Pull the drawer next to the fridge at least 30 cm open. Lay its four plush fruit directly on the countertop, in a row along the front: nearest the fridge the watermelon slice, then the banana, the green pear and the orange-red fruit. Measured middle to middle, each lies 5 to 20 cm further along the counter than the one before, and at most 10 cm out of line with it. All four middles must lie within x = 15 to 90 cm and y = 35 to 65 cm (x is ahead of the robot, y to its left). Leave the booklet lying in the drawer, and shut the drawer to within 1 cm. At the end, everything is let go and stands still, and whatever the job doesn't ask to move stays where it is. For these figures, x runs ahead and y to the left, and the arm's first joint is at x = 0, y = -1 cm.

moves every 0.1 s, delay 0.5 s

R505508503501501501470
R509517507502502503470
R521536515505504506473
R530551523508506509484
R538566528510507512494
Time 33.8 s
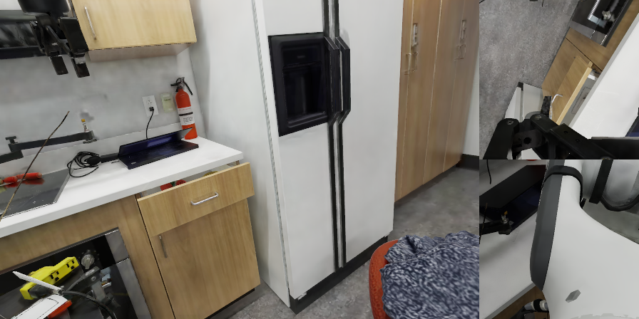C519 R413490382491598520418482554089e364435262

R543574531510508514500
R546577532510509514500
R547577533511509514500
R547577535511509514500
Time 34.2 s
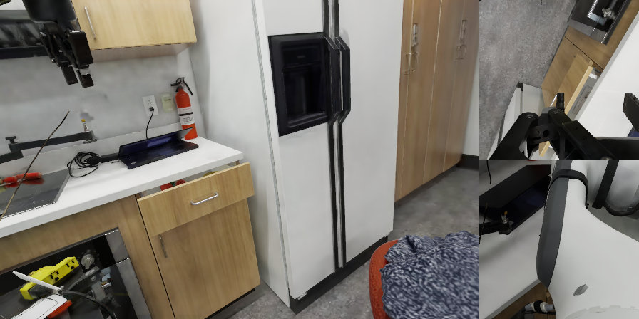C519 R416495384490597522419479555061e366434264

R546577536511509513500
R546578537510509513500
R547578539510508512500
R550578541509508512500
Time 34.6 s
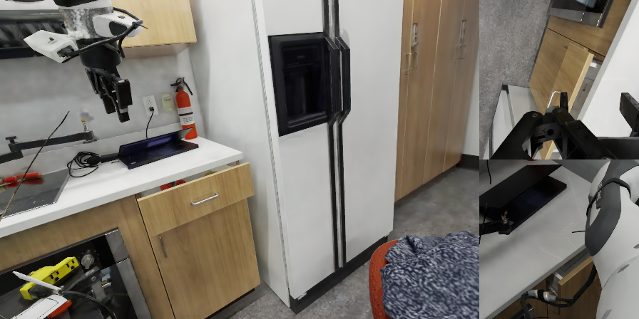C519 R427516391479592533428463559058e375429273

R554579543509508511500
R554581545509508510500
R551582546509507511500
R543581549510507512500
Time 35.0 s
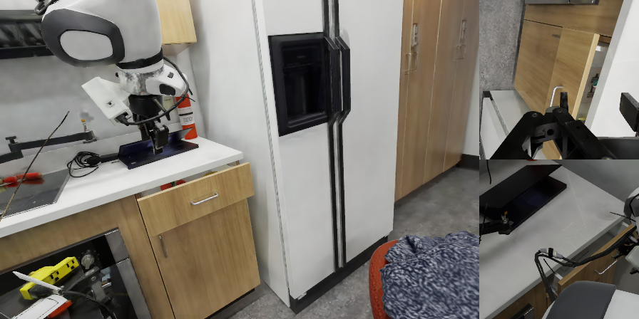C519 R438538399470584545441446560058e390425292

R537579552511507512500
R524569551509505509500
R513560550506503505500
R505541543504501502500
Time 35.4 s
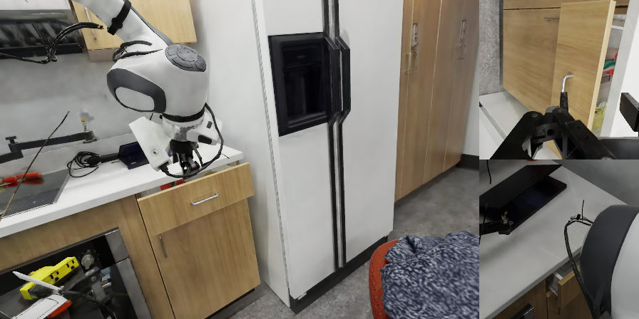C519 R451560408465575556454434560058e407431316

R501525536504500501500
R503510525503500500500
R506502516
R507498510
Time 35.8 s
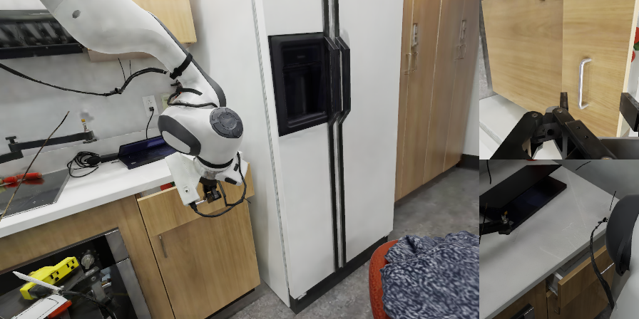C519 R459583419462567564466426558058e421445336

R506497507
R505498506
R504499504
R502500503
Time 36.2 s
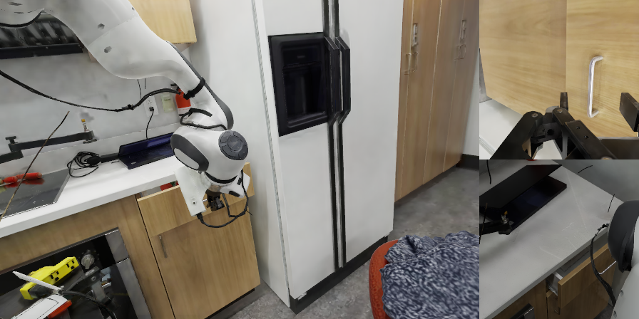C519 R458592427460565564467424556058e426454344

R501501501
hold
hold
hold
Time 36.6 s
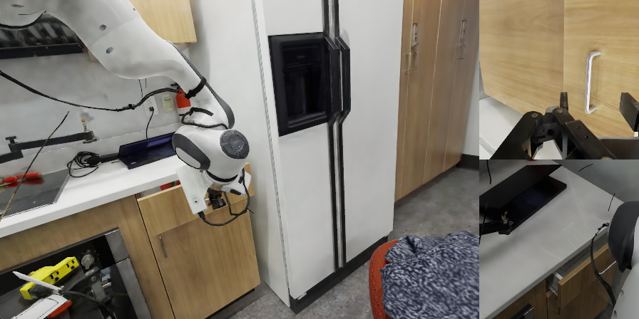C519 R459591428461565565467424556058e426455344

hold
hold
R497506509500500500478
R493513518500500500478
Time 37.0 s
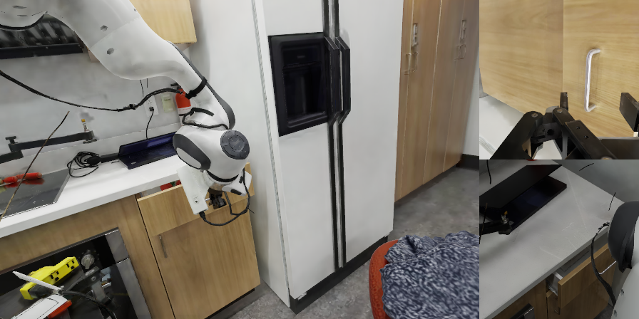C519 R459591429461564566467424555058e426455344

R489523530500500500482
R486532537499500499492
R486538541
R486541544
R489536537
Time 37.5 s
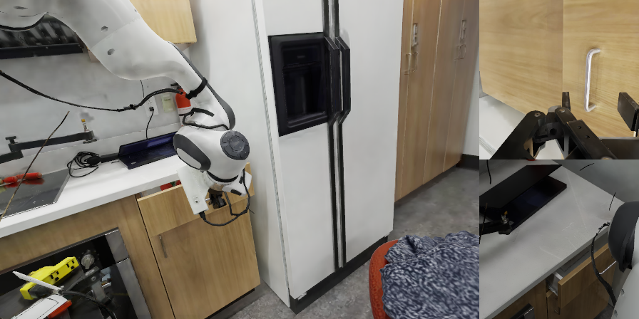C519 R459592430461564566467423555050e427456345

R493529531
R499519519498501498464
R503511511498501498464
R504505505498501499468
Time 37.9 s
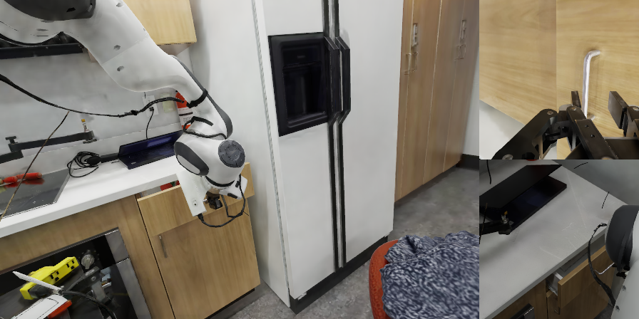C519 R455597438460563567468422554036e428461349

R504502502498501499478
R503502501498501499488
R503503499497501499491
R503503499497501499491
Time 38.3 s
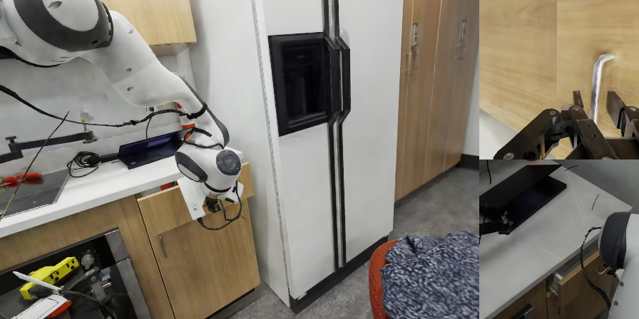C519 R451606448460563567467422554027e428470355

R503503499497501499491
R503503499497501499491
R503503499497501499491
R503503499497501499491
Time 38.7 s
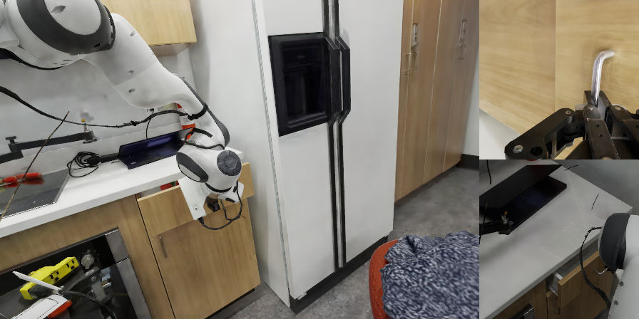C519 R451606449460562567467422553009e428471355

R503503499497501499491
R508503492497501499491
R512504484497501499491
R522503467497501499491
R532503451497501499491
R545503428497501498491
R555504410497501498491
R562504399496501497491
R564504395496501497491
R564504396496501496491
R561504400496501496491
R559503404495501496491
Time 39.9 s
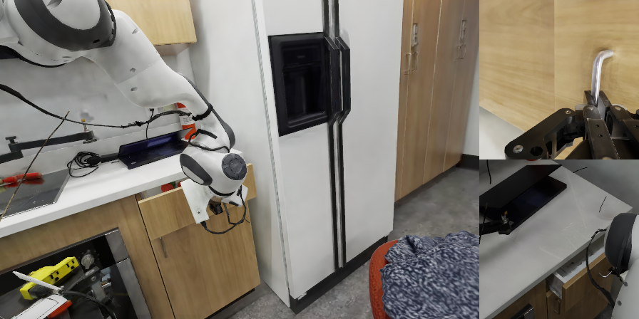C519 R454606444459561568469421553009e430470353

R557503407495501497491
R554503413495501497491
R551503417495501497491
R544503429496500497491
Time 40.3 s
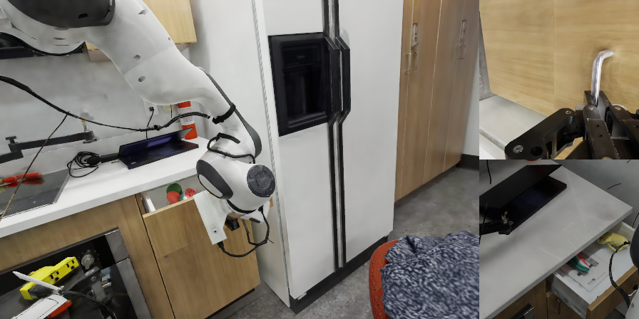C519 R470606416458560568469420552009e439466343

R538503440496499498491
R528503457497499499491
R520503470497498500491
R512503483497498500527
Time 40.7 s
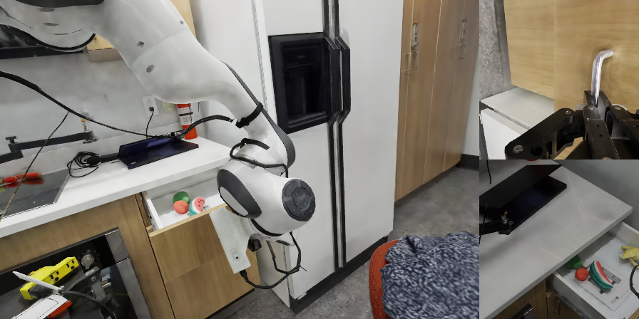C519 R484606392460561568469421553009e446466334

R508503491497498500527
R505503494497498500525
R501503495497498501516
R499502494497498501506
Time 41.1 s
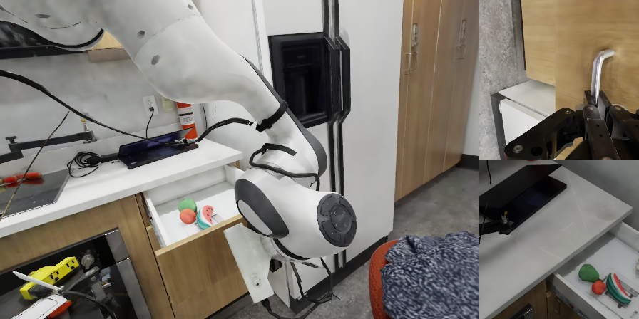C519 R494606375462563568468422554009e450466328

R499501494497498501500
R498500495497498501500
R498499496
R498499499
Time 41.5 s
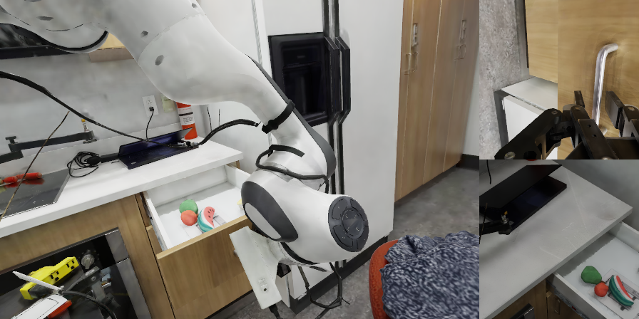C519 R497606374463563568467422554033e451467327

R498499501
R498499501
R498499501
hold
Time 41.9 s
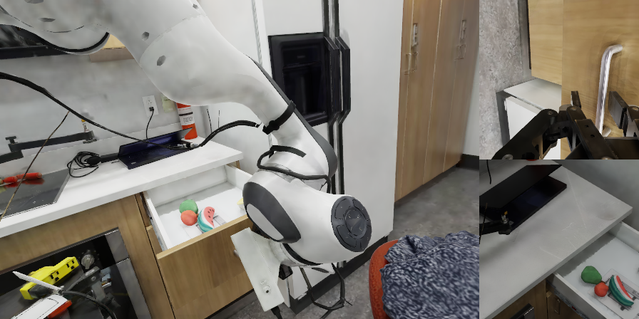C519 R497607372462564567467423555036e451468328

hold
hold
hold
hold
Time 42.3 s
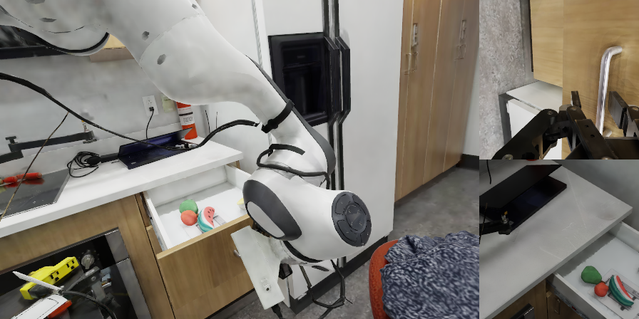C519 R497607372461565565467424556036e451468328

hold
R503491494499497498500
R506482488498494495500
R506458485495487489540
R505434486493482484540
R494415499491476479540
R481405511490473476539
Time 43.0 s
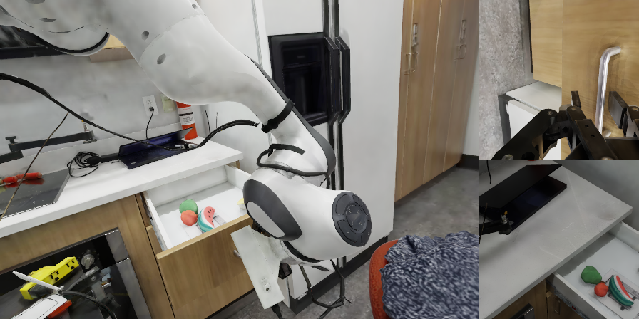C519 R497607372461565565467424556036e450467328

R461419531489471474529
R447438546488470472520
R435467558489472473510
R431489564490473475500
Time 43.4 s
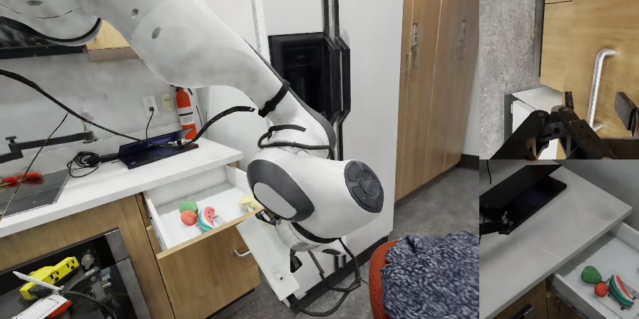C519 R499598367458572556453430555054e446461328

R431505566490475476500
R436513565490475477500
R441515564491475477500
R445514565492475477500
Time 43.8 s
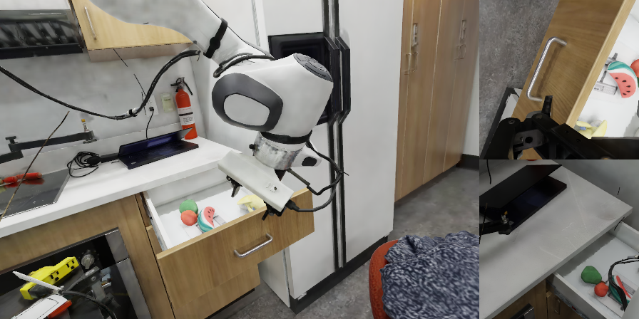C519 R492575377463586534424451542088e428444327

R454513559494478480500
R462513554495481482500
R476510542497486487500
R488508532499490490500
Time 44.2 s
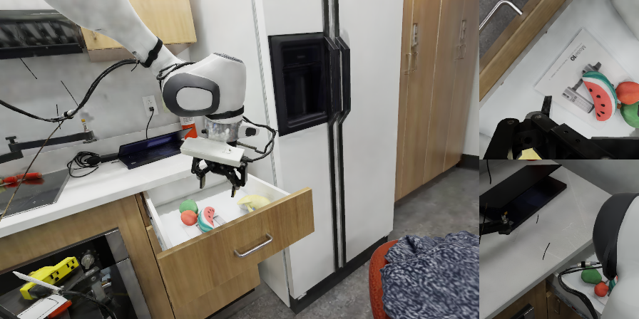C519 R471576398476596514406474523088e413439332

R499505521500495493500
R505502513501497495500
R506501509502499497500
R505500508503499498500
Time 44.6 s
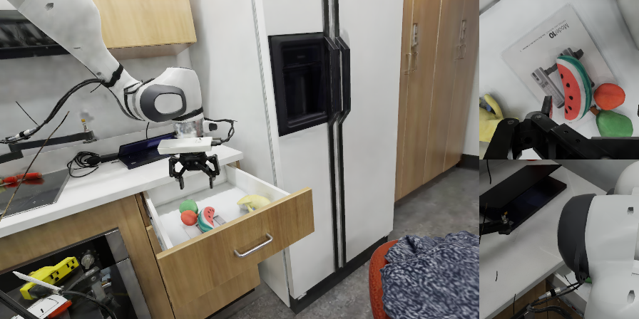C519 R456579413491600502400491504088e405440338

R504499507503499498500
R503500507503499498500
R502500506
R501501504
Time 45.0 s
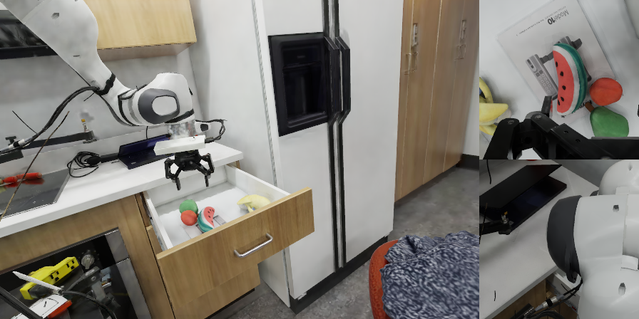C519 R452581419498600498400498496088e402442342

R499501502
R498501501
R498500501
R498500500
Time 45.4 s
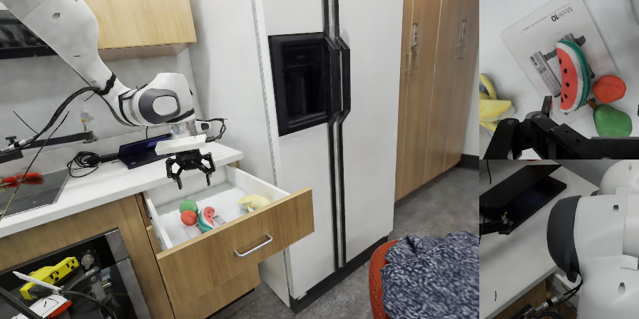C519 R453580420499600499400499496088e402443343

hold
hold
hold
hold
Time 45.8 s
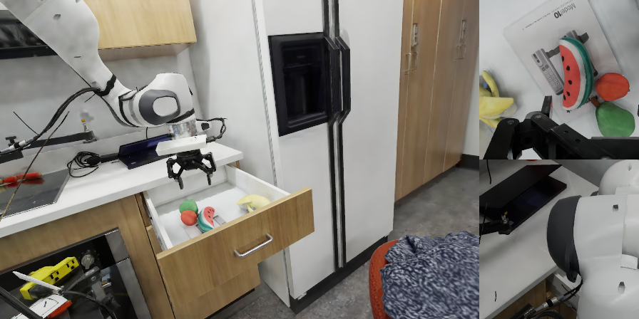C519 R453581421500600500400500496088e402443343

R501510499500497500491
R502520498500494500491
R505542497500488500493
R508561496500484501500
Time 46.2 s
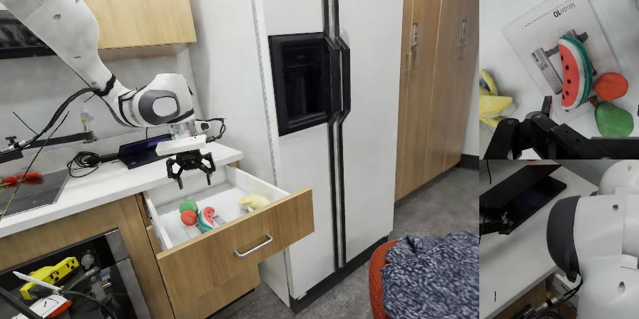C519 R453581421500600500400500495088e402443343

R509568496500486501500
R508568498500489501500
R506562503500494501500
R504556507
R503543509
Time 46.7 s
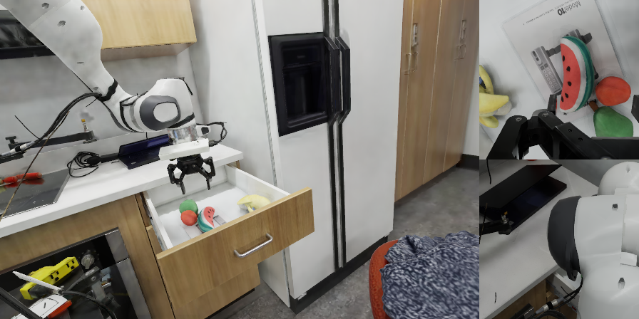C519 R453586421501600500401501486079e404446346

R503533509
R504519508502502502500
R503509508502502502500
R503502507502502502500
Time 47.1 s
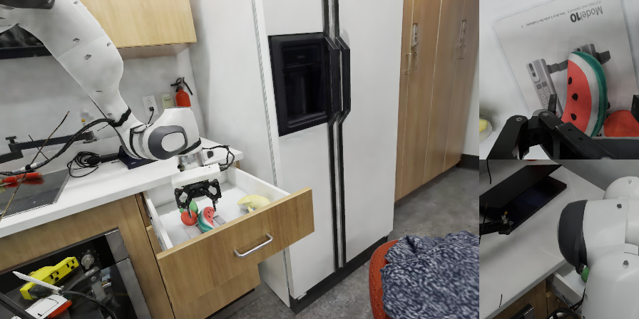C519 R455603418501600499403501475078e408454353

R502500506502502502500
R502500505502502502460
R501500503501502502460
R501500502501501501460
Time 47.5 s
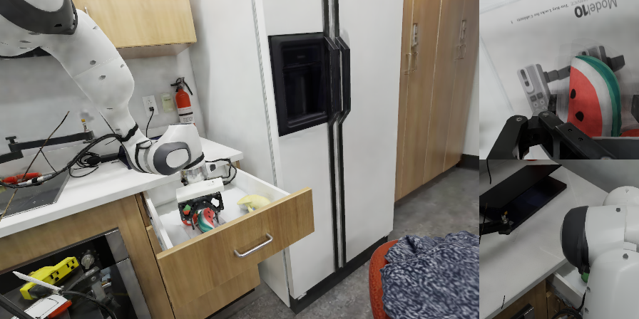C519 R455615418501600498404501474078e411462358

R501501501500501501460
R499501501500500501460
R499501500500500501460
R499501500499500500460
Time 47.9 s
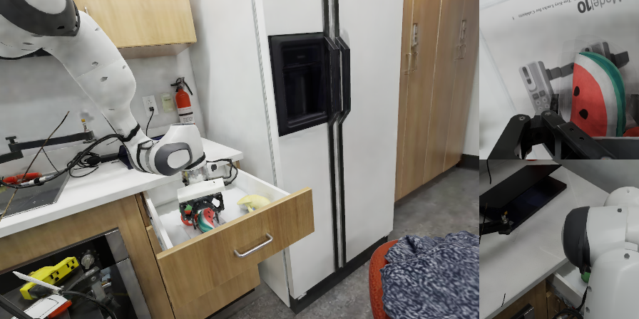C519 R455615420501600500403501474070e412463358

R499501499499500500460
hold
hold
hold
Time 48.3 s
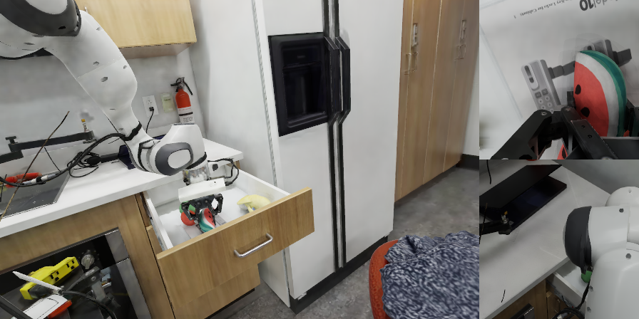C519 R456615420500600501403500475045e412463358

hold
R499490499
R499481499
R500459502
R502438505
R506420514500496499490
R508409521499492499490
R511410531499489499490
R514416537499487499490
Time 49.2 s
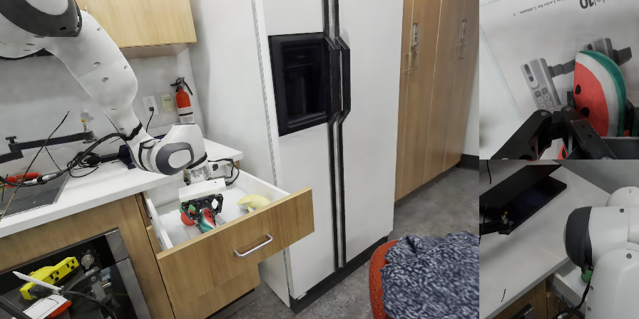C519 R456615421499600501403500475045e412462358

R517425541499486498490
R520432543498485498490
R520444538498486498490
R519452534498488498490
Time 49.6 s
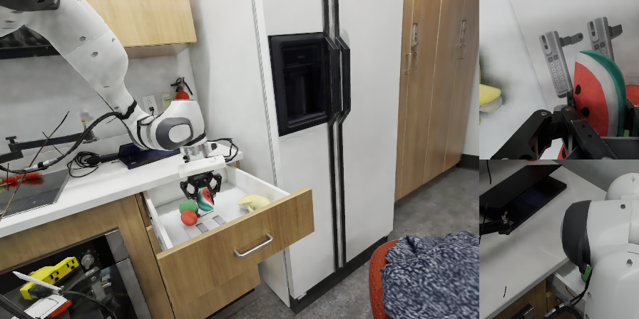C519 R457596428499600501405499470045e410454353

R517468525498491498490
R516481518498493498490
R513492509498496498490
R511498504499497498490
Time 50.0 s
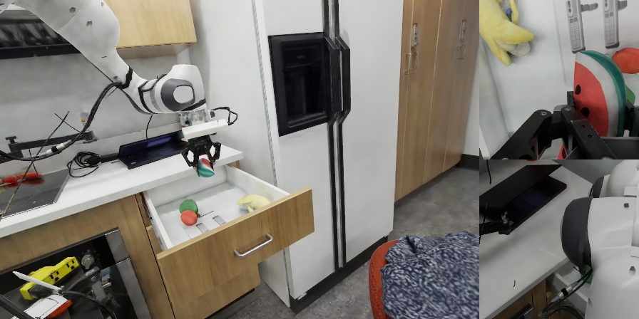C519 R460573441498600502409499458045e409450349

R509500501
R508499499
R507498499
R507497499
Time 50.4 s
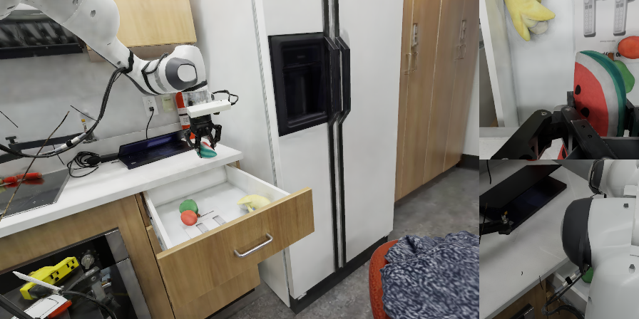C519 R462562449498600501413499451045e409451350

R506498499
R504499499
hold
hold
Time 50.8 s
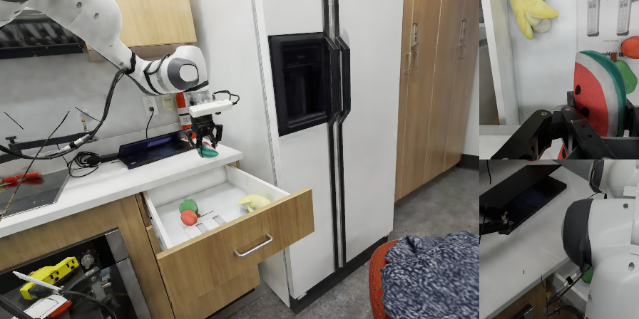C519 R463562450499600501414499449045e410453351

hold
hold
hold
hold
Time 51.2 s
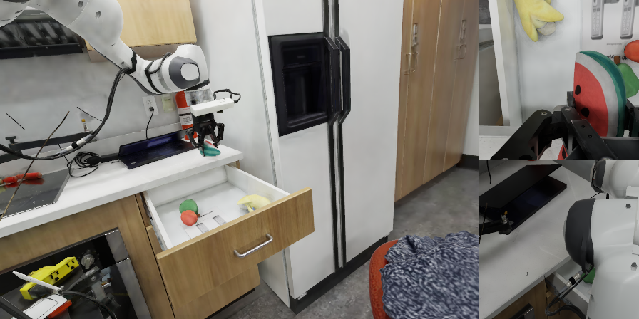C519 R465561449500600501414500449045e411453351

hold
R497499510501500499490
R494498521503499499490
R488498545506497497490
R483498565509496496490
R480500583512496494490
R480502594514495493490
R483513588514496493490
R486522579513497493490
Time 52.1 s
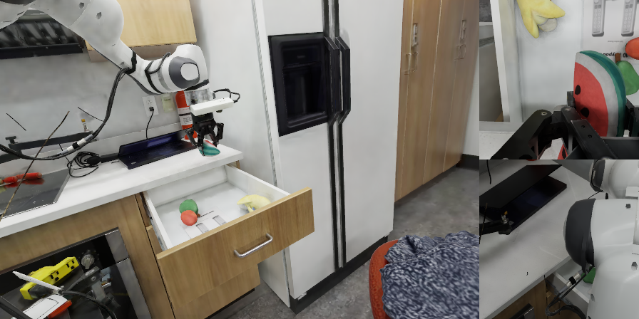C519 R464561452500600502415501447045e411454352

R491534562509498495490
R494541550506500496490
R498536537505501497490
R500529529504501497490
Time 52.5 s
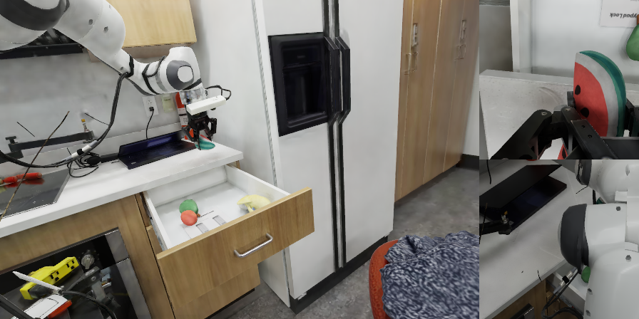C519 R456559472503599511418509443045e410462358

R501516521504501497490
R501505517504501498490
R500498514504501498490
R500496511503501498490
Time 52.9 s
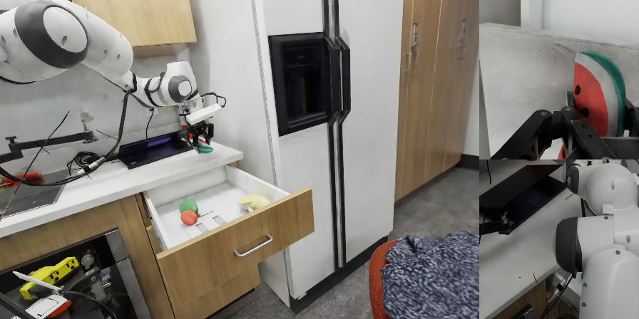C519 R452569487505598517420514441045e410475366

R499498509503501498522
R499499507502501498522
R499500506502501498522
R499501505502500499514
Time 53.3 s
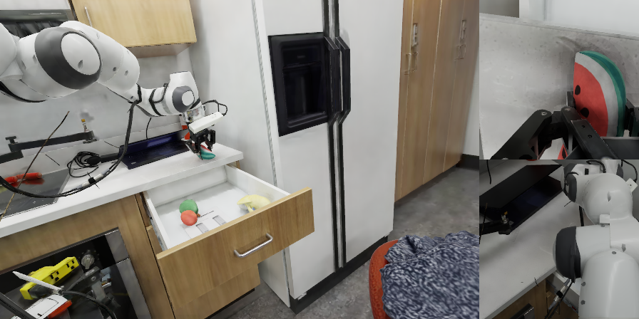C519 R452575491506598518420516442045e410483368

R500501503
hold
hold
R502500499
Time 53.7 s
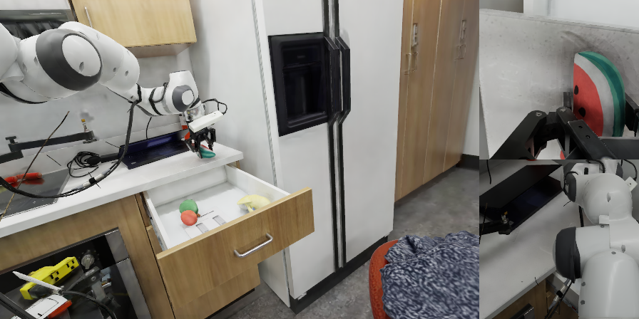C519 R452574492507598520420517442057e410484369

R502499499
R501499499
hold
hold
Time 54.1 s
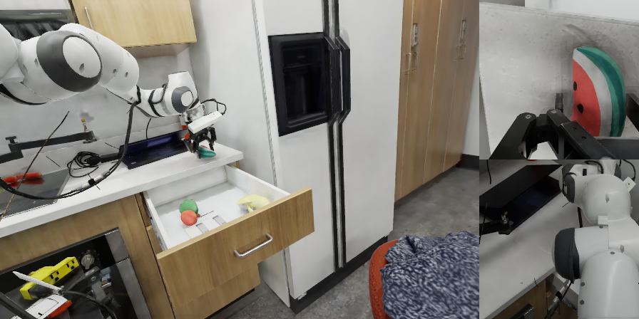C519 R452574494507597521420518443067e410484369

R499490497
R498480495
R499460487
R499444479
R509449461497496499521
R518460444494492497521
R531487426492487495518
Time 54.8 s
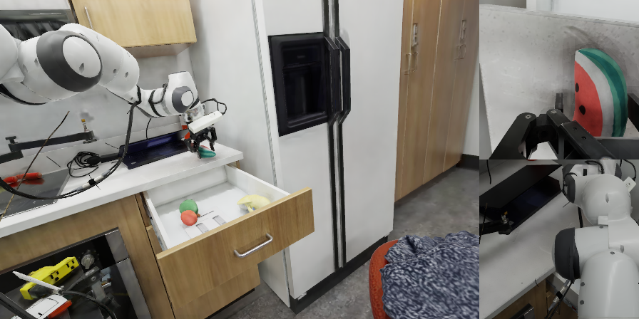C519 R452574494508597521420519443067e410483369

R540509416491484494508
R544528413492483494500
R542539414492483494500
R537545417493482494500
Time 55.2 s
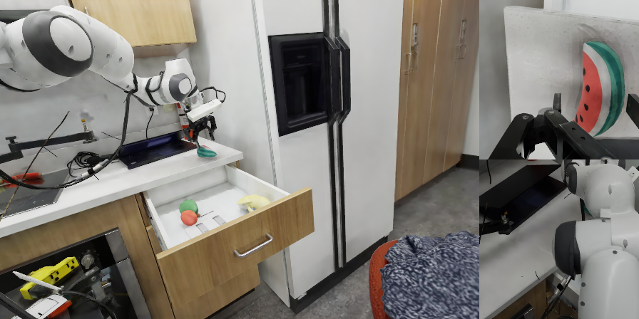C519 R455561492510597524421522443075e410476366

R533547421494482494500
R529546425494482494500
R528545428494482494500
R523537437495484495500
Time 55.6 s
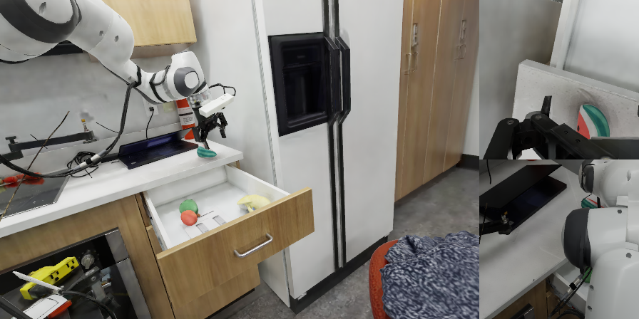C519 R470563474514597518431523432088e413464359

R519531446496486496500
R511521461497489497500
R505514472498491498500
R498506484499494499500
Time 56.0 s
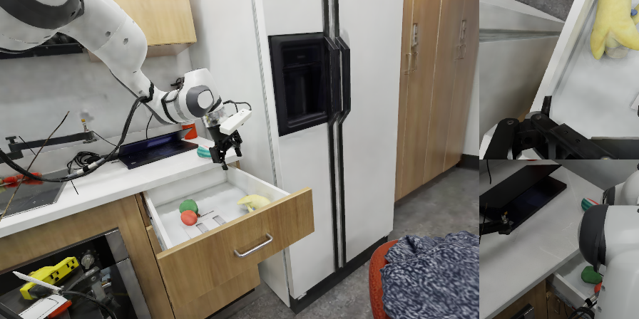C519 R485579453519597515444523420088e418461354

R495502491499496500500
R493499495500497501500
R493499496
R493499496
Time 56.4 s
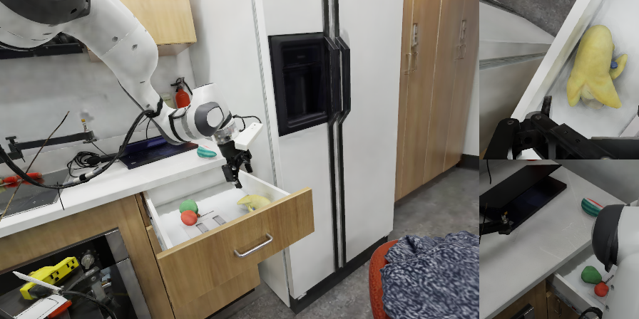C519 R494589438522597513454522414088e423461352

R493499496
R494498496
R494498496
R496496497
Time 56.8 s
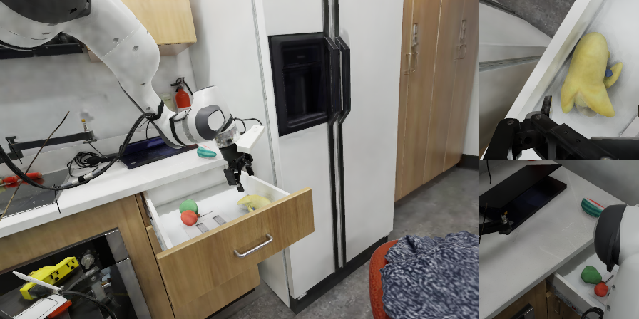C519 R494590437523597513457522413088e424461351

R497496498
R499497499
hold
hold
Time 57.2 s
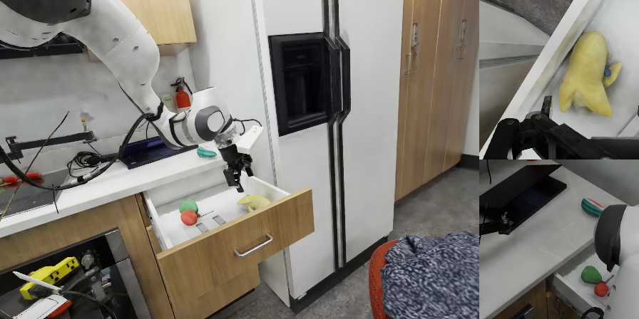C519 R494591436522597513458522412088e424461351

R500502500
R500502500
R501502501
hold
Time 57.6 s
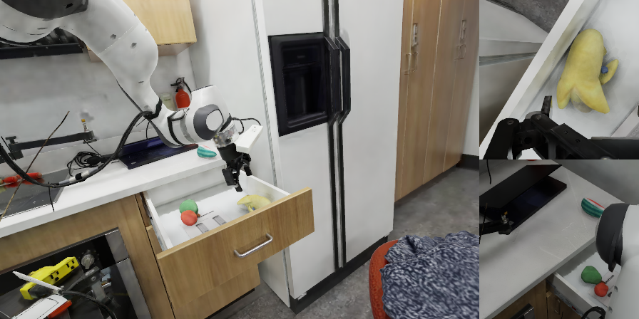C519 R493590435521597514458522412088e424460350

R501501501
R501501501
R501501501
R501501501
R501501501
R501501501
R501501501
R501501501
R503510506502502497500
R506518512504504494500
R508530516506506492500
R509538517507507490500
R508541516505505492500
R508540514503503494500
R509537512502502496500
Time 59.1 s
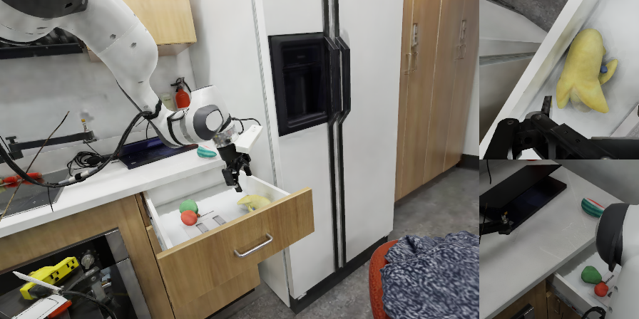C519 R493590436522596514458523412088e424460351

R510534510501501497500
R510528508501501497500
R509523507501501497500
R508514506501501497500
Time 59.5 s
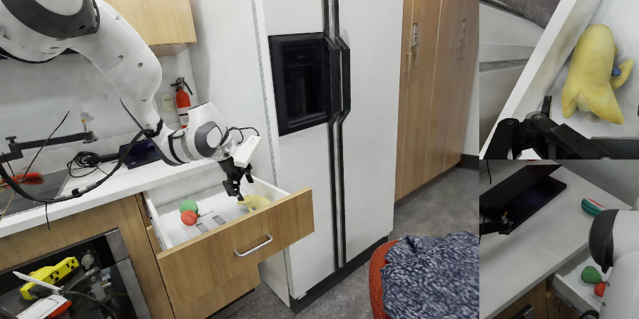C519 R493600438528594518456530416088e423467356

R508507506501501497500
R507501505501501497500
R507498505
R506498504501501498460
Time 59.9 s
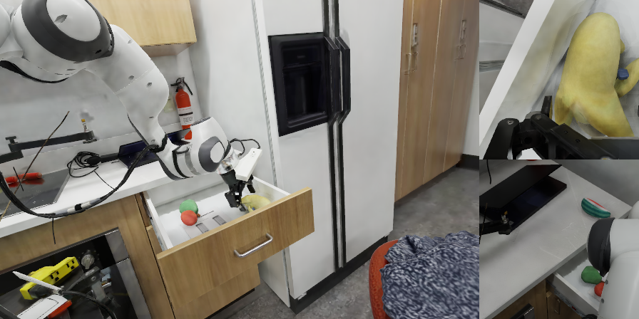C519 R493611440529594519456531416088e424475360

R505499504500501498460
R504500503500501498460
R502501502500501499460
R500502501500500499460
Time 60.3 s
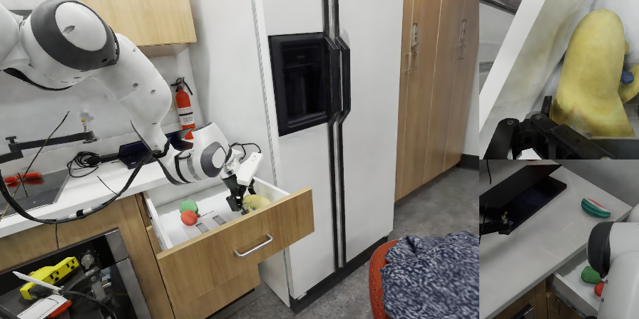C519 R494614440530594519456531416088e425478361

R500502500500500500460
R500502499500500500460
R500502499500500500460
R500502498
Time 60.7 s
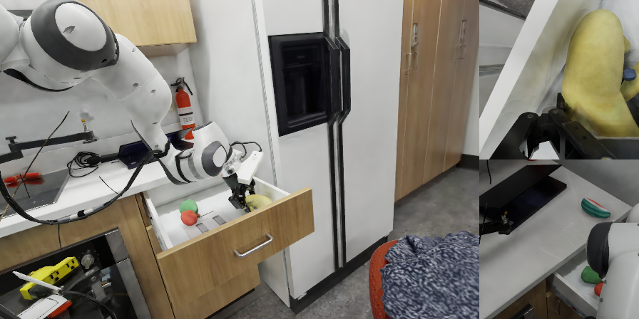C519 R495613441531593519456532416064e424478361

R500502498
R500502498
R500502498
R500492498
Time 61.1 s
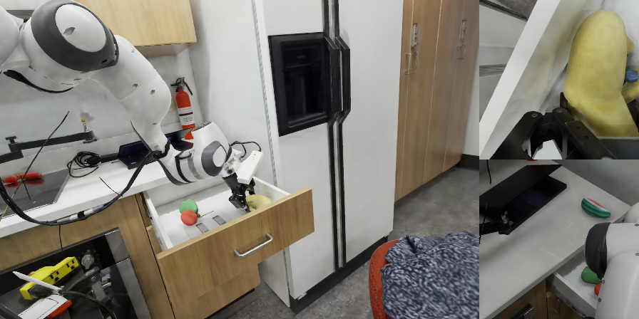C519 R496613442532593520456533417058e424478361

R500483498
R496462499
R492441500
R478421501498506505490
R464410499496512510490
R447409500494517515490
R434413501494520518490
R427422501494521520490
R426429501494521520490
R435440500495518518490
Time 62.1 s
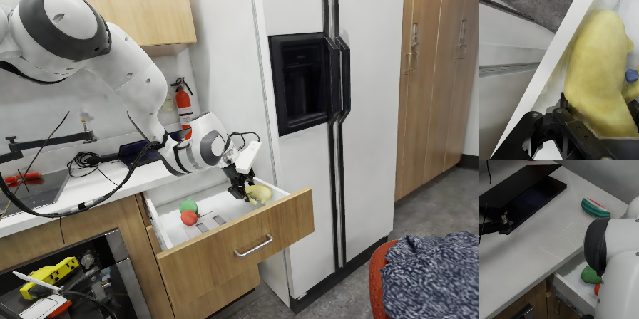C519 R496602445533592520454534418058e422472359

R445447501496516516490
R458460500497511513490
R468470499498508511490
R477480497499505509490
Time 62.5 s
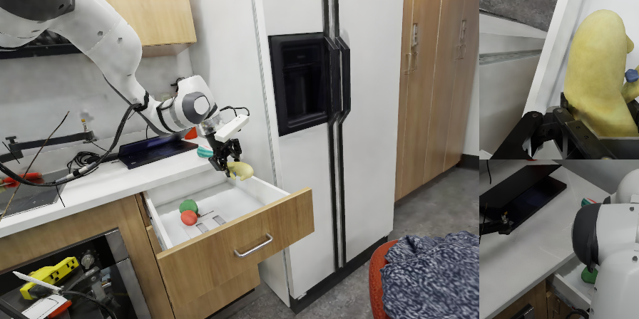C519 R482579448524597510435523428058e414458354

R482486496499502507490
R484488496499501506490
R485488496499500505490
R485488497499500505490
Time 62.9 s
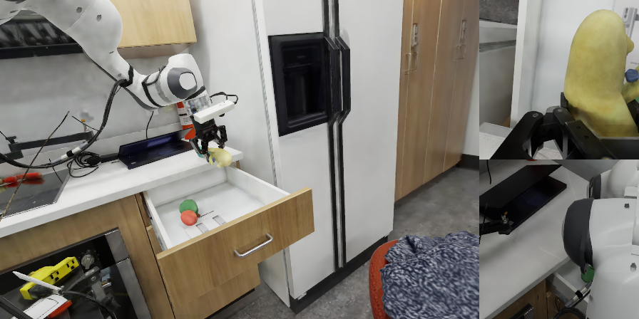C519 R469566450514599504423513438058e410452351

R485488497499500505490
R487488498500499505490
R491491498500499503490
R496495498
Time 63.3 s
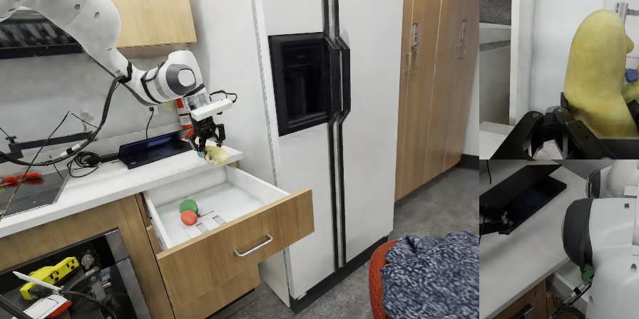C519 R468564450512599503420511441058e410452350

R499499497
R501503497
R501504498
R501503498
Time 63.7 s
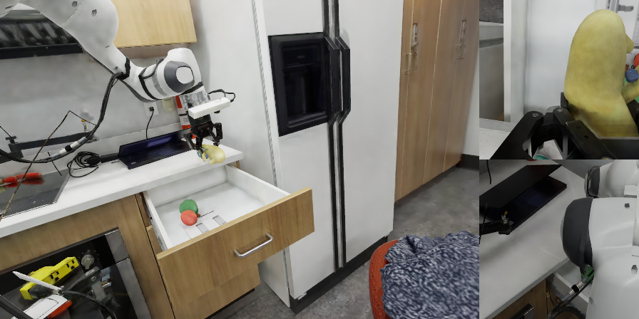C519 R464562449509600502419508441057e409451349

R500502500
hold
hold
hold
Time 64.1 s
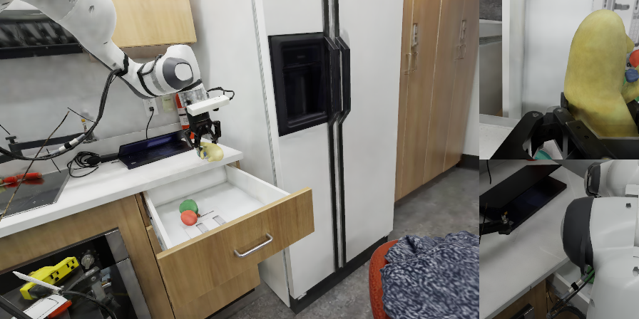C519 R464561449507600502420507441057e409450349

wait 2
R494500508
R488499514501501498490
R473496530501503496490
R461494544501505494490
R450492558500506491490
R446493566499506489490
R447498567498506488490
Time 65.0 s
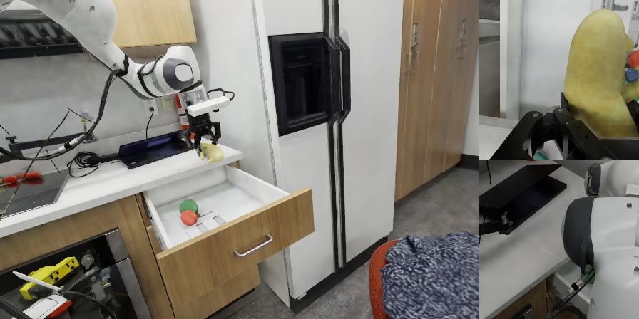C519 R463561449507600502420507440057e409450349

R451502567497507488490
R464513559497507489490
R474522552498506490490
R487532542498505491490
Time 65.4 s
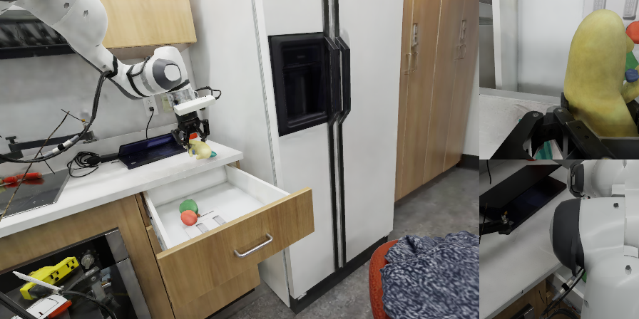C519 R450559459509599504419510443057e404452352

R495539534498504492490
R502534525498503493490
R505527519499502494490
R507514513499502494490
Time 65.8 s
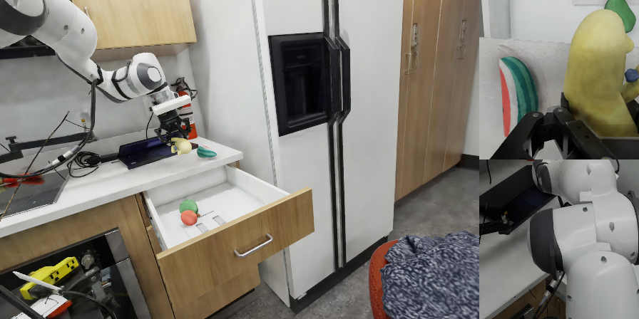C519 R432558474515599503417514446057e398459359

R507505509499502494490
R507499507499502494490
R507498504499502494490
R507498503499502495525
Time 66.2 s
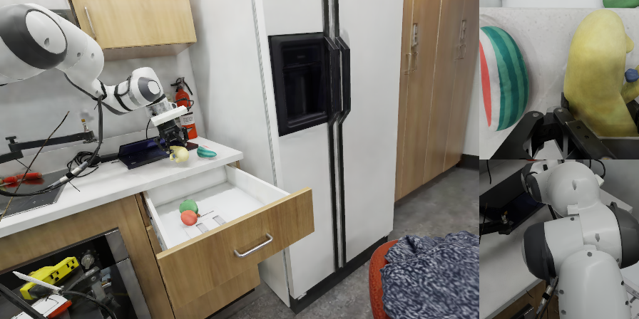C519 R426569484518598502416516447057e396473368

R507500502499502495525
R505500503499502495525
R503501503499501496517
R501501502500500498508
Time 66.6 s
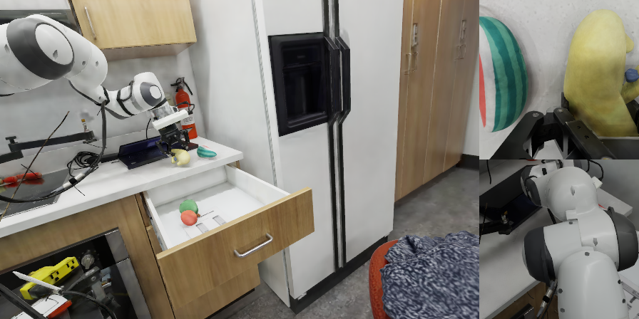C519 R426571486518598502416516448057e396477369

R500500502
hold
hold
hold
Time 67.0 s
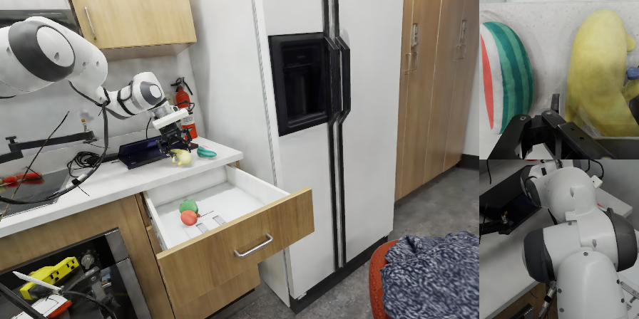C519 R428571486521598501416519449078e395478370

hold
hold
hold
R497490499
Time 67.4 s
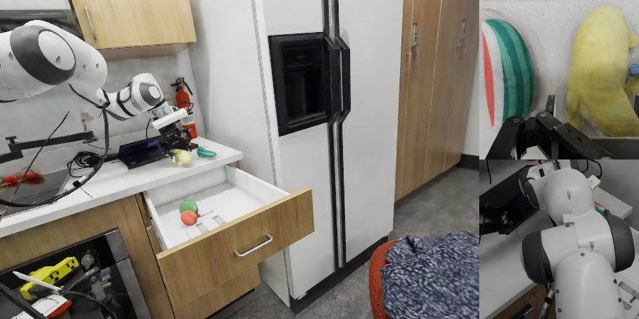C519 R428571487523597501417520449082e395480370

R494479498
R492460494
R489444489
R497449472498497503506
R506461455497493505506
R522487433496489507500
R533507417496487510500
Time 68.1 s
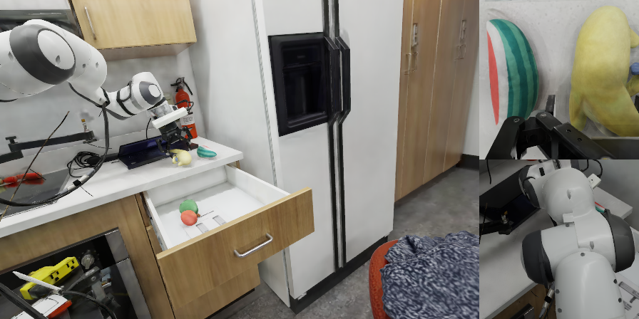C519 R428569487523597502416521449082e395478370

R531529411498484512500
R523544408499483514500
R503560420499483515500
R486570432500483514500
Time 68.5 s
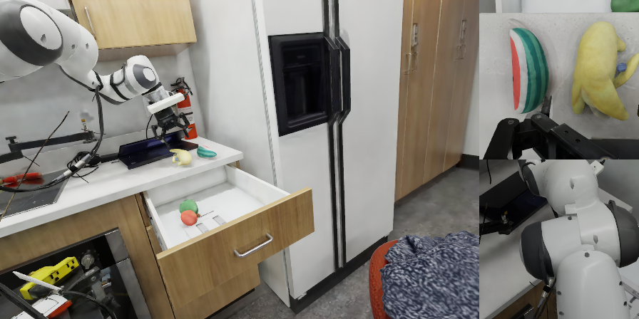C519 R429556484522597502417520447088e395469366

R475567452501485512500
R471561466502487510500
R475543480502491508500
R481530489503493506500
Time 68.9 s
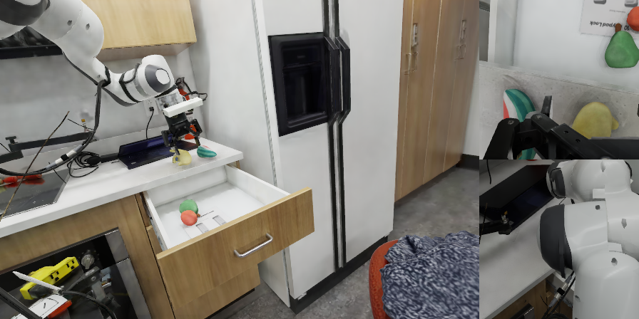C519 R444564462514599499424510436088e402456356

R487516496503496505500
R491507499504498504500
R492502501504499503500
R493500501504499503500
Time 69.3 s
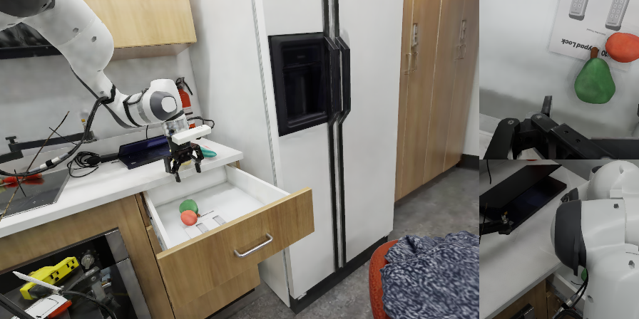C519 R441584447505600497433501426088e407454354

R492500501503499503500
R492500500503499503500
R494500499503499502500
R496499499
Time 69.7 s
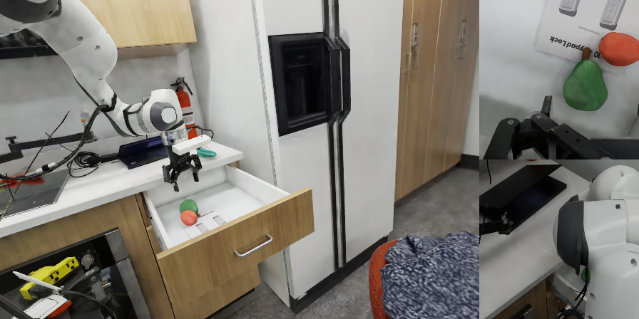C519 R439590445502600497435499424088e408456355

R498498498
R499496498
R499496499
R500497499
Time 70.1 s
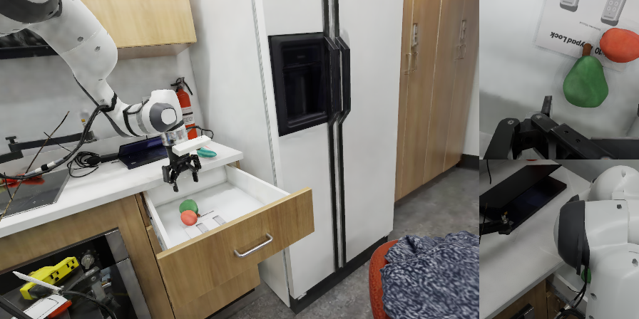C519 R438590446501600498436499423088e408456355

hold
hold
hold
hold
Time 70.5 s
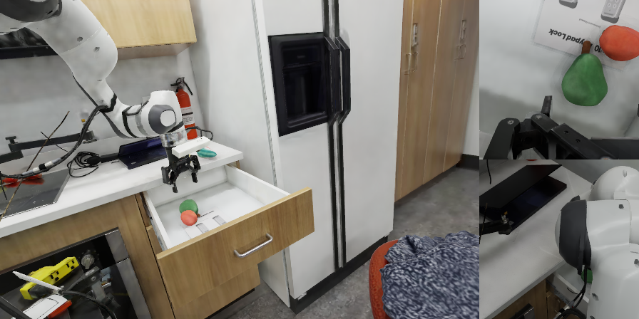C519 R437590445500600500436500423088e408455354

hold
hold
R501511501
R501521502499498500500
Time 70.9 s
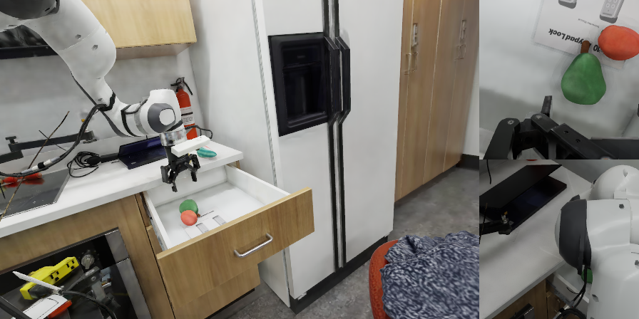C519 R437590445500600501436500423088e408455354

R502534503
R503544505500497500500
R503548507
R504547508
R504544510
R504542512
R504536512
R504531512
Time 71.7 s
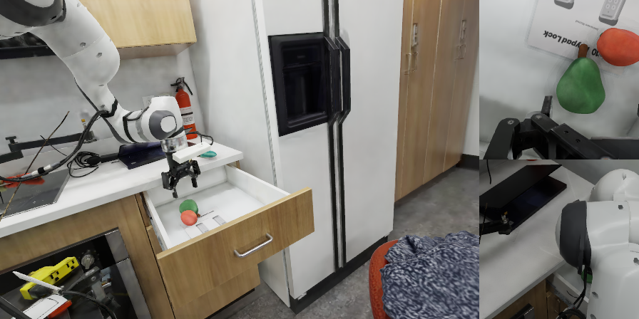C519 R436597443499600500437499422088e409458356

R504522511
R504514511
R503508510
R503506510
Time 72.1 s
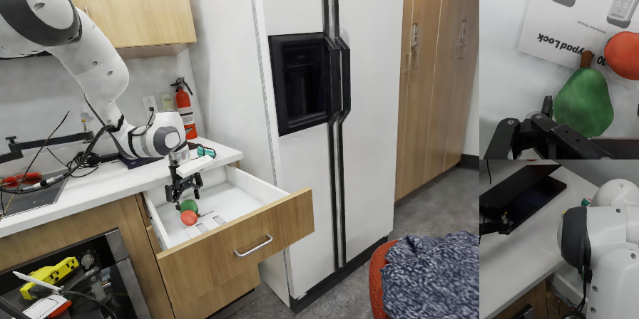C519 R436608443499600499438499422088e411464360

R503505509501499499460
R503506508500499499460
R503506507500499499460
R502505505500499499460
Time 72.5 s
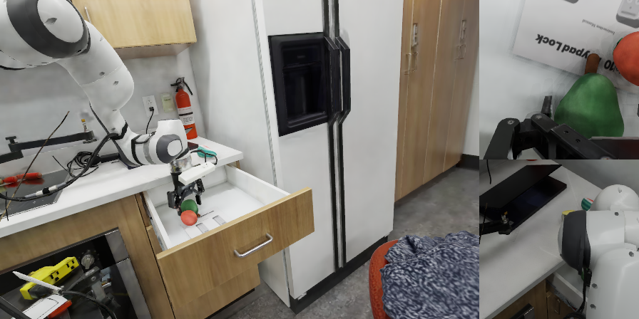C519 R436614443499600499438499422088e411469362

R502504502500500500460
R501502500500500500460
R501501499499500500460
R500501498499500500460
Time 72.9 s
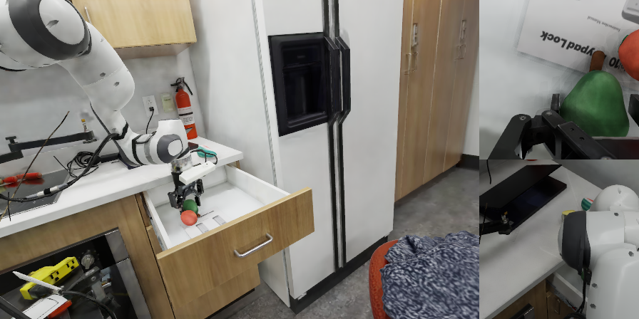C519 R437614445499600500438500422069e411469362

R499501498499500500460
R499500497
R499500497
R499500497
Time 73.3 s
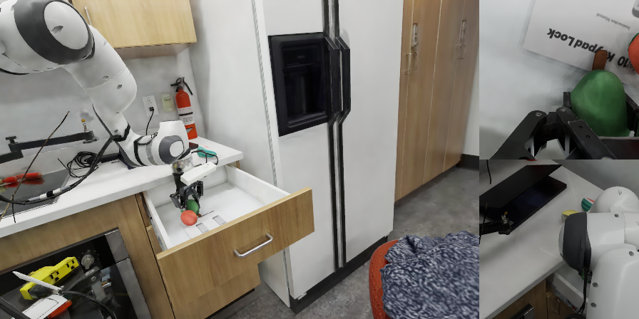C519 R437615446500600501439500421053e412471363

R499500497
R499490497
R499480497
R497456496
R496433495
R490410492500508500490
R484397486500515500490
R477394478500521500490
R471397472499524500490
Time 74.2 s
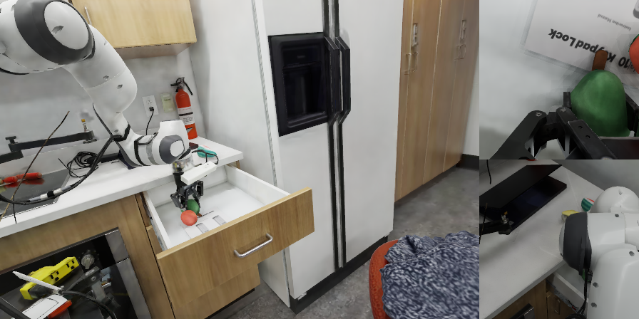C519 R437614446500600500439500421053e412470362

R470411471499523501490
R472424472500521501490
R478445475500517501490
R484461478500513501490
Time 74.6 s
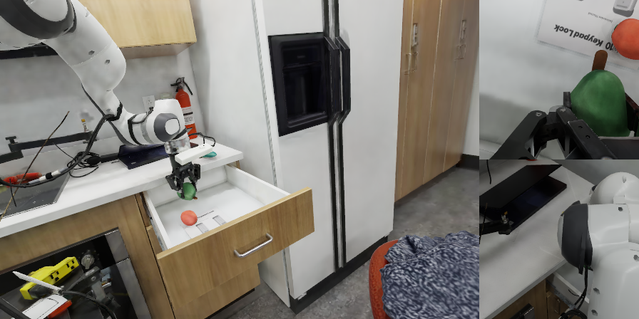C519 R437594448500600501433500426053e409459356

R488477482500508501490
R491487486500505502490
R493492489500504502490
R494493491500503502490
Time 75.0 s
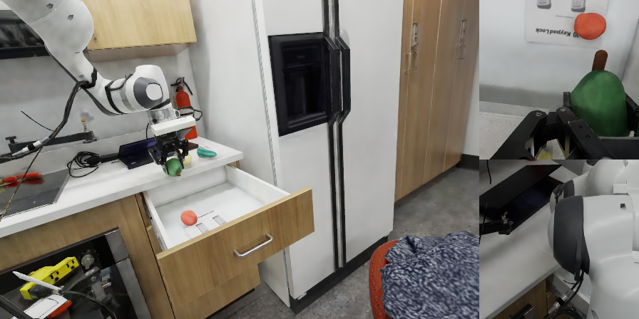C519 R430569445501600500419501441053e404445345

R494492492501502502490
R493491493
R493491494
R495492495
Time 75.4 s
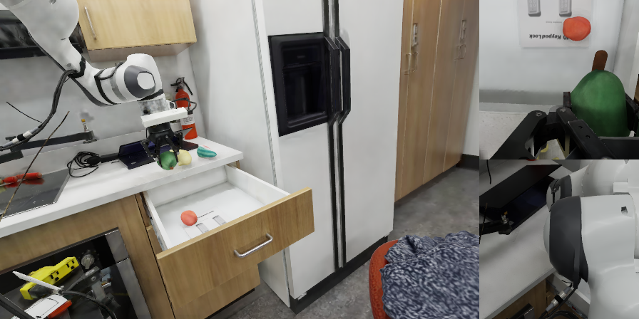C519 R429563442501600500415501447053e401441340

R498495497
R500499498
hold
R501503501
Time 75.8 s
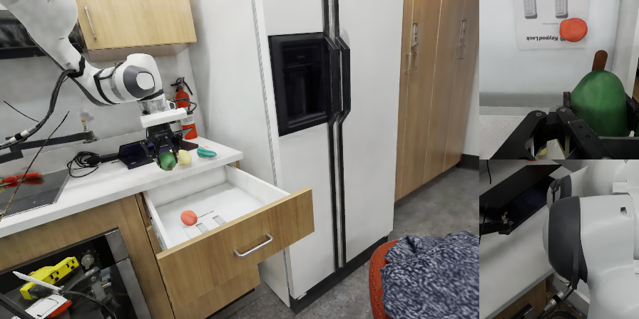C519 R428563441500600500414500449053e401440340

R501502502
R501502503
R501501503
R501501503
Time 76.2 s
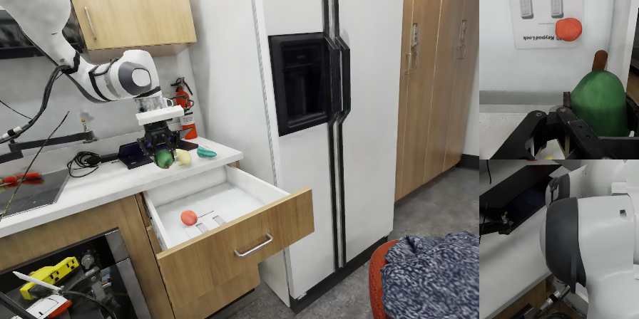C519 R427561439500600500414500449053e400439338

R501501503
R501501503
R501501503
R501501503
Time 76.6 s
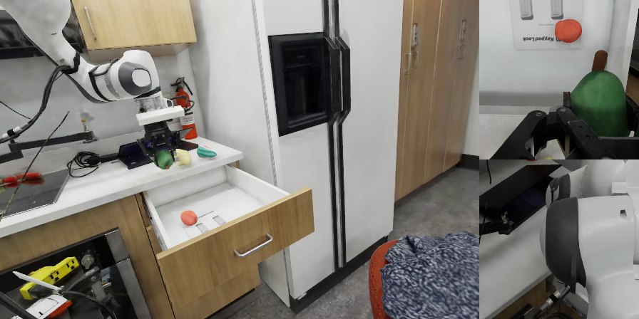C519 R427561439500600500414500448053e400439337

R501501503
R501501503
R501501503
R501501503
R501501503
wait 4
R494499510501501501490
R487498520503501502490
R474498542507500504490
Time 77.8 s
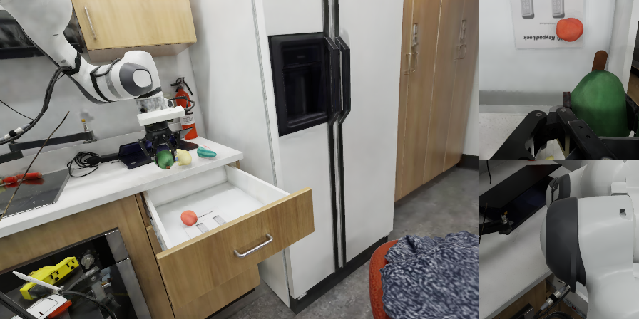C519 R427561440500600500414500448053e400439338

R462498560510500506490
R459508567511500506490
R461518566510500506490
R470532554507501504490
R477541544504501502490
R485539531
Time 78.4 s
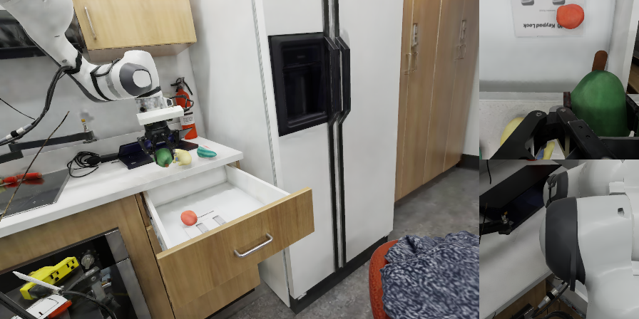C519 R423560446497600505414500449053e400441340

R490533522
R494519514
R496507510
R496500507
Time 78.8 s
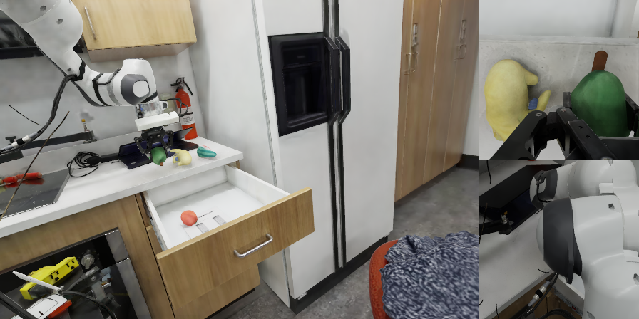C519 R413564463491599514415500448053e400447348

R496498504
R495499502500502500523
R495500502500502500523
R495500501500501500523
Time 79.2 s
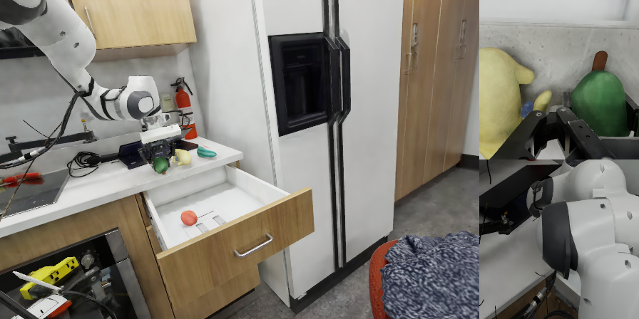C519 R410574468490598515415500447052e401454355

R497500501500501500515
R499500501500500499505
hold
hold
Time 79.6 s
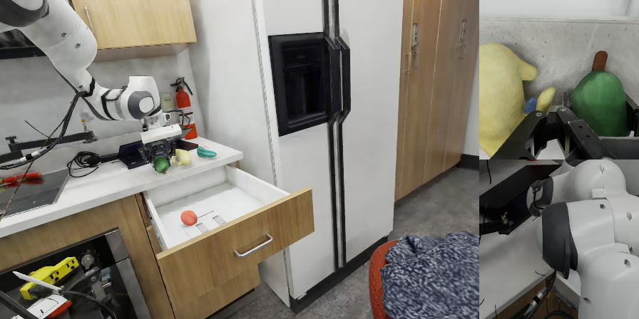C519 R410574469490598515415500448056e401455356

R502500500
R502501499
R502500499
R502500499
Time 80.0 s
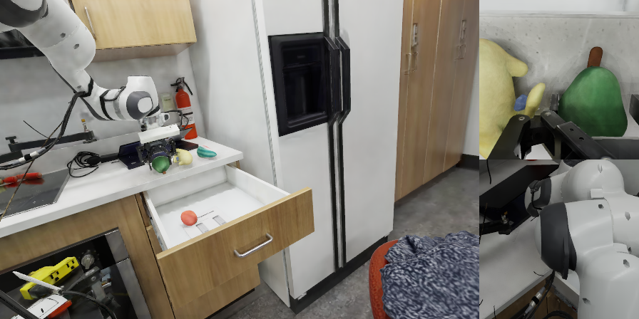C519 R409574470490598515414499449075e400455356

R502500499
R503490498
R504481496
R507461490
R510444482
R519446462496502500513
R526455444494503499513
R536483425492504499510
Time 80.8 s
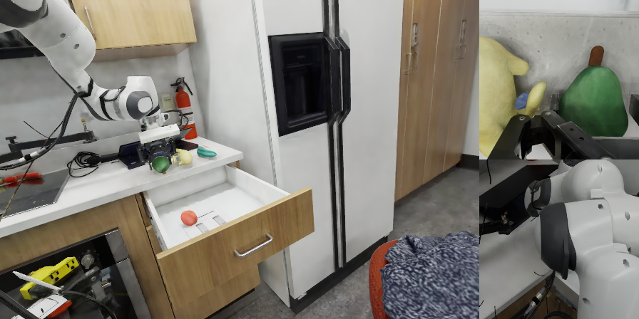C519 R409574470491598516414500448075e400454355

R541507413490504498500
R540532412490504498500
R538547417490503498500
R532558430492503498500
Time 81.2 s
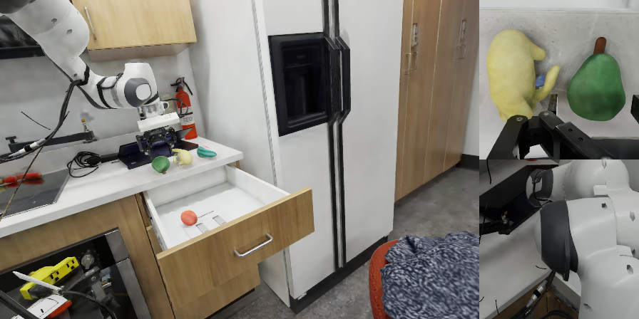C519 R412564471492598518414502449078e400451352

R529563440494502498500
R523559453495501498500
R520553462496501498500
R514539473497500499500
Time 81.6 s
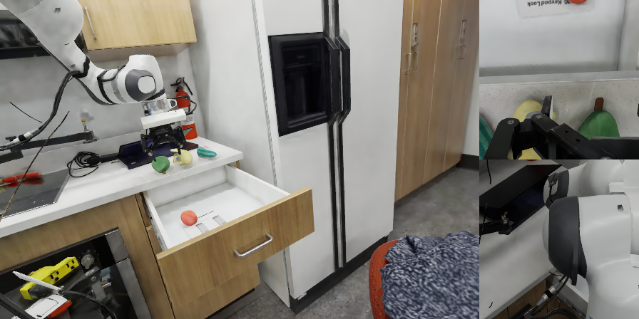C519 R426564451496599509411501455088e402443343

R509526481
R505513488
R502504492
R501500493
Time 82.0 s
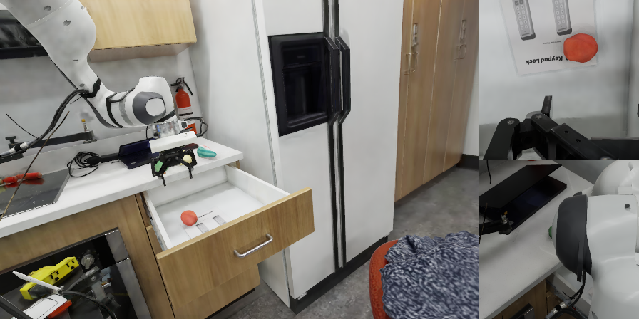C519 R436582434499600503409500459088e405445344

R500498493
R500498493
R500498493
R499498494
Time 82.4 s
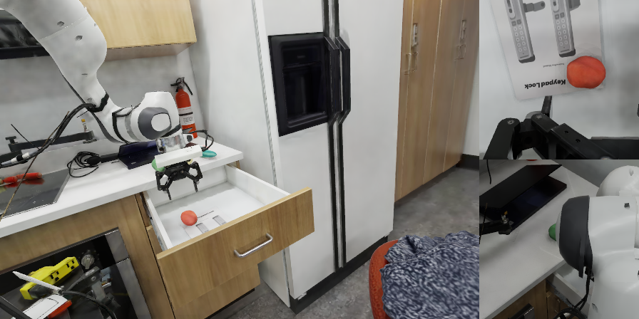C519 R439591430500600500408500460088e407448348

R498497496
R497496498
R497496499
R497497500
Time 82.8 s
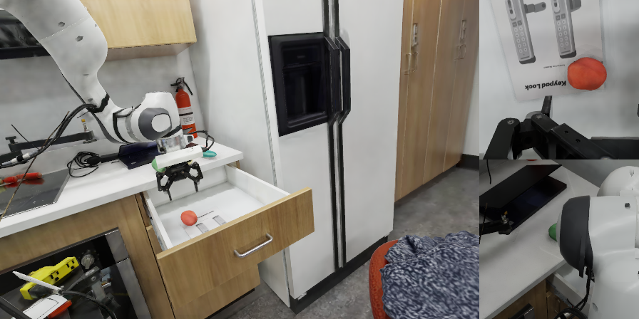C519 R439591429500600500409500460088e407448348

hold
hold
hold
hold
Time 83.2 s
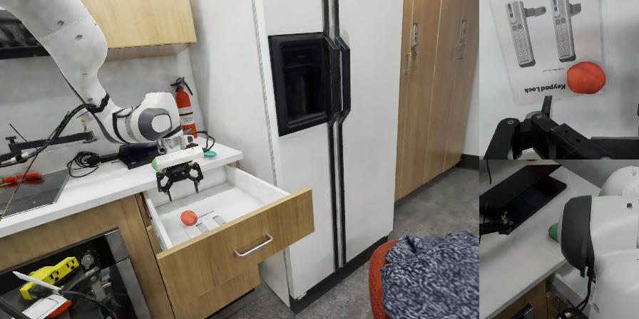C519 R439591428500600500409500459088e408448347

hold
hold
hold
hold
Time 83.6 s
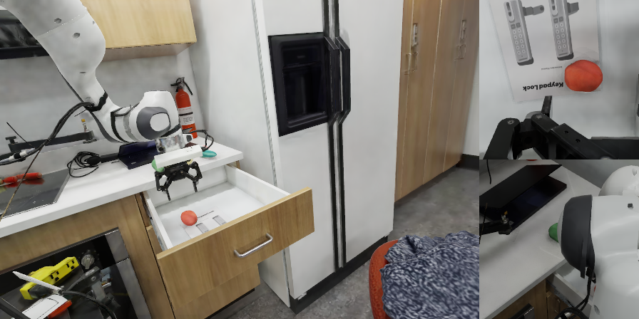C519 R439591428500600501409500459088e407447347

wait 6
R501513501499504500500
R501524501499508500500
R502540501499510500500
R503552504500511499500
R504558506501509499500
R505560508501506499500
R505549509501504499500
R505538510501503500500
R504522510
R504511510
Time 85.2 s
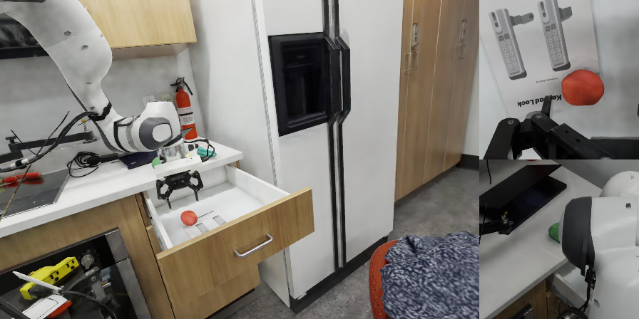C519 R438598426499600499406499465088e409450349

R504503509
R503501508
R503501507502502500460
R502501506502502500460
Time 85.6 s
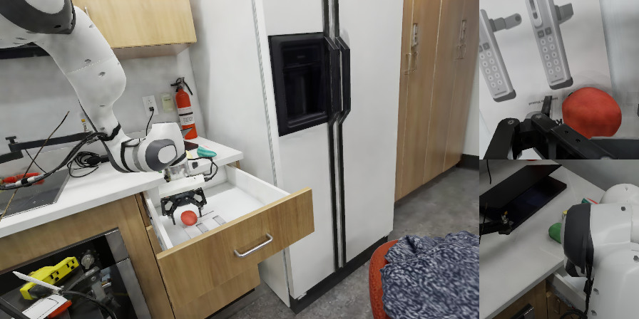C519 R438614426500600499405499468088e411460357

R502502505501502500460
R501502503501501500460
R501502502500501500460
R501501501500500499460
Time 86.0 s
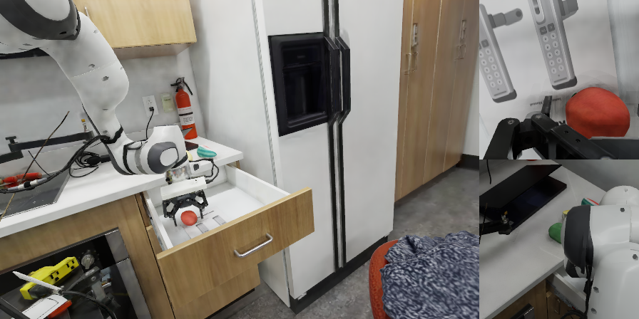C519 R439615427500600499405499468086e412462358

R500501500500500499460
R500500499500500499460
R500500499500500499460
R500500499500500500460
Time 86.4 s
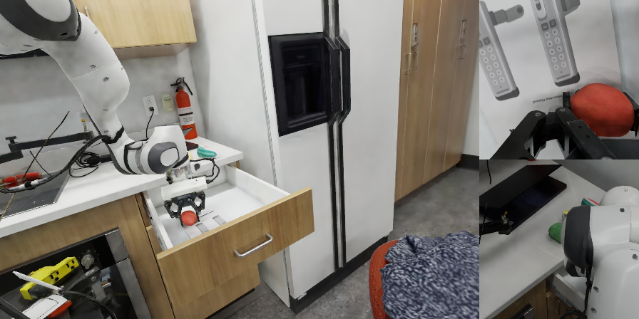C519 R439616428499600500405499470049e412463358

hold
hold
hold
hold
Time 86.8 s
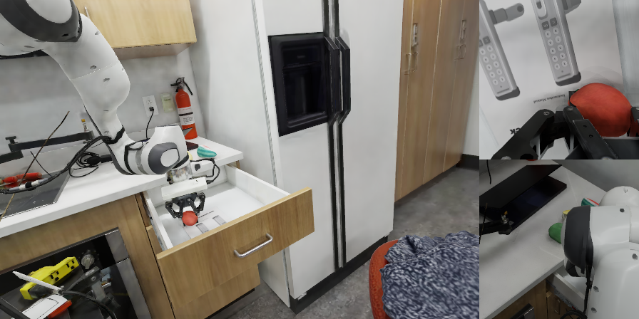C519 R439616428499600500405500470041e412463358

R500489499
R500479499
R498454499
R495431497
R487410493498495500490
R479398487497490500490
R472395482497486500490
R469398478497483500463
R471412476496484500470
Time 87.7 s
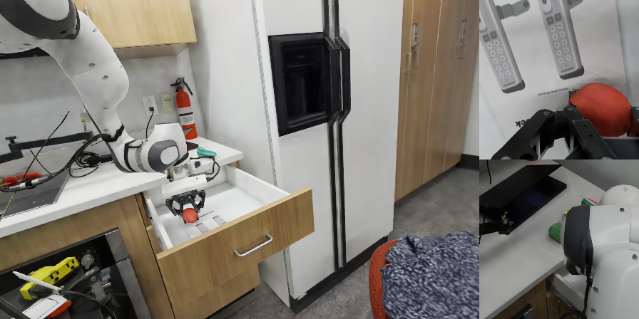C519 R440612430500600502405501470041e411460357

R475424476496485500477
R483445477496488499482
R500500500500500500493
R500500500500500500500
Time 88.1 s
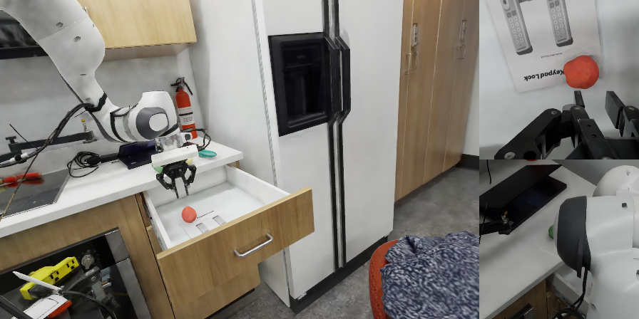C519 R435587433500600503407501464027e405447346

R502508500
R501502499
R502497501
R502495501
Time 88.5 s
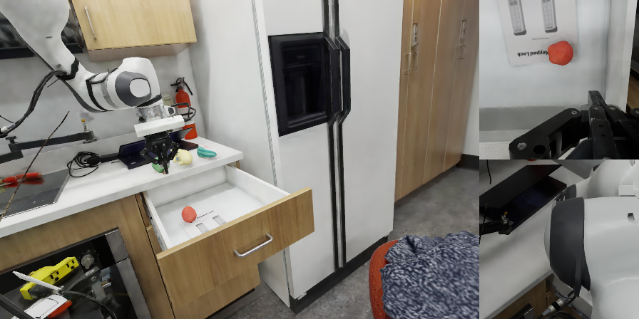C519 R428566432499600503411500454000e400437334

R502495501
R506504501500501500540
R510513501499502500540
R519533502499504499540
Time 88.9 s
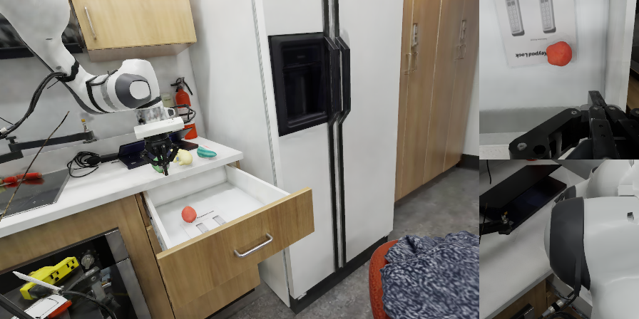C519 R428568431499600503411500455000e401437335

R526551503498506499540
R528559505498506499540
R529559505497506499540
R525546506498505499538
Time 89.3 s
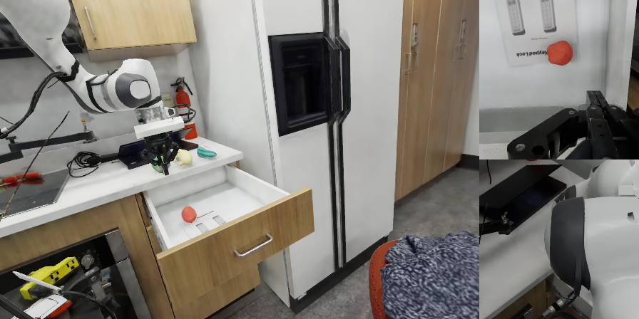C519 R428568432499600503411500455009e401438335

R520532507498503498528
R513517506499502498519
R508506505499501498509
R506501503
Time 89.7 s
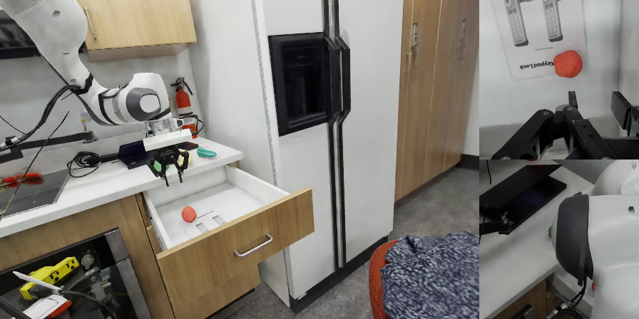C519 R434580431499600502408499460047e404442341

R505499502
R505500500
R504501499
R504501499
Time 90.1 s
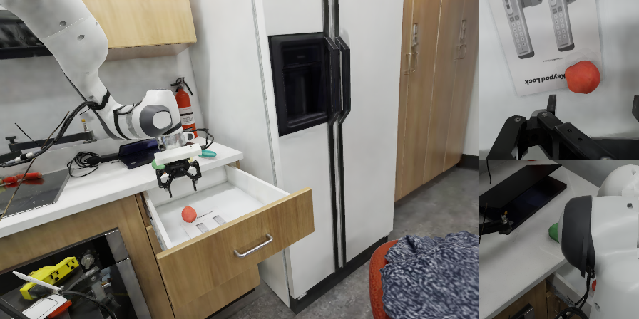C519 R438590432499600501407499464080e408448348

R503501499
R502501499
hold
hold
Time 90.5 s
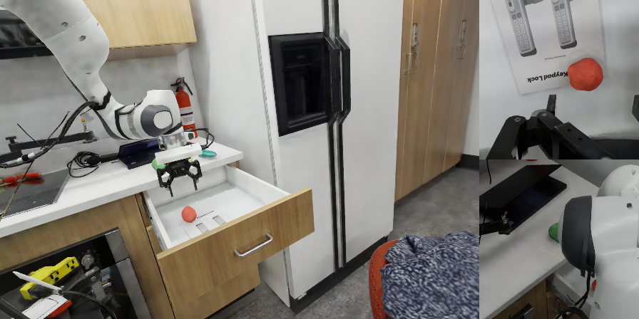C519 R438590433499600501407499464080e408449348

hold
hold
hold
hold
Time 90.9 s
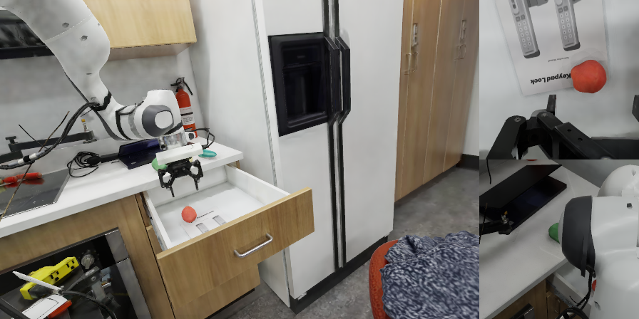C519 R440590433500600501407500464080e408449348

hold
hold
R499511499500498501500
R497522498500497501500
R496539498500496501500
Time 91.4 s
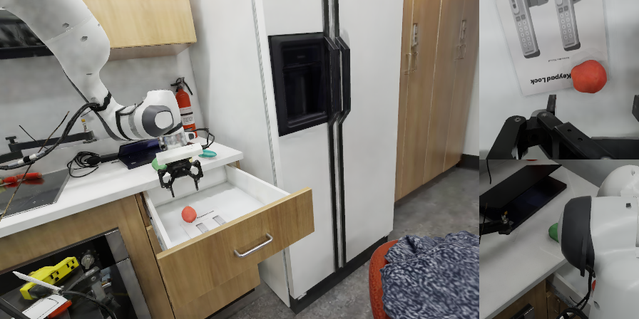C519 R440590433500600500407501464080e408449348

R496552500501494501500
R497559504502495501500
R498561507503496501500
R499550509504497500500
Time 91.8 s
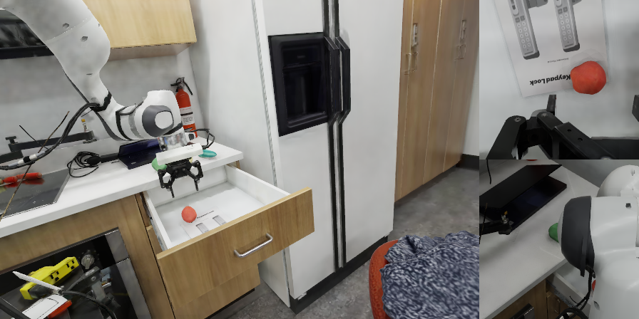C519 R439591433500600499407500464080e408450349

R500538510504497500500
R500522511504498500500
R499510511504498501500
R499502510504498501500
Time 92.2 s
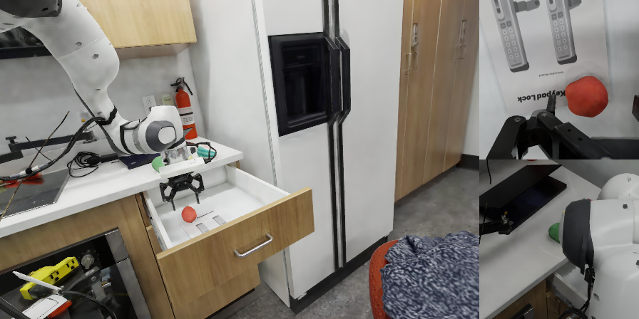C519 R438604430500600497408498461080e410456354

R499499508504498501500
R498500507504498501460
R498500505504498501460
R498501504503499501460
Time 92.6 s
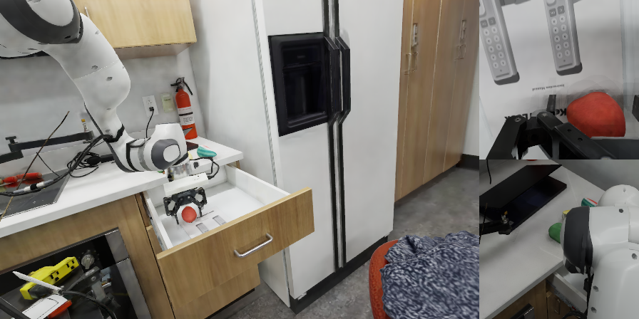C519 R438615430500600496408498461080e412464359

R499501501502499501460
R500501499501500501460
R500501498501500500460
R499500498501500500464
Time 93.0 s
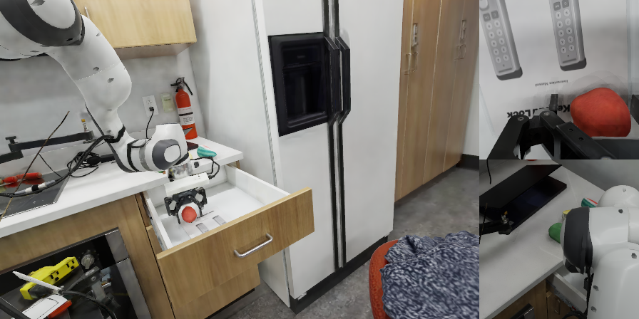C519 R439615432500600498408499460071e412464359

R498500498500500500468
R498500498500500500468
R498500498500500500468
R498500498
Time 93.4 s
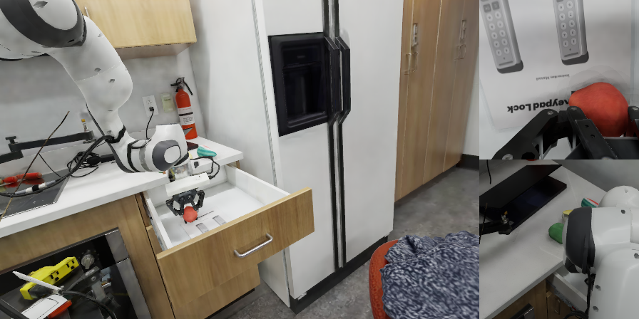C519 R438616433499600500409499459034e413465359

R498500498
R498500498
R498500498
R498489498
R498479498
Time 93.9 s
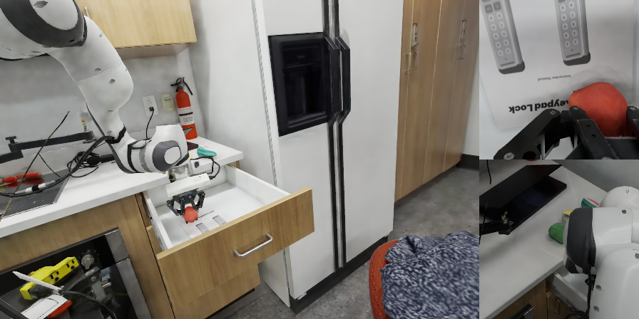C519 R439616433500600500409500459032e413465359

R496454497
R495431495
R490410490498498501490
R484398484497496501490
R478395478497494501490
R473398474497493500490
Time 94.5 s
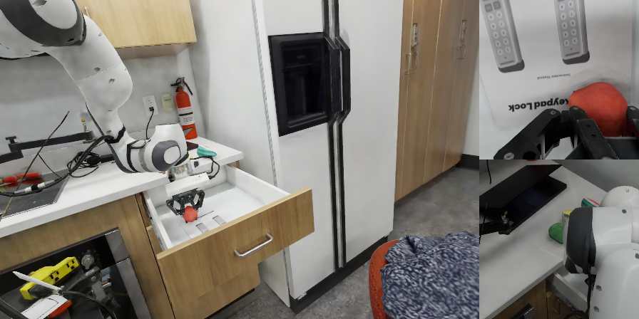C519 R438614433500600501409500459032e412463358

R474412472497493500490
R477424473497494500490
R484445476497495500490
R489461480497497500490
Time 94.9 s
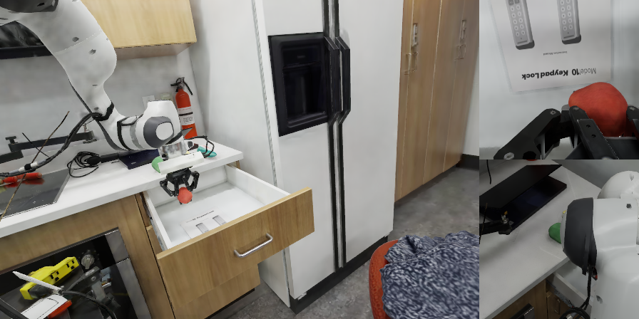C519 R436594435500600503410501457032e409451350

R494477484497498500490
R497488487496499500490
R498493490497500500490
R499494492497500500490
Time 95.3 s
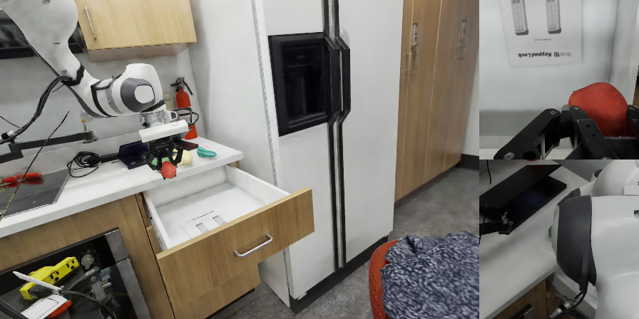C519 R429569431499600503413501451032e403438335

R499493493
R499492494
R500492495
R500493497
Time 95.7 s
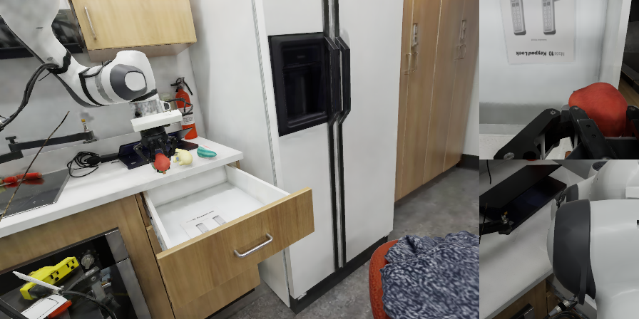C519 R427562429499600503414501449032e400434330

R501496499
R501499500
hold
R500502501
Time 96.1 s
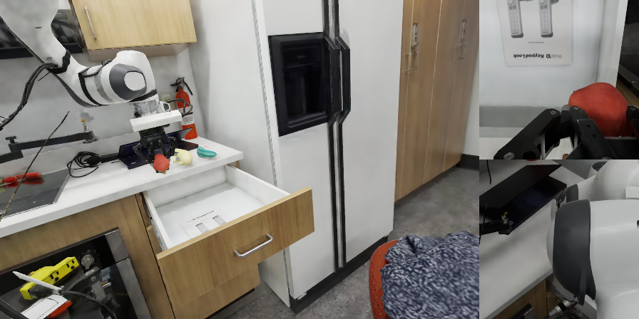C519 R427562427499600501414500448032e400434329

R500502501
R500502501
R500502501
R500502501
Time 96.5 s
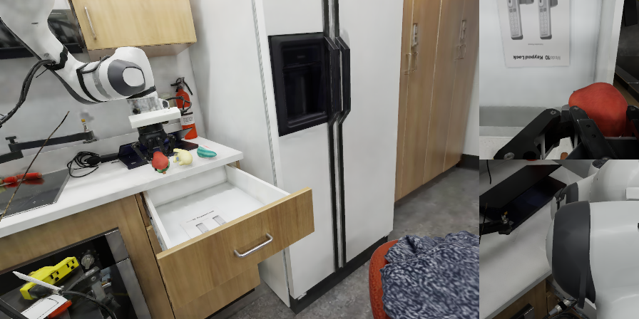C519 R427560427499600500414499448032e400433328

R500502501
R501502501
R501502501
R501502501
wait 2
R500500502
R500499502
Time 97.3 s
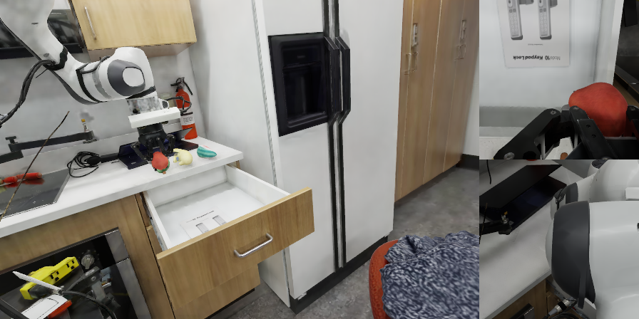C519 R427561426499600500414499448032e400433328

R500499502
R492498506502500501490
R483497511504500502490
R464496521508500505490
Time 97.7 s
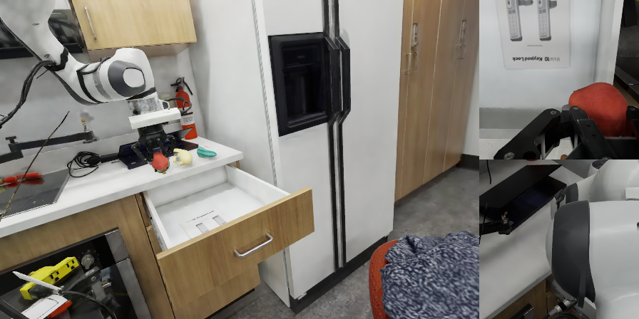C519 R427561426499600500414499449032e400434329

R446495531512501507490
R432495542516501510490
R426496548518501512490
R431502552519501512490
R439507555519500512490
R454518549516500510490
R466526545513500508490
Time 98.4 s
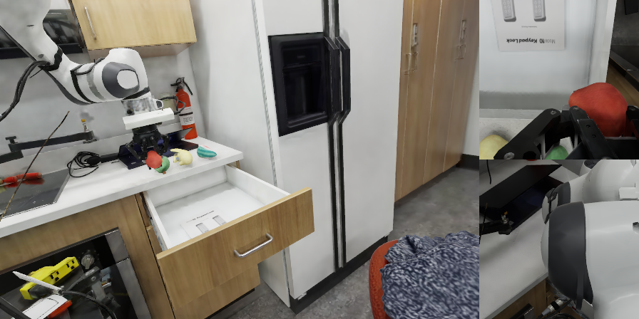C519 R418560433496600506415500448032e398434329

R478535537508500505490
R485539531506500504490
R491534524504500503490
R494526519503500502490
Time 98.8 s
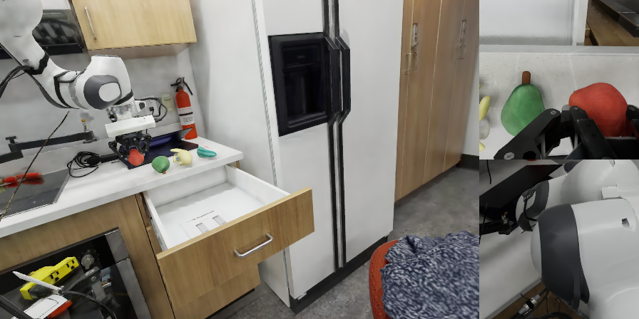C519 R397559447486596523414500449032e396436333

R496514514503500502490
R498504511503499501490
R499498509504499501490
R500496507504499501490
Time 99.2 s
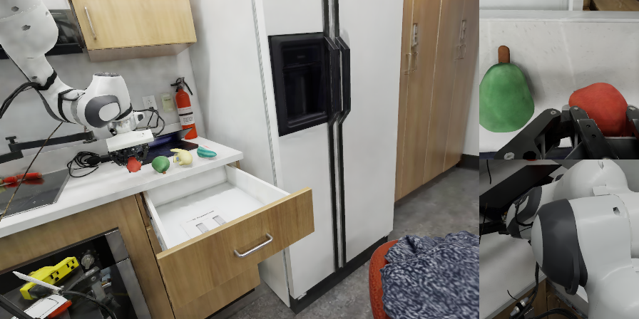C519 R389569456482594529414499449031e397441342

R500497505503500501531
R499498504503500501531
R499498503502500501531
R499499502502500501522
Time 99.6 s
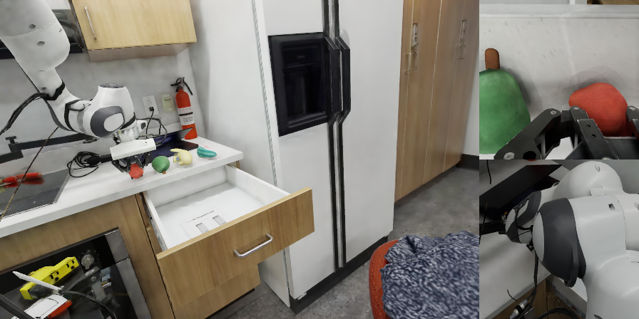C519 R388575458481594529414498449031e399446347

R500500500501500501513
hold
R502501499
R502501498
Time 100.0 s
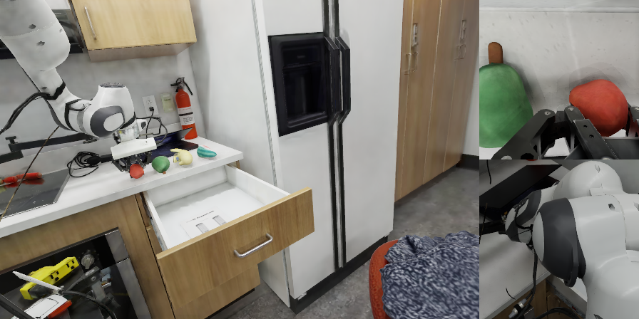C519 R388574460481593531414499449045e399446347

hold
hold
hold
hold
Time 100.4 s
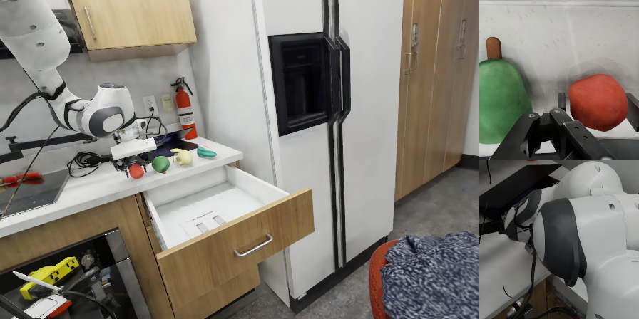C519 R388574460480592532414499449062e399446347

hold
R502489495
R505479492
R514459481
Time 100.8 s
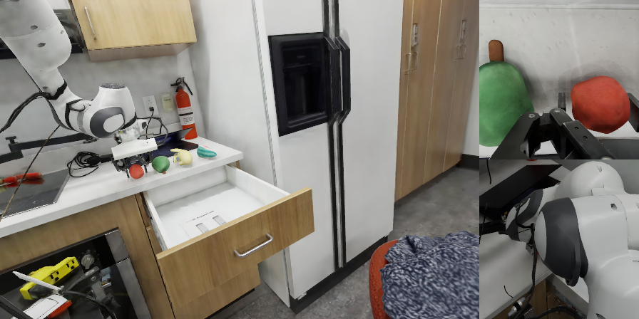C519 R388574460480592532414499449062e399446347

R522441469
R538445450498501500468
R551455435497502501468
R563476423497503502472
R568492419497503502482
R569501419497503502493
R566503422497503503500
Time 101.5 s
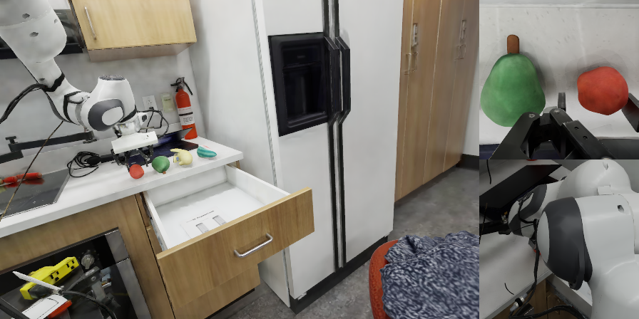C519 R392566459480592535414500449060e400442342

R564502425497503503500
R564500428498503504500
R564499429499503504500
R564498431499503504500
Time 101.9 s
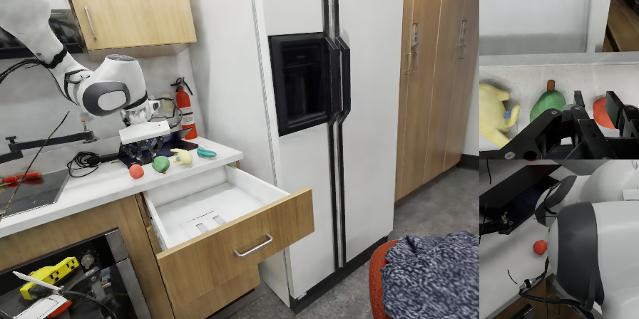C519 R413559441481592535412499453030e401433328

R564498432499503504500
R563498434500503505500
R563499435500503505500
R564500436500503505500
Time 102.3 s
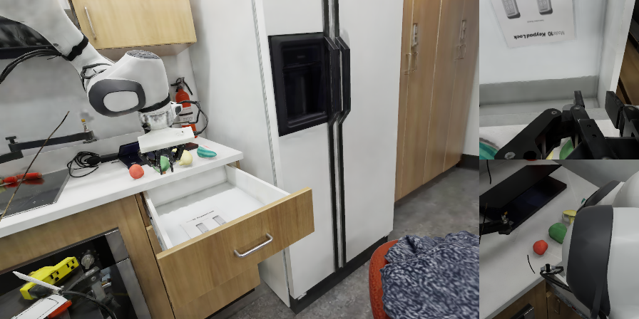C519 R435563420481592534410497457030e403430320

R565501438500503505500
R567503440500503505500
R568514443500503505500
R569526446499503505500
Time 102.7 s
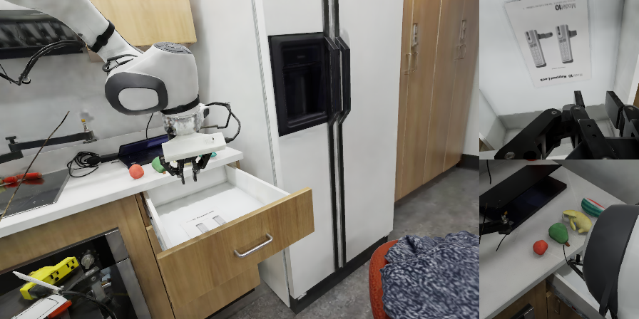C519 R457565400481592534408495462030e407430314

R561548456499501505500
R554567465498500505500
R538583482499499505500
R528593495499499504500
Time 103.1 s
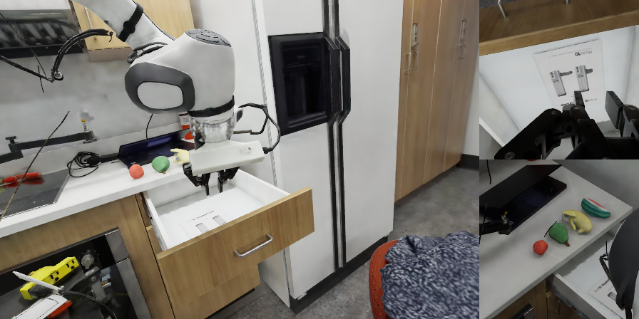C519 R477566380481591537406494467030e413431311

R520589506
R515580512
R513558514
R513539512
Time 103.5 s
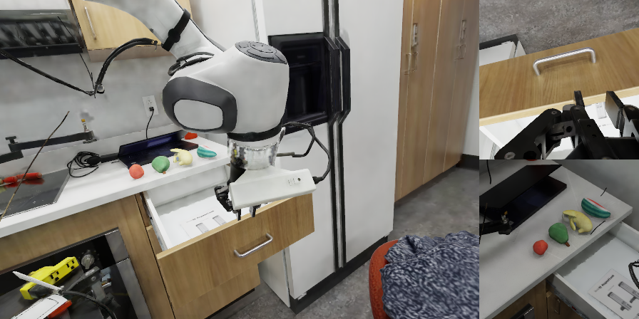C519 R494578364480591537405492470030e426437312

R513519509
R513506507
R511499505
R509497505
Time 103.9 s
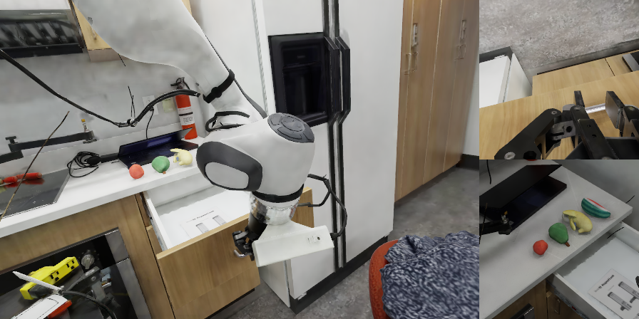C519 R497604363477591535405488470030e442451319

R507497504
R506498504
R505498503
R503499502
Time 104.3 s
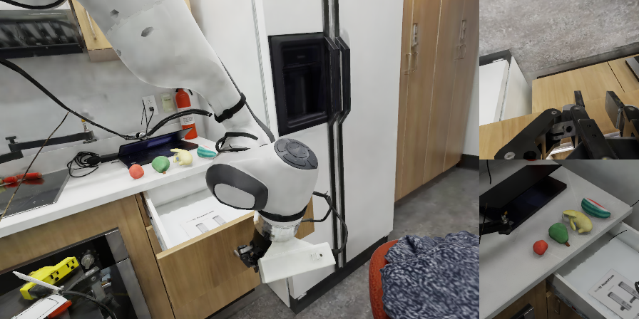C519 R498612364477591535406488469030e447458321

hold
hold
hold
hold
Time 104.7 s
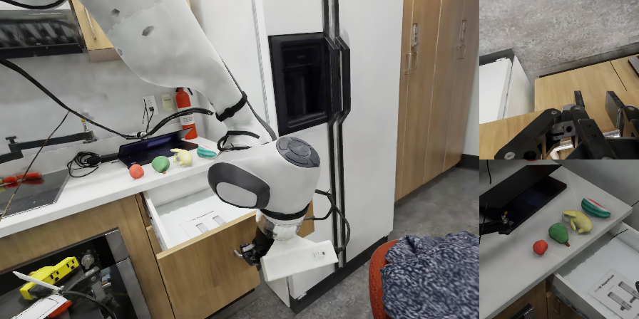C519 R500611365478591535405489470030e448458321

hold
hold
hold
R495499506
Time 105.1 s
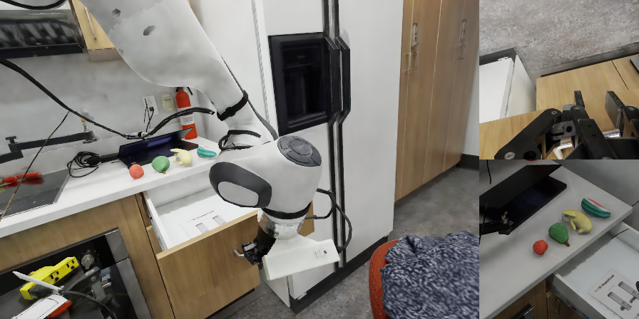C519 R501611365478591536405489470030e448458321

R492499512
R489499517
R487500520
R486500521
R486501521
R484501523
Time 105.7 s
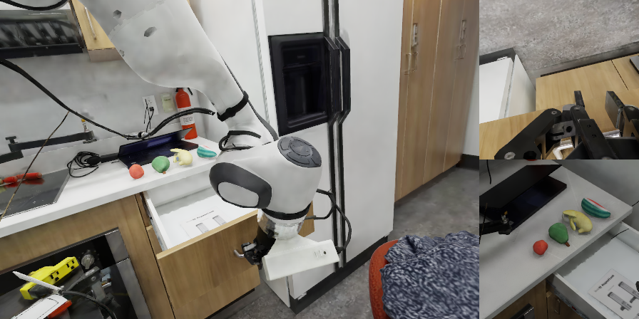C519 R500611366478591536405489470030e448458321

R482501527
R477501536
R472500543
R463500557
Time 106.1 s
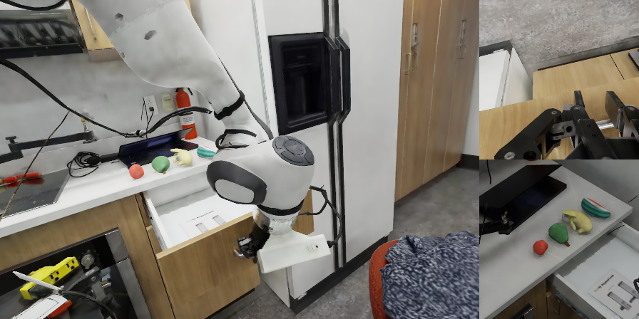C519 R497611371477590538406489468030e447458322

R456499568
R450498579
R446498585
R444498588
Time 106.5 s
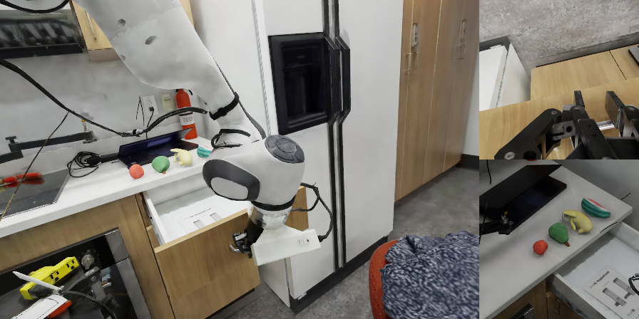C519 R494611377476590538406489468030e446459325

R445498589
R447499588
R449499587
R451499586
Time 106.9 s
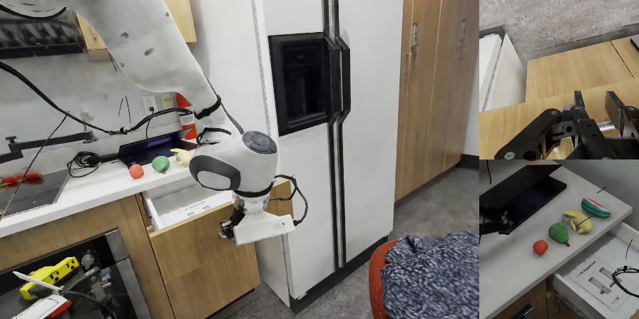C519 R484611394477590537406489468030e443459331

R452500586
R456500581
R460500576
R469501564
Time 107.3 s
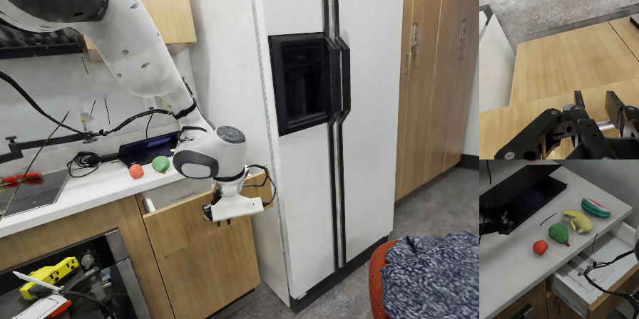C519 R470611415476590536406488468030e437462341

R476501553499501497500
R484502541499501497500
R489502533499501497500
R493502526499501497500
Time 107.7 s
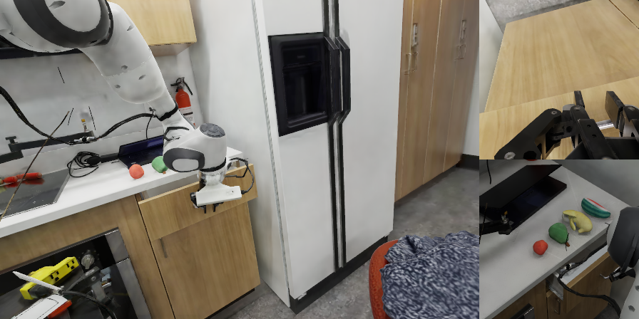C519 R454611441475590537406487469030e429467352

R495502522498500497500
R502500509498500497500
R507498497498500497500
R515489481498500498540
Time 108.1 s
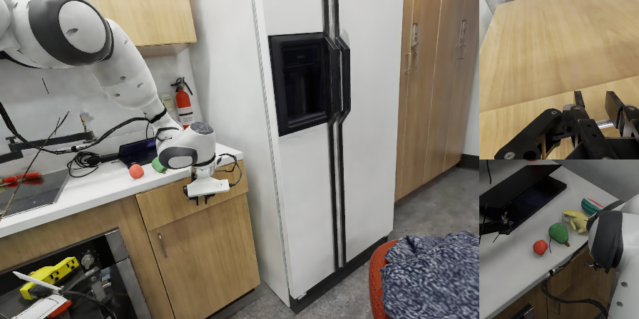C519 R445610454475589537406487469030e424472358

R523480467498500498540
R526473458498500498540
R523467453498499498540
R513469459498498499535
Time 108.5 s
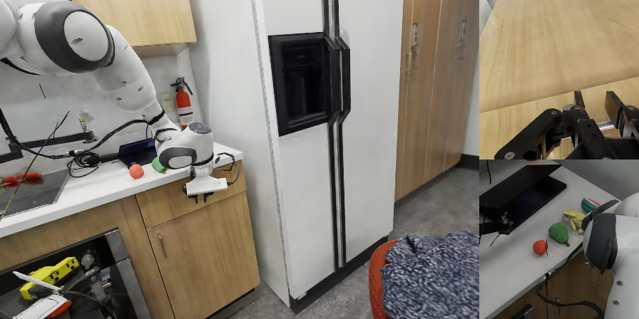C519 R443611459476589538406487469030e423474360

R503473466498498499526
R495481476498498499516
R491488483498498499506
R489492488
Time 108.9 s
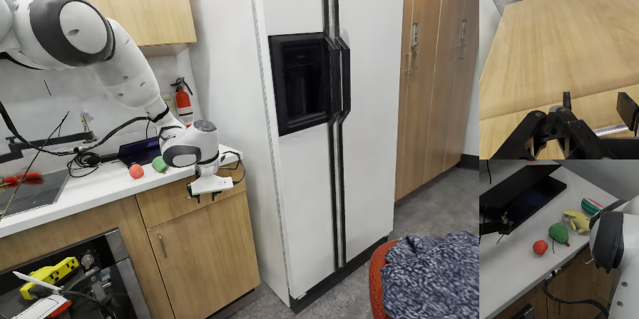C519 R451609454477590538405488471058e425471357

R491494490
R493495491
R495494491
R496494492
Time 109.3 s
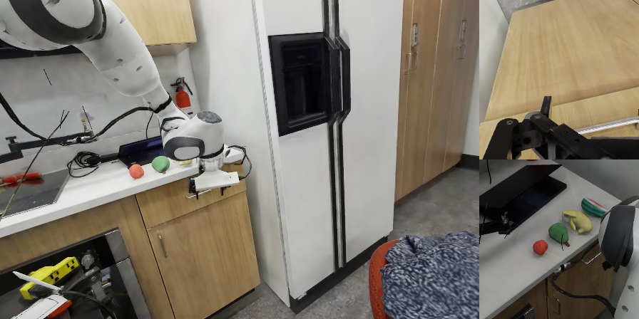C519 R456603447478590538405489471089e427465352

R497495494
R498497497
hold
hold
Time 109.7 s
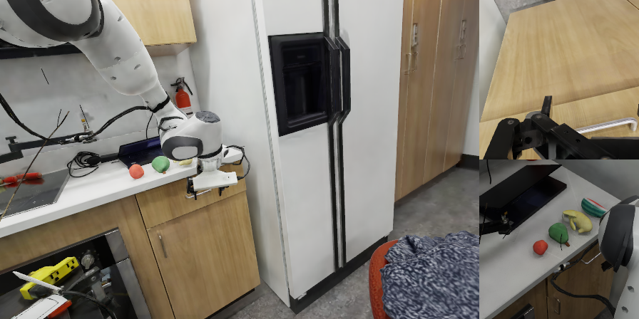C519 R454602446477590537405488470088e426464352

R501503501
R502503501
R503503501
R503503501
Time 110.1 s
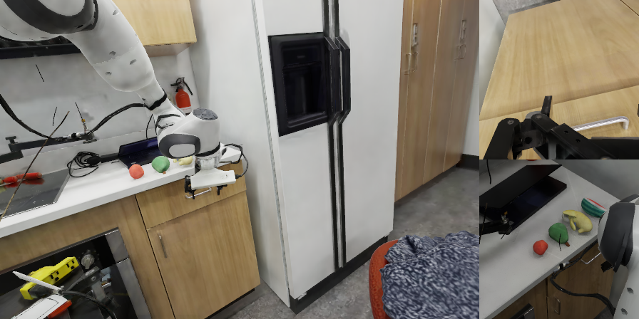C519 R453600445477590537405488470088e425461351

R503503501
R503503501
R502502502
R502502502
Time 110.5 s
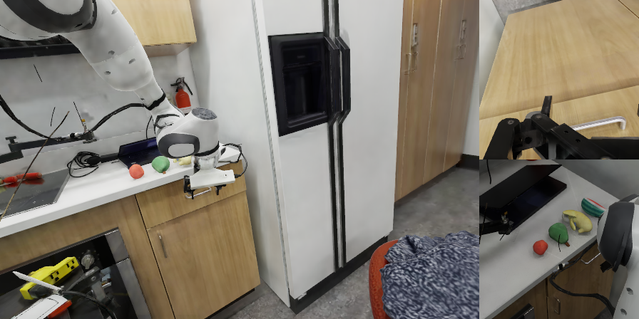C519 R452600444477590536406489469088e425461351

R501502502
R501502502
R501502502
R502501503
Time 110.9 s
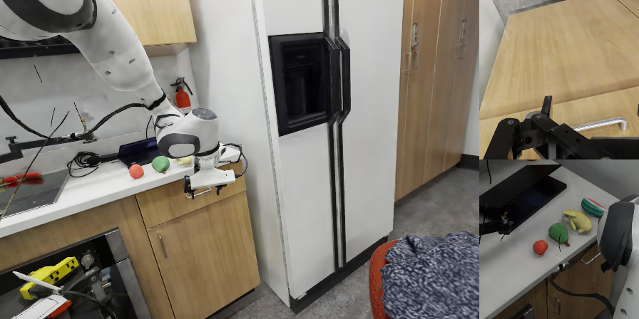C519 R453600444477591536406489469088e425461351

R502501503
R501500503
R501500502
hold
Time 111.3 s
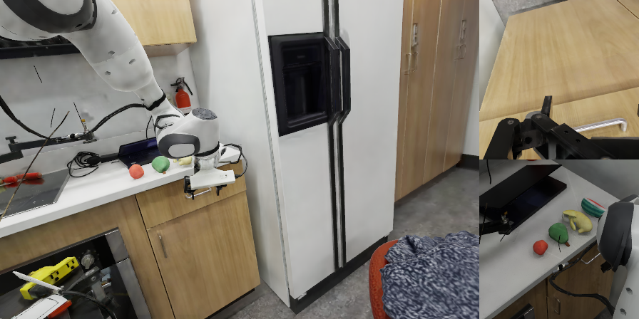C519 R453601444477591536406489469088e425461351

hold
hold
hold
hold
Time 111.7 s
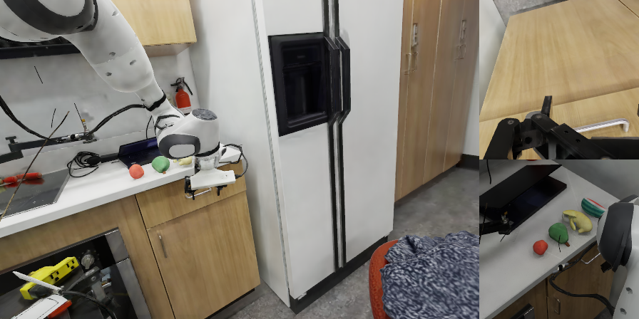C519 R453601445478591536405489469088e425462351

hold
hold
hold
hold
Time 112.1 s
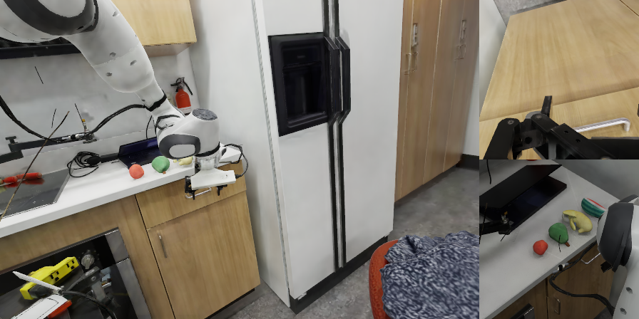C519 R453601445478591536405489469088e425462351

hold
hold
hold
hold
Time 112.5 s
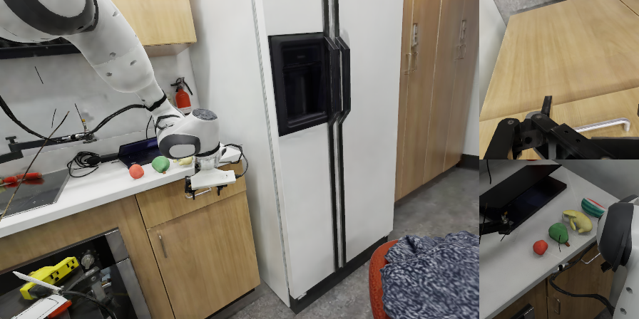C519 R453601445478591536405489469088e425462351

hold
hold
hold
hold
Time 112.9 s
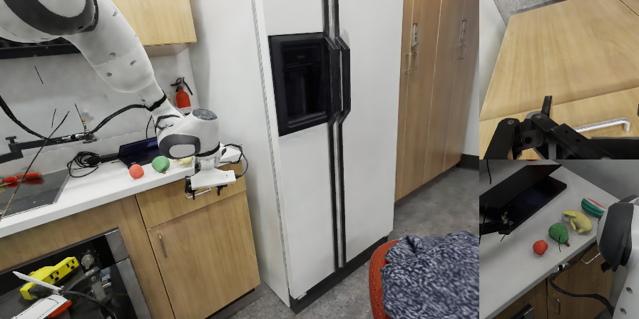C519 R453601445478591536405489469088e425462351

done
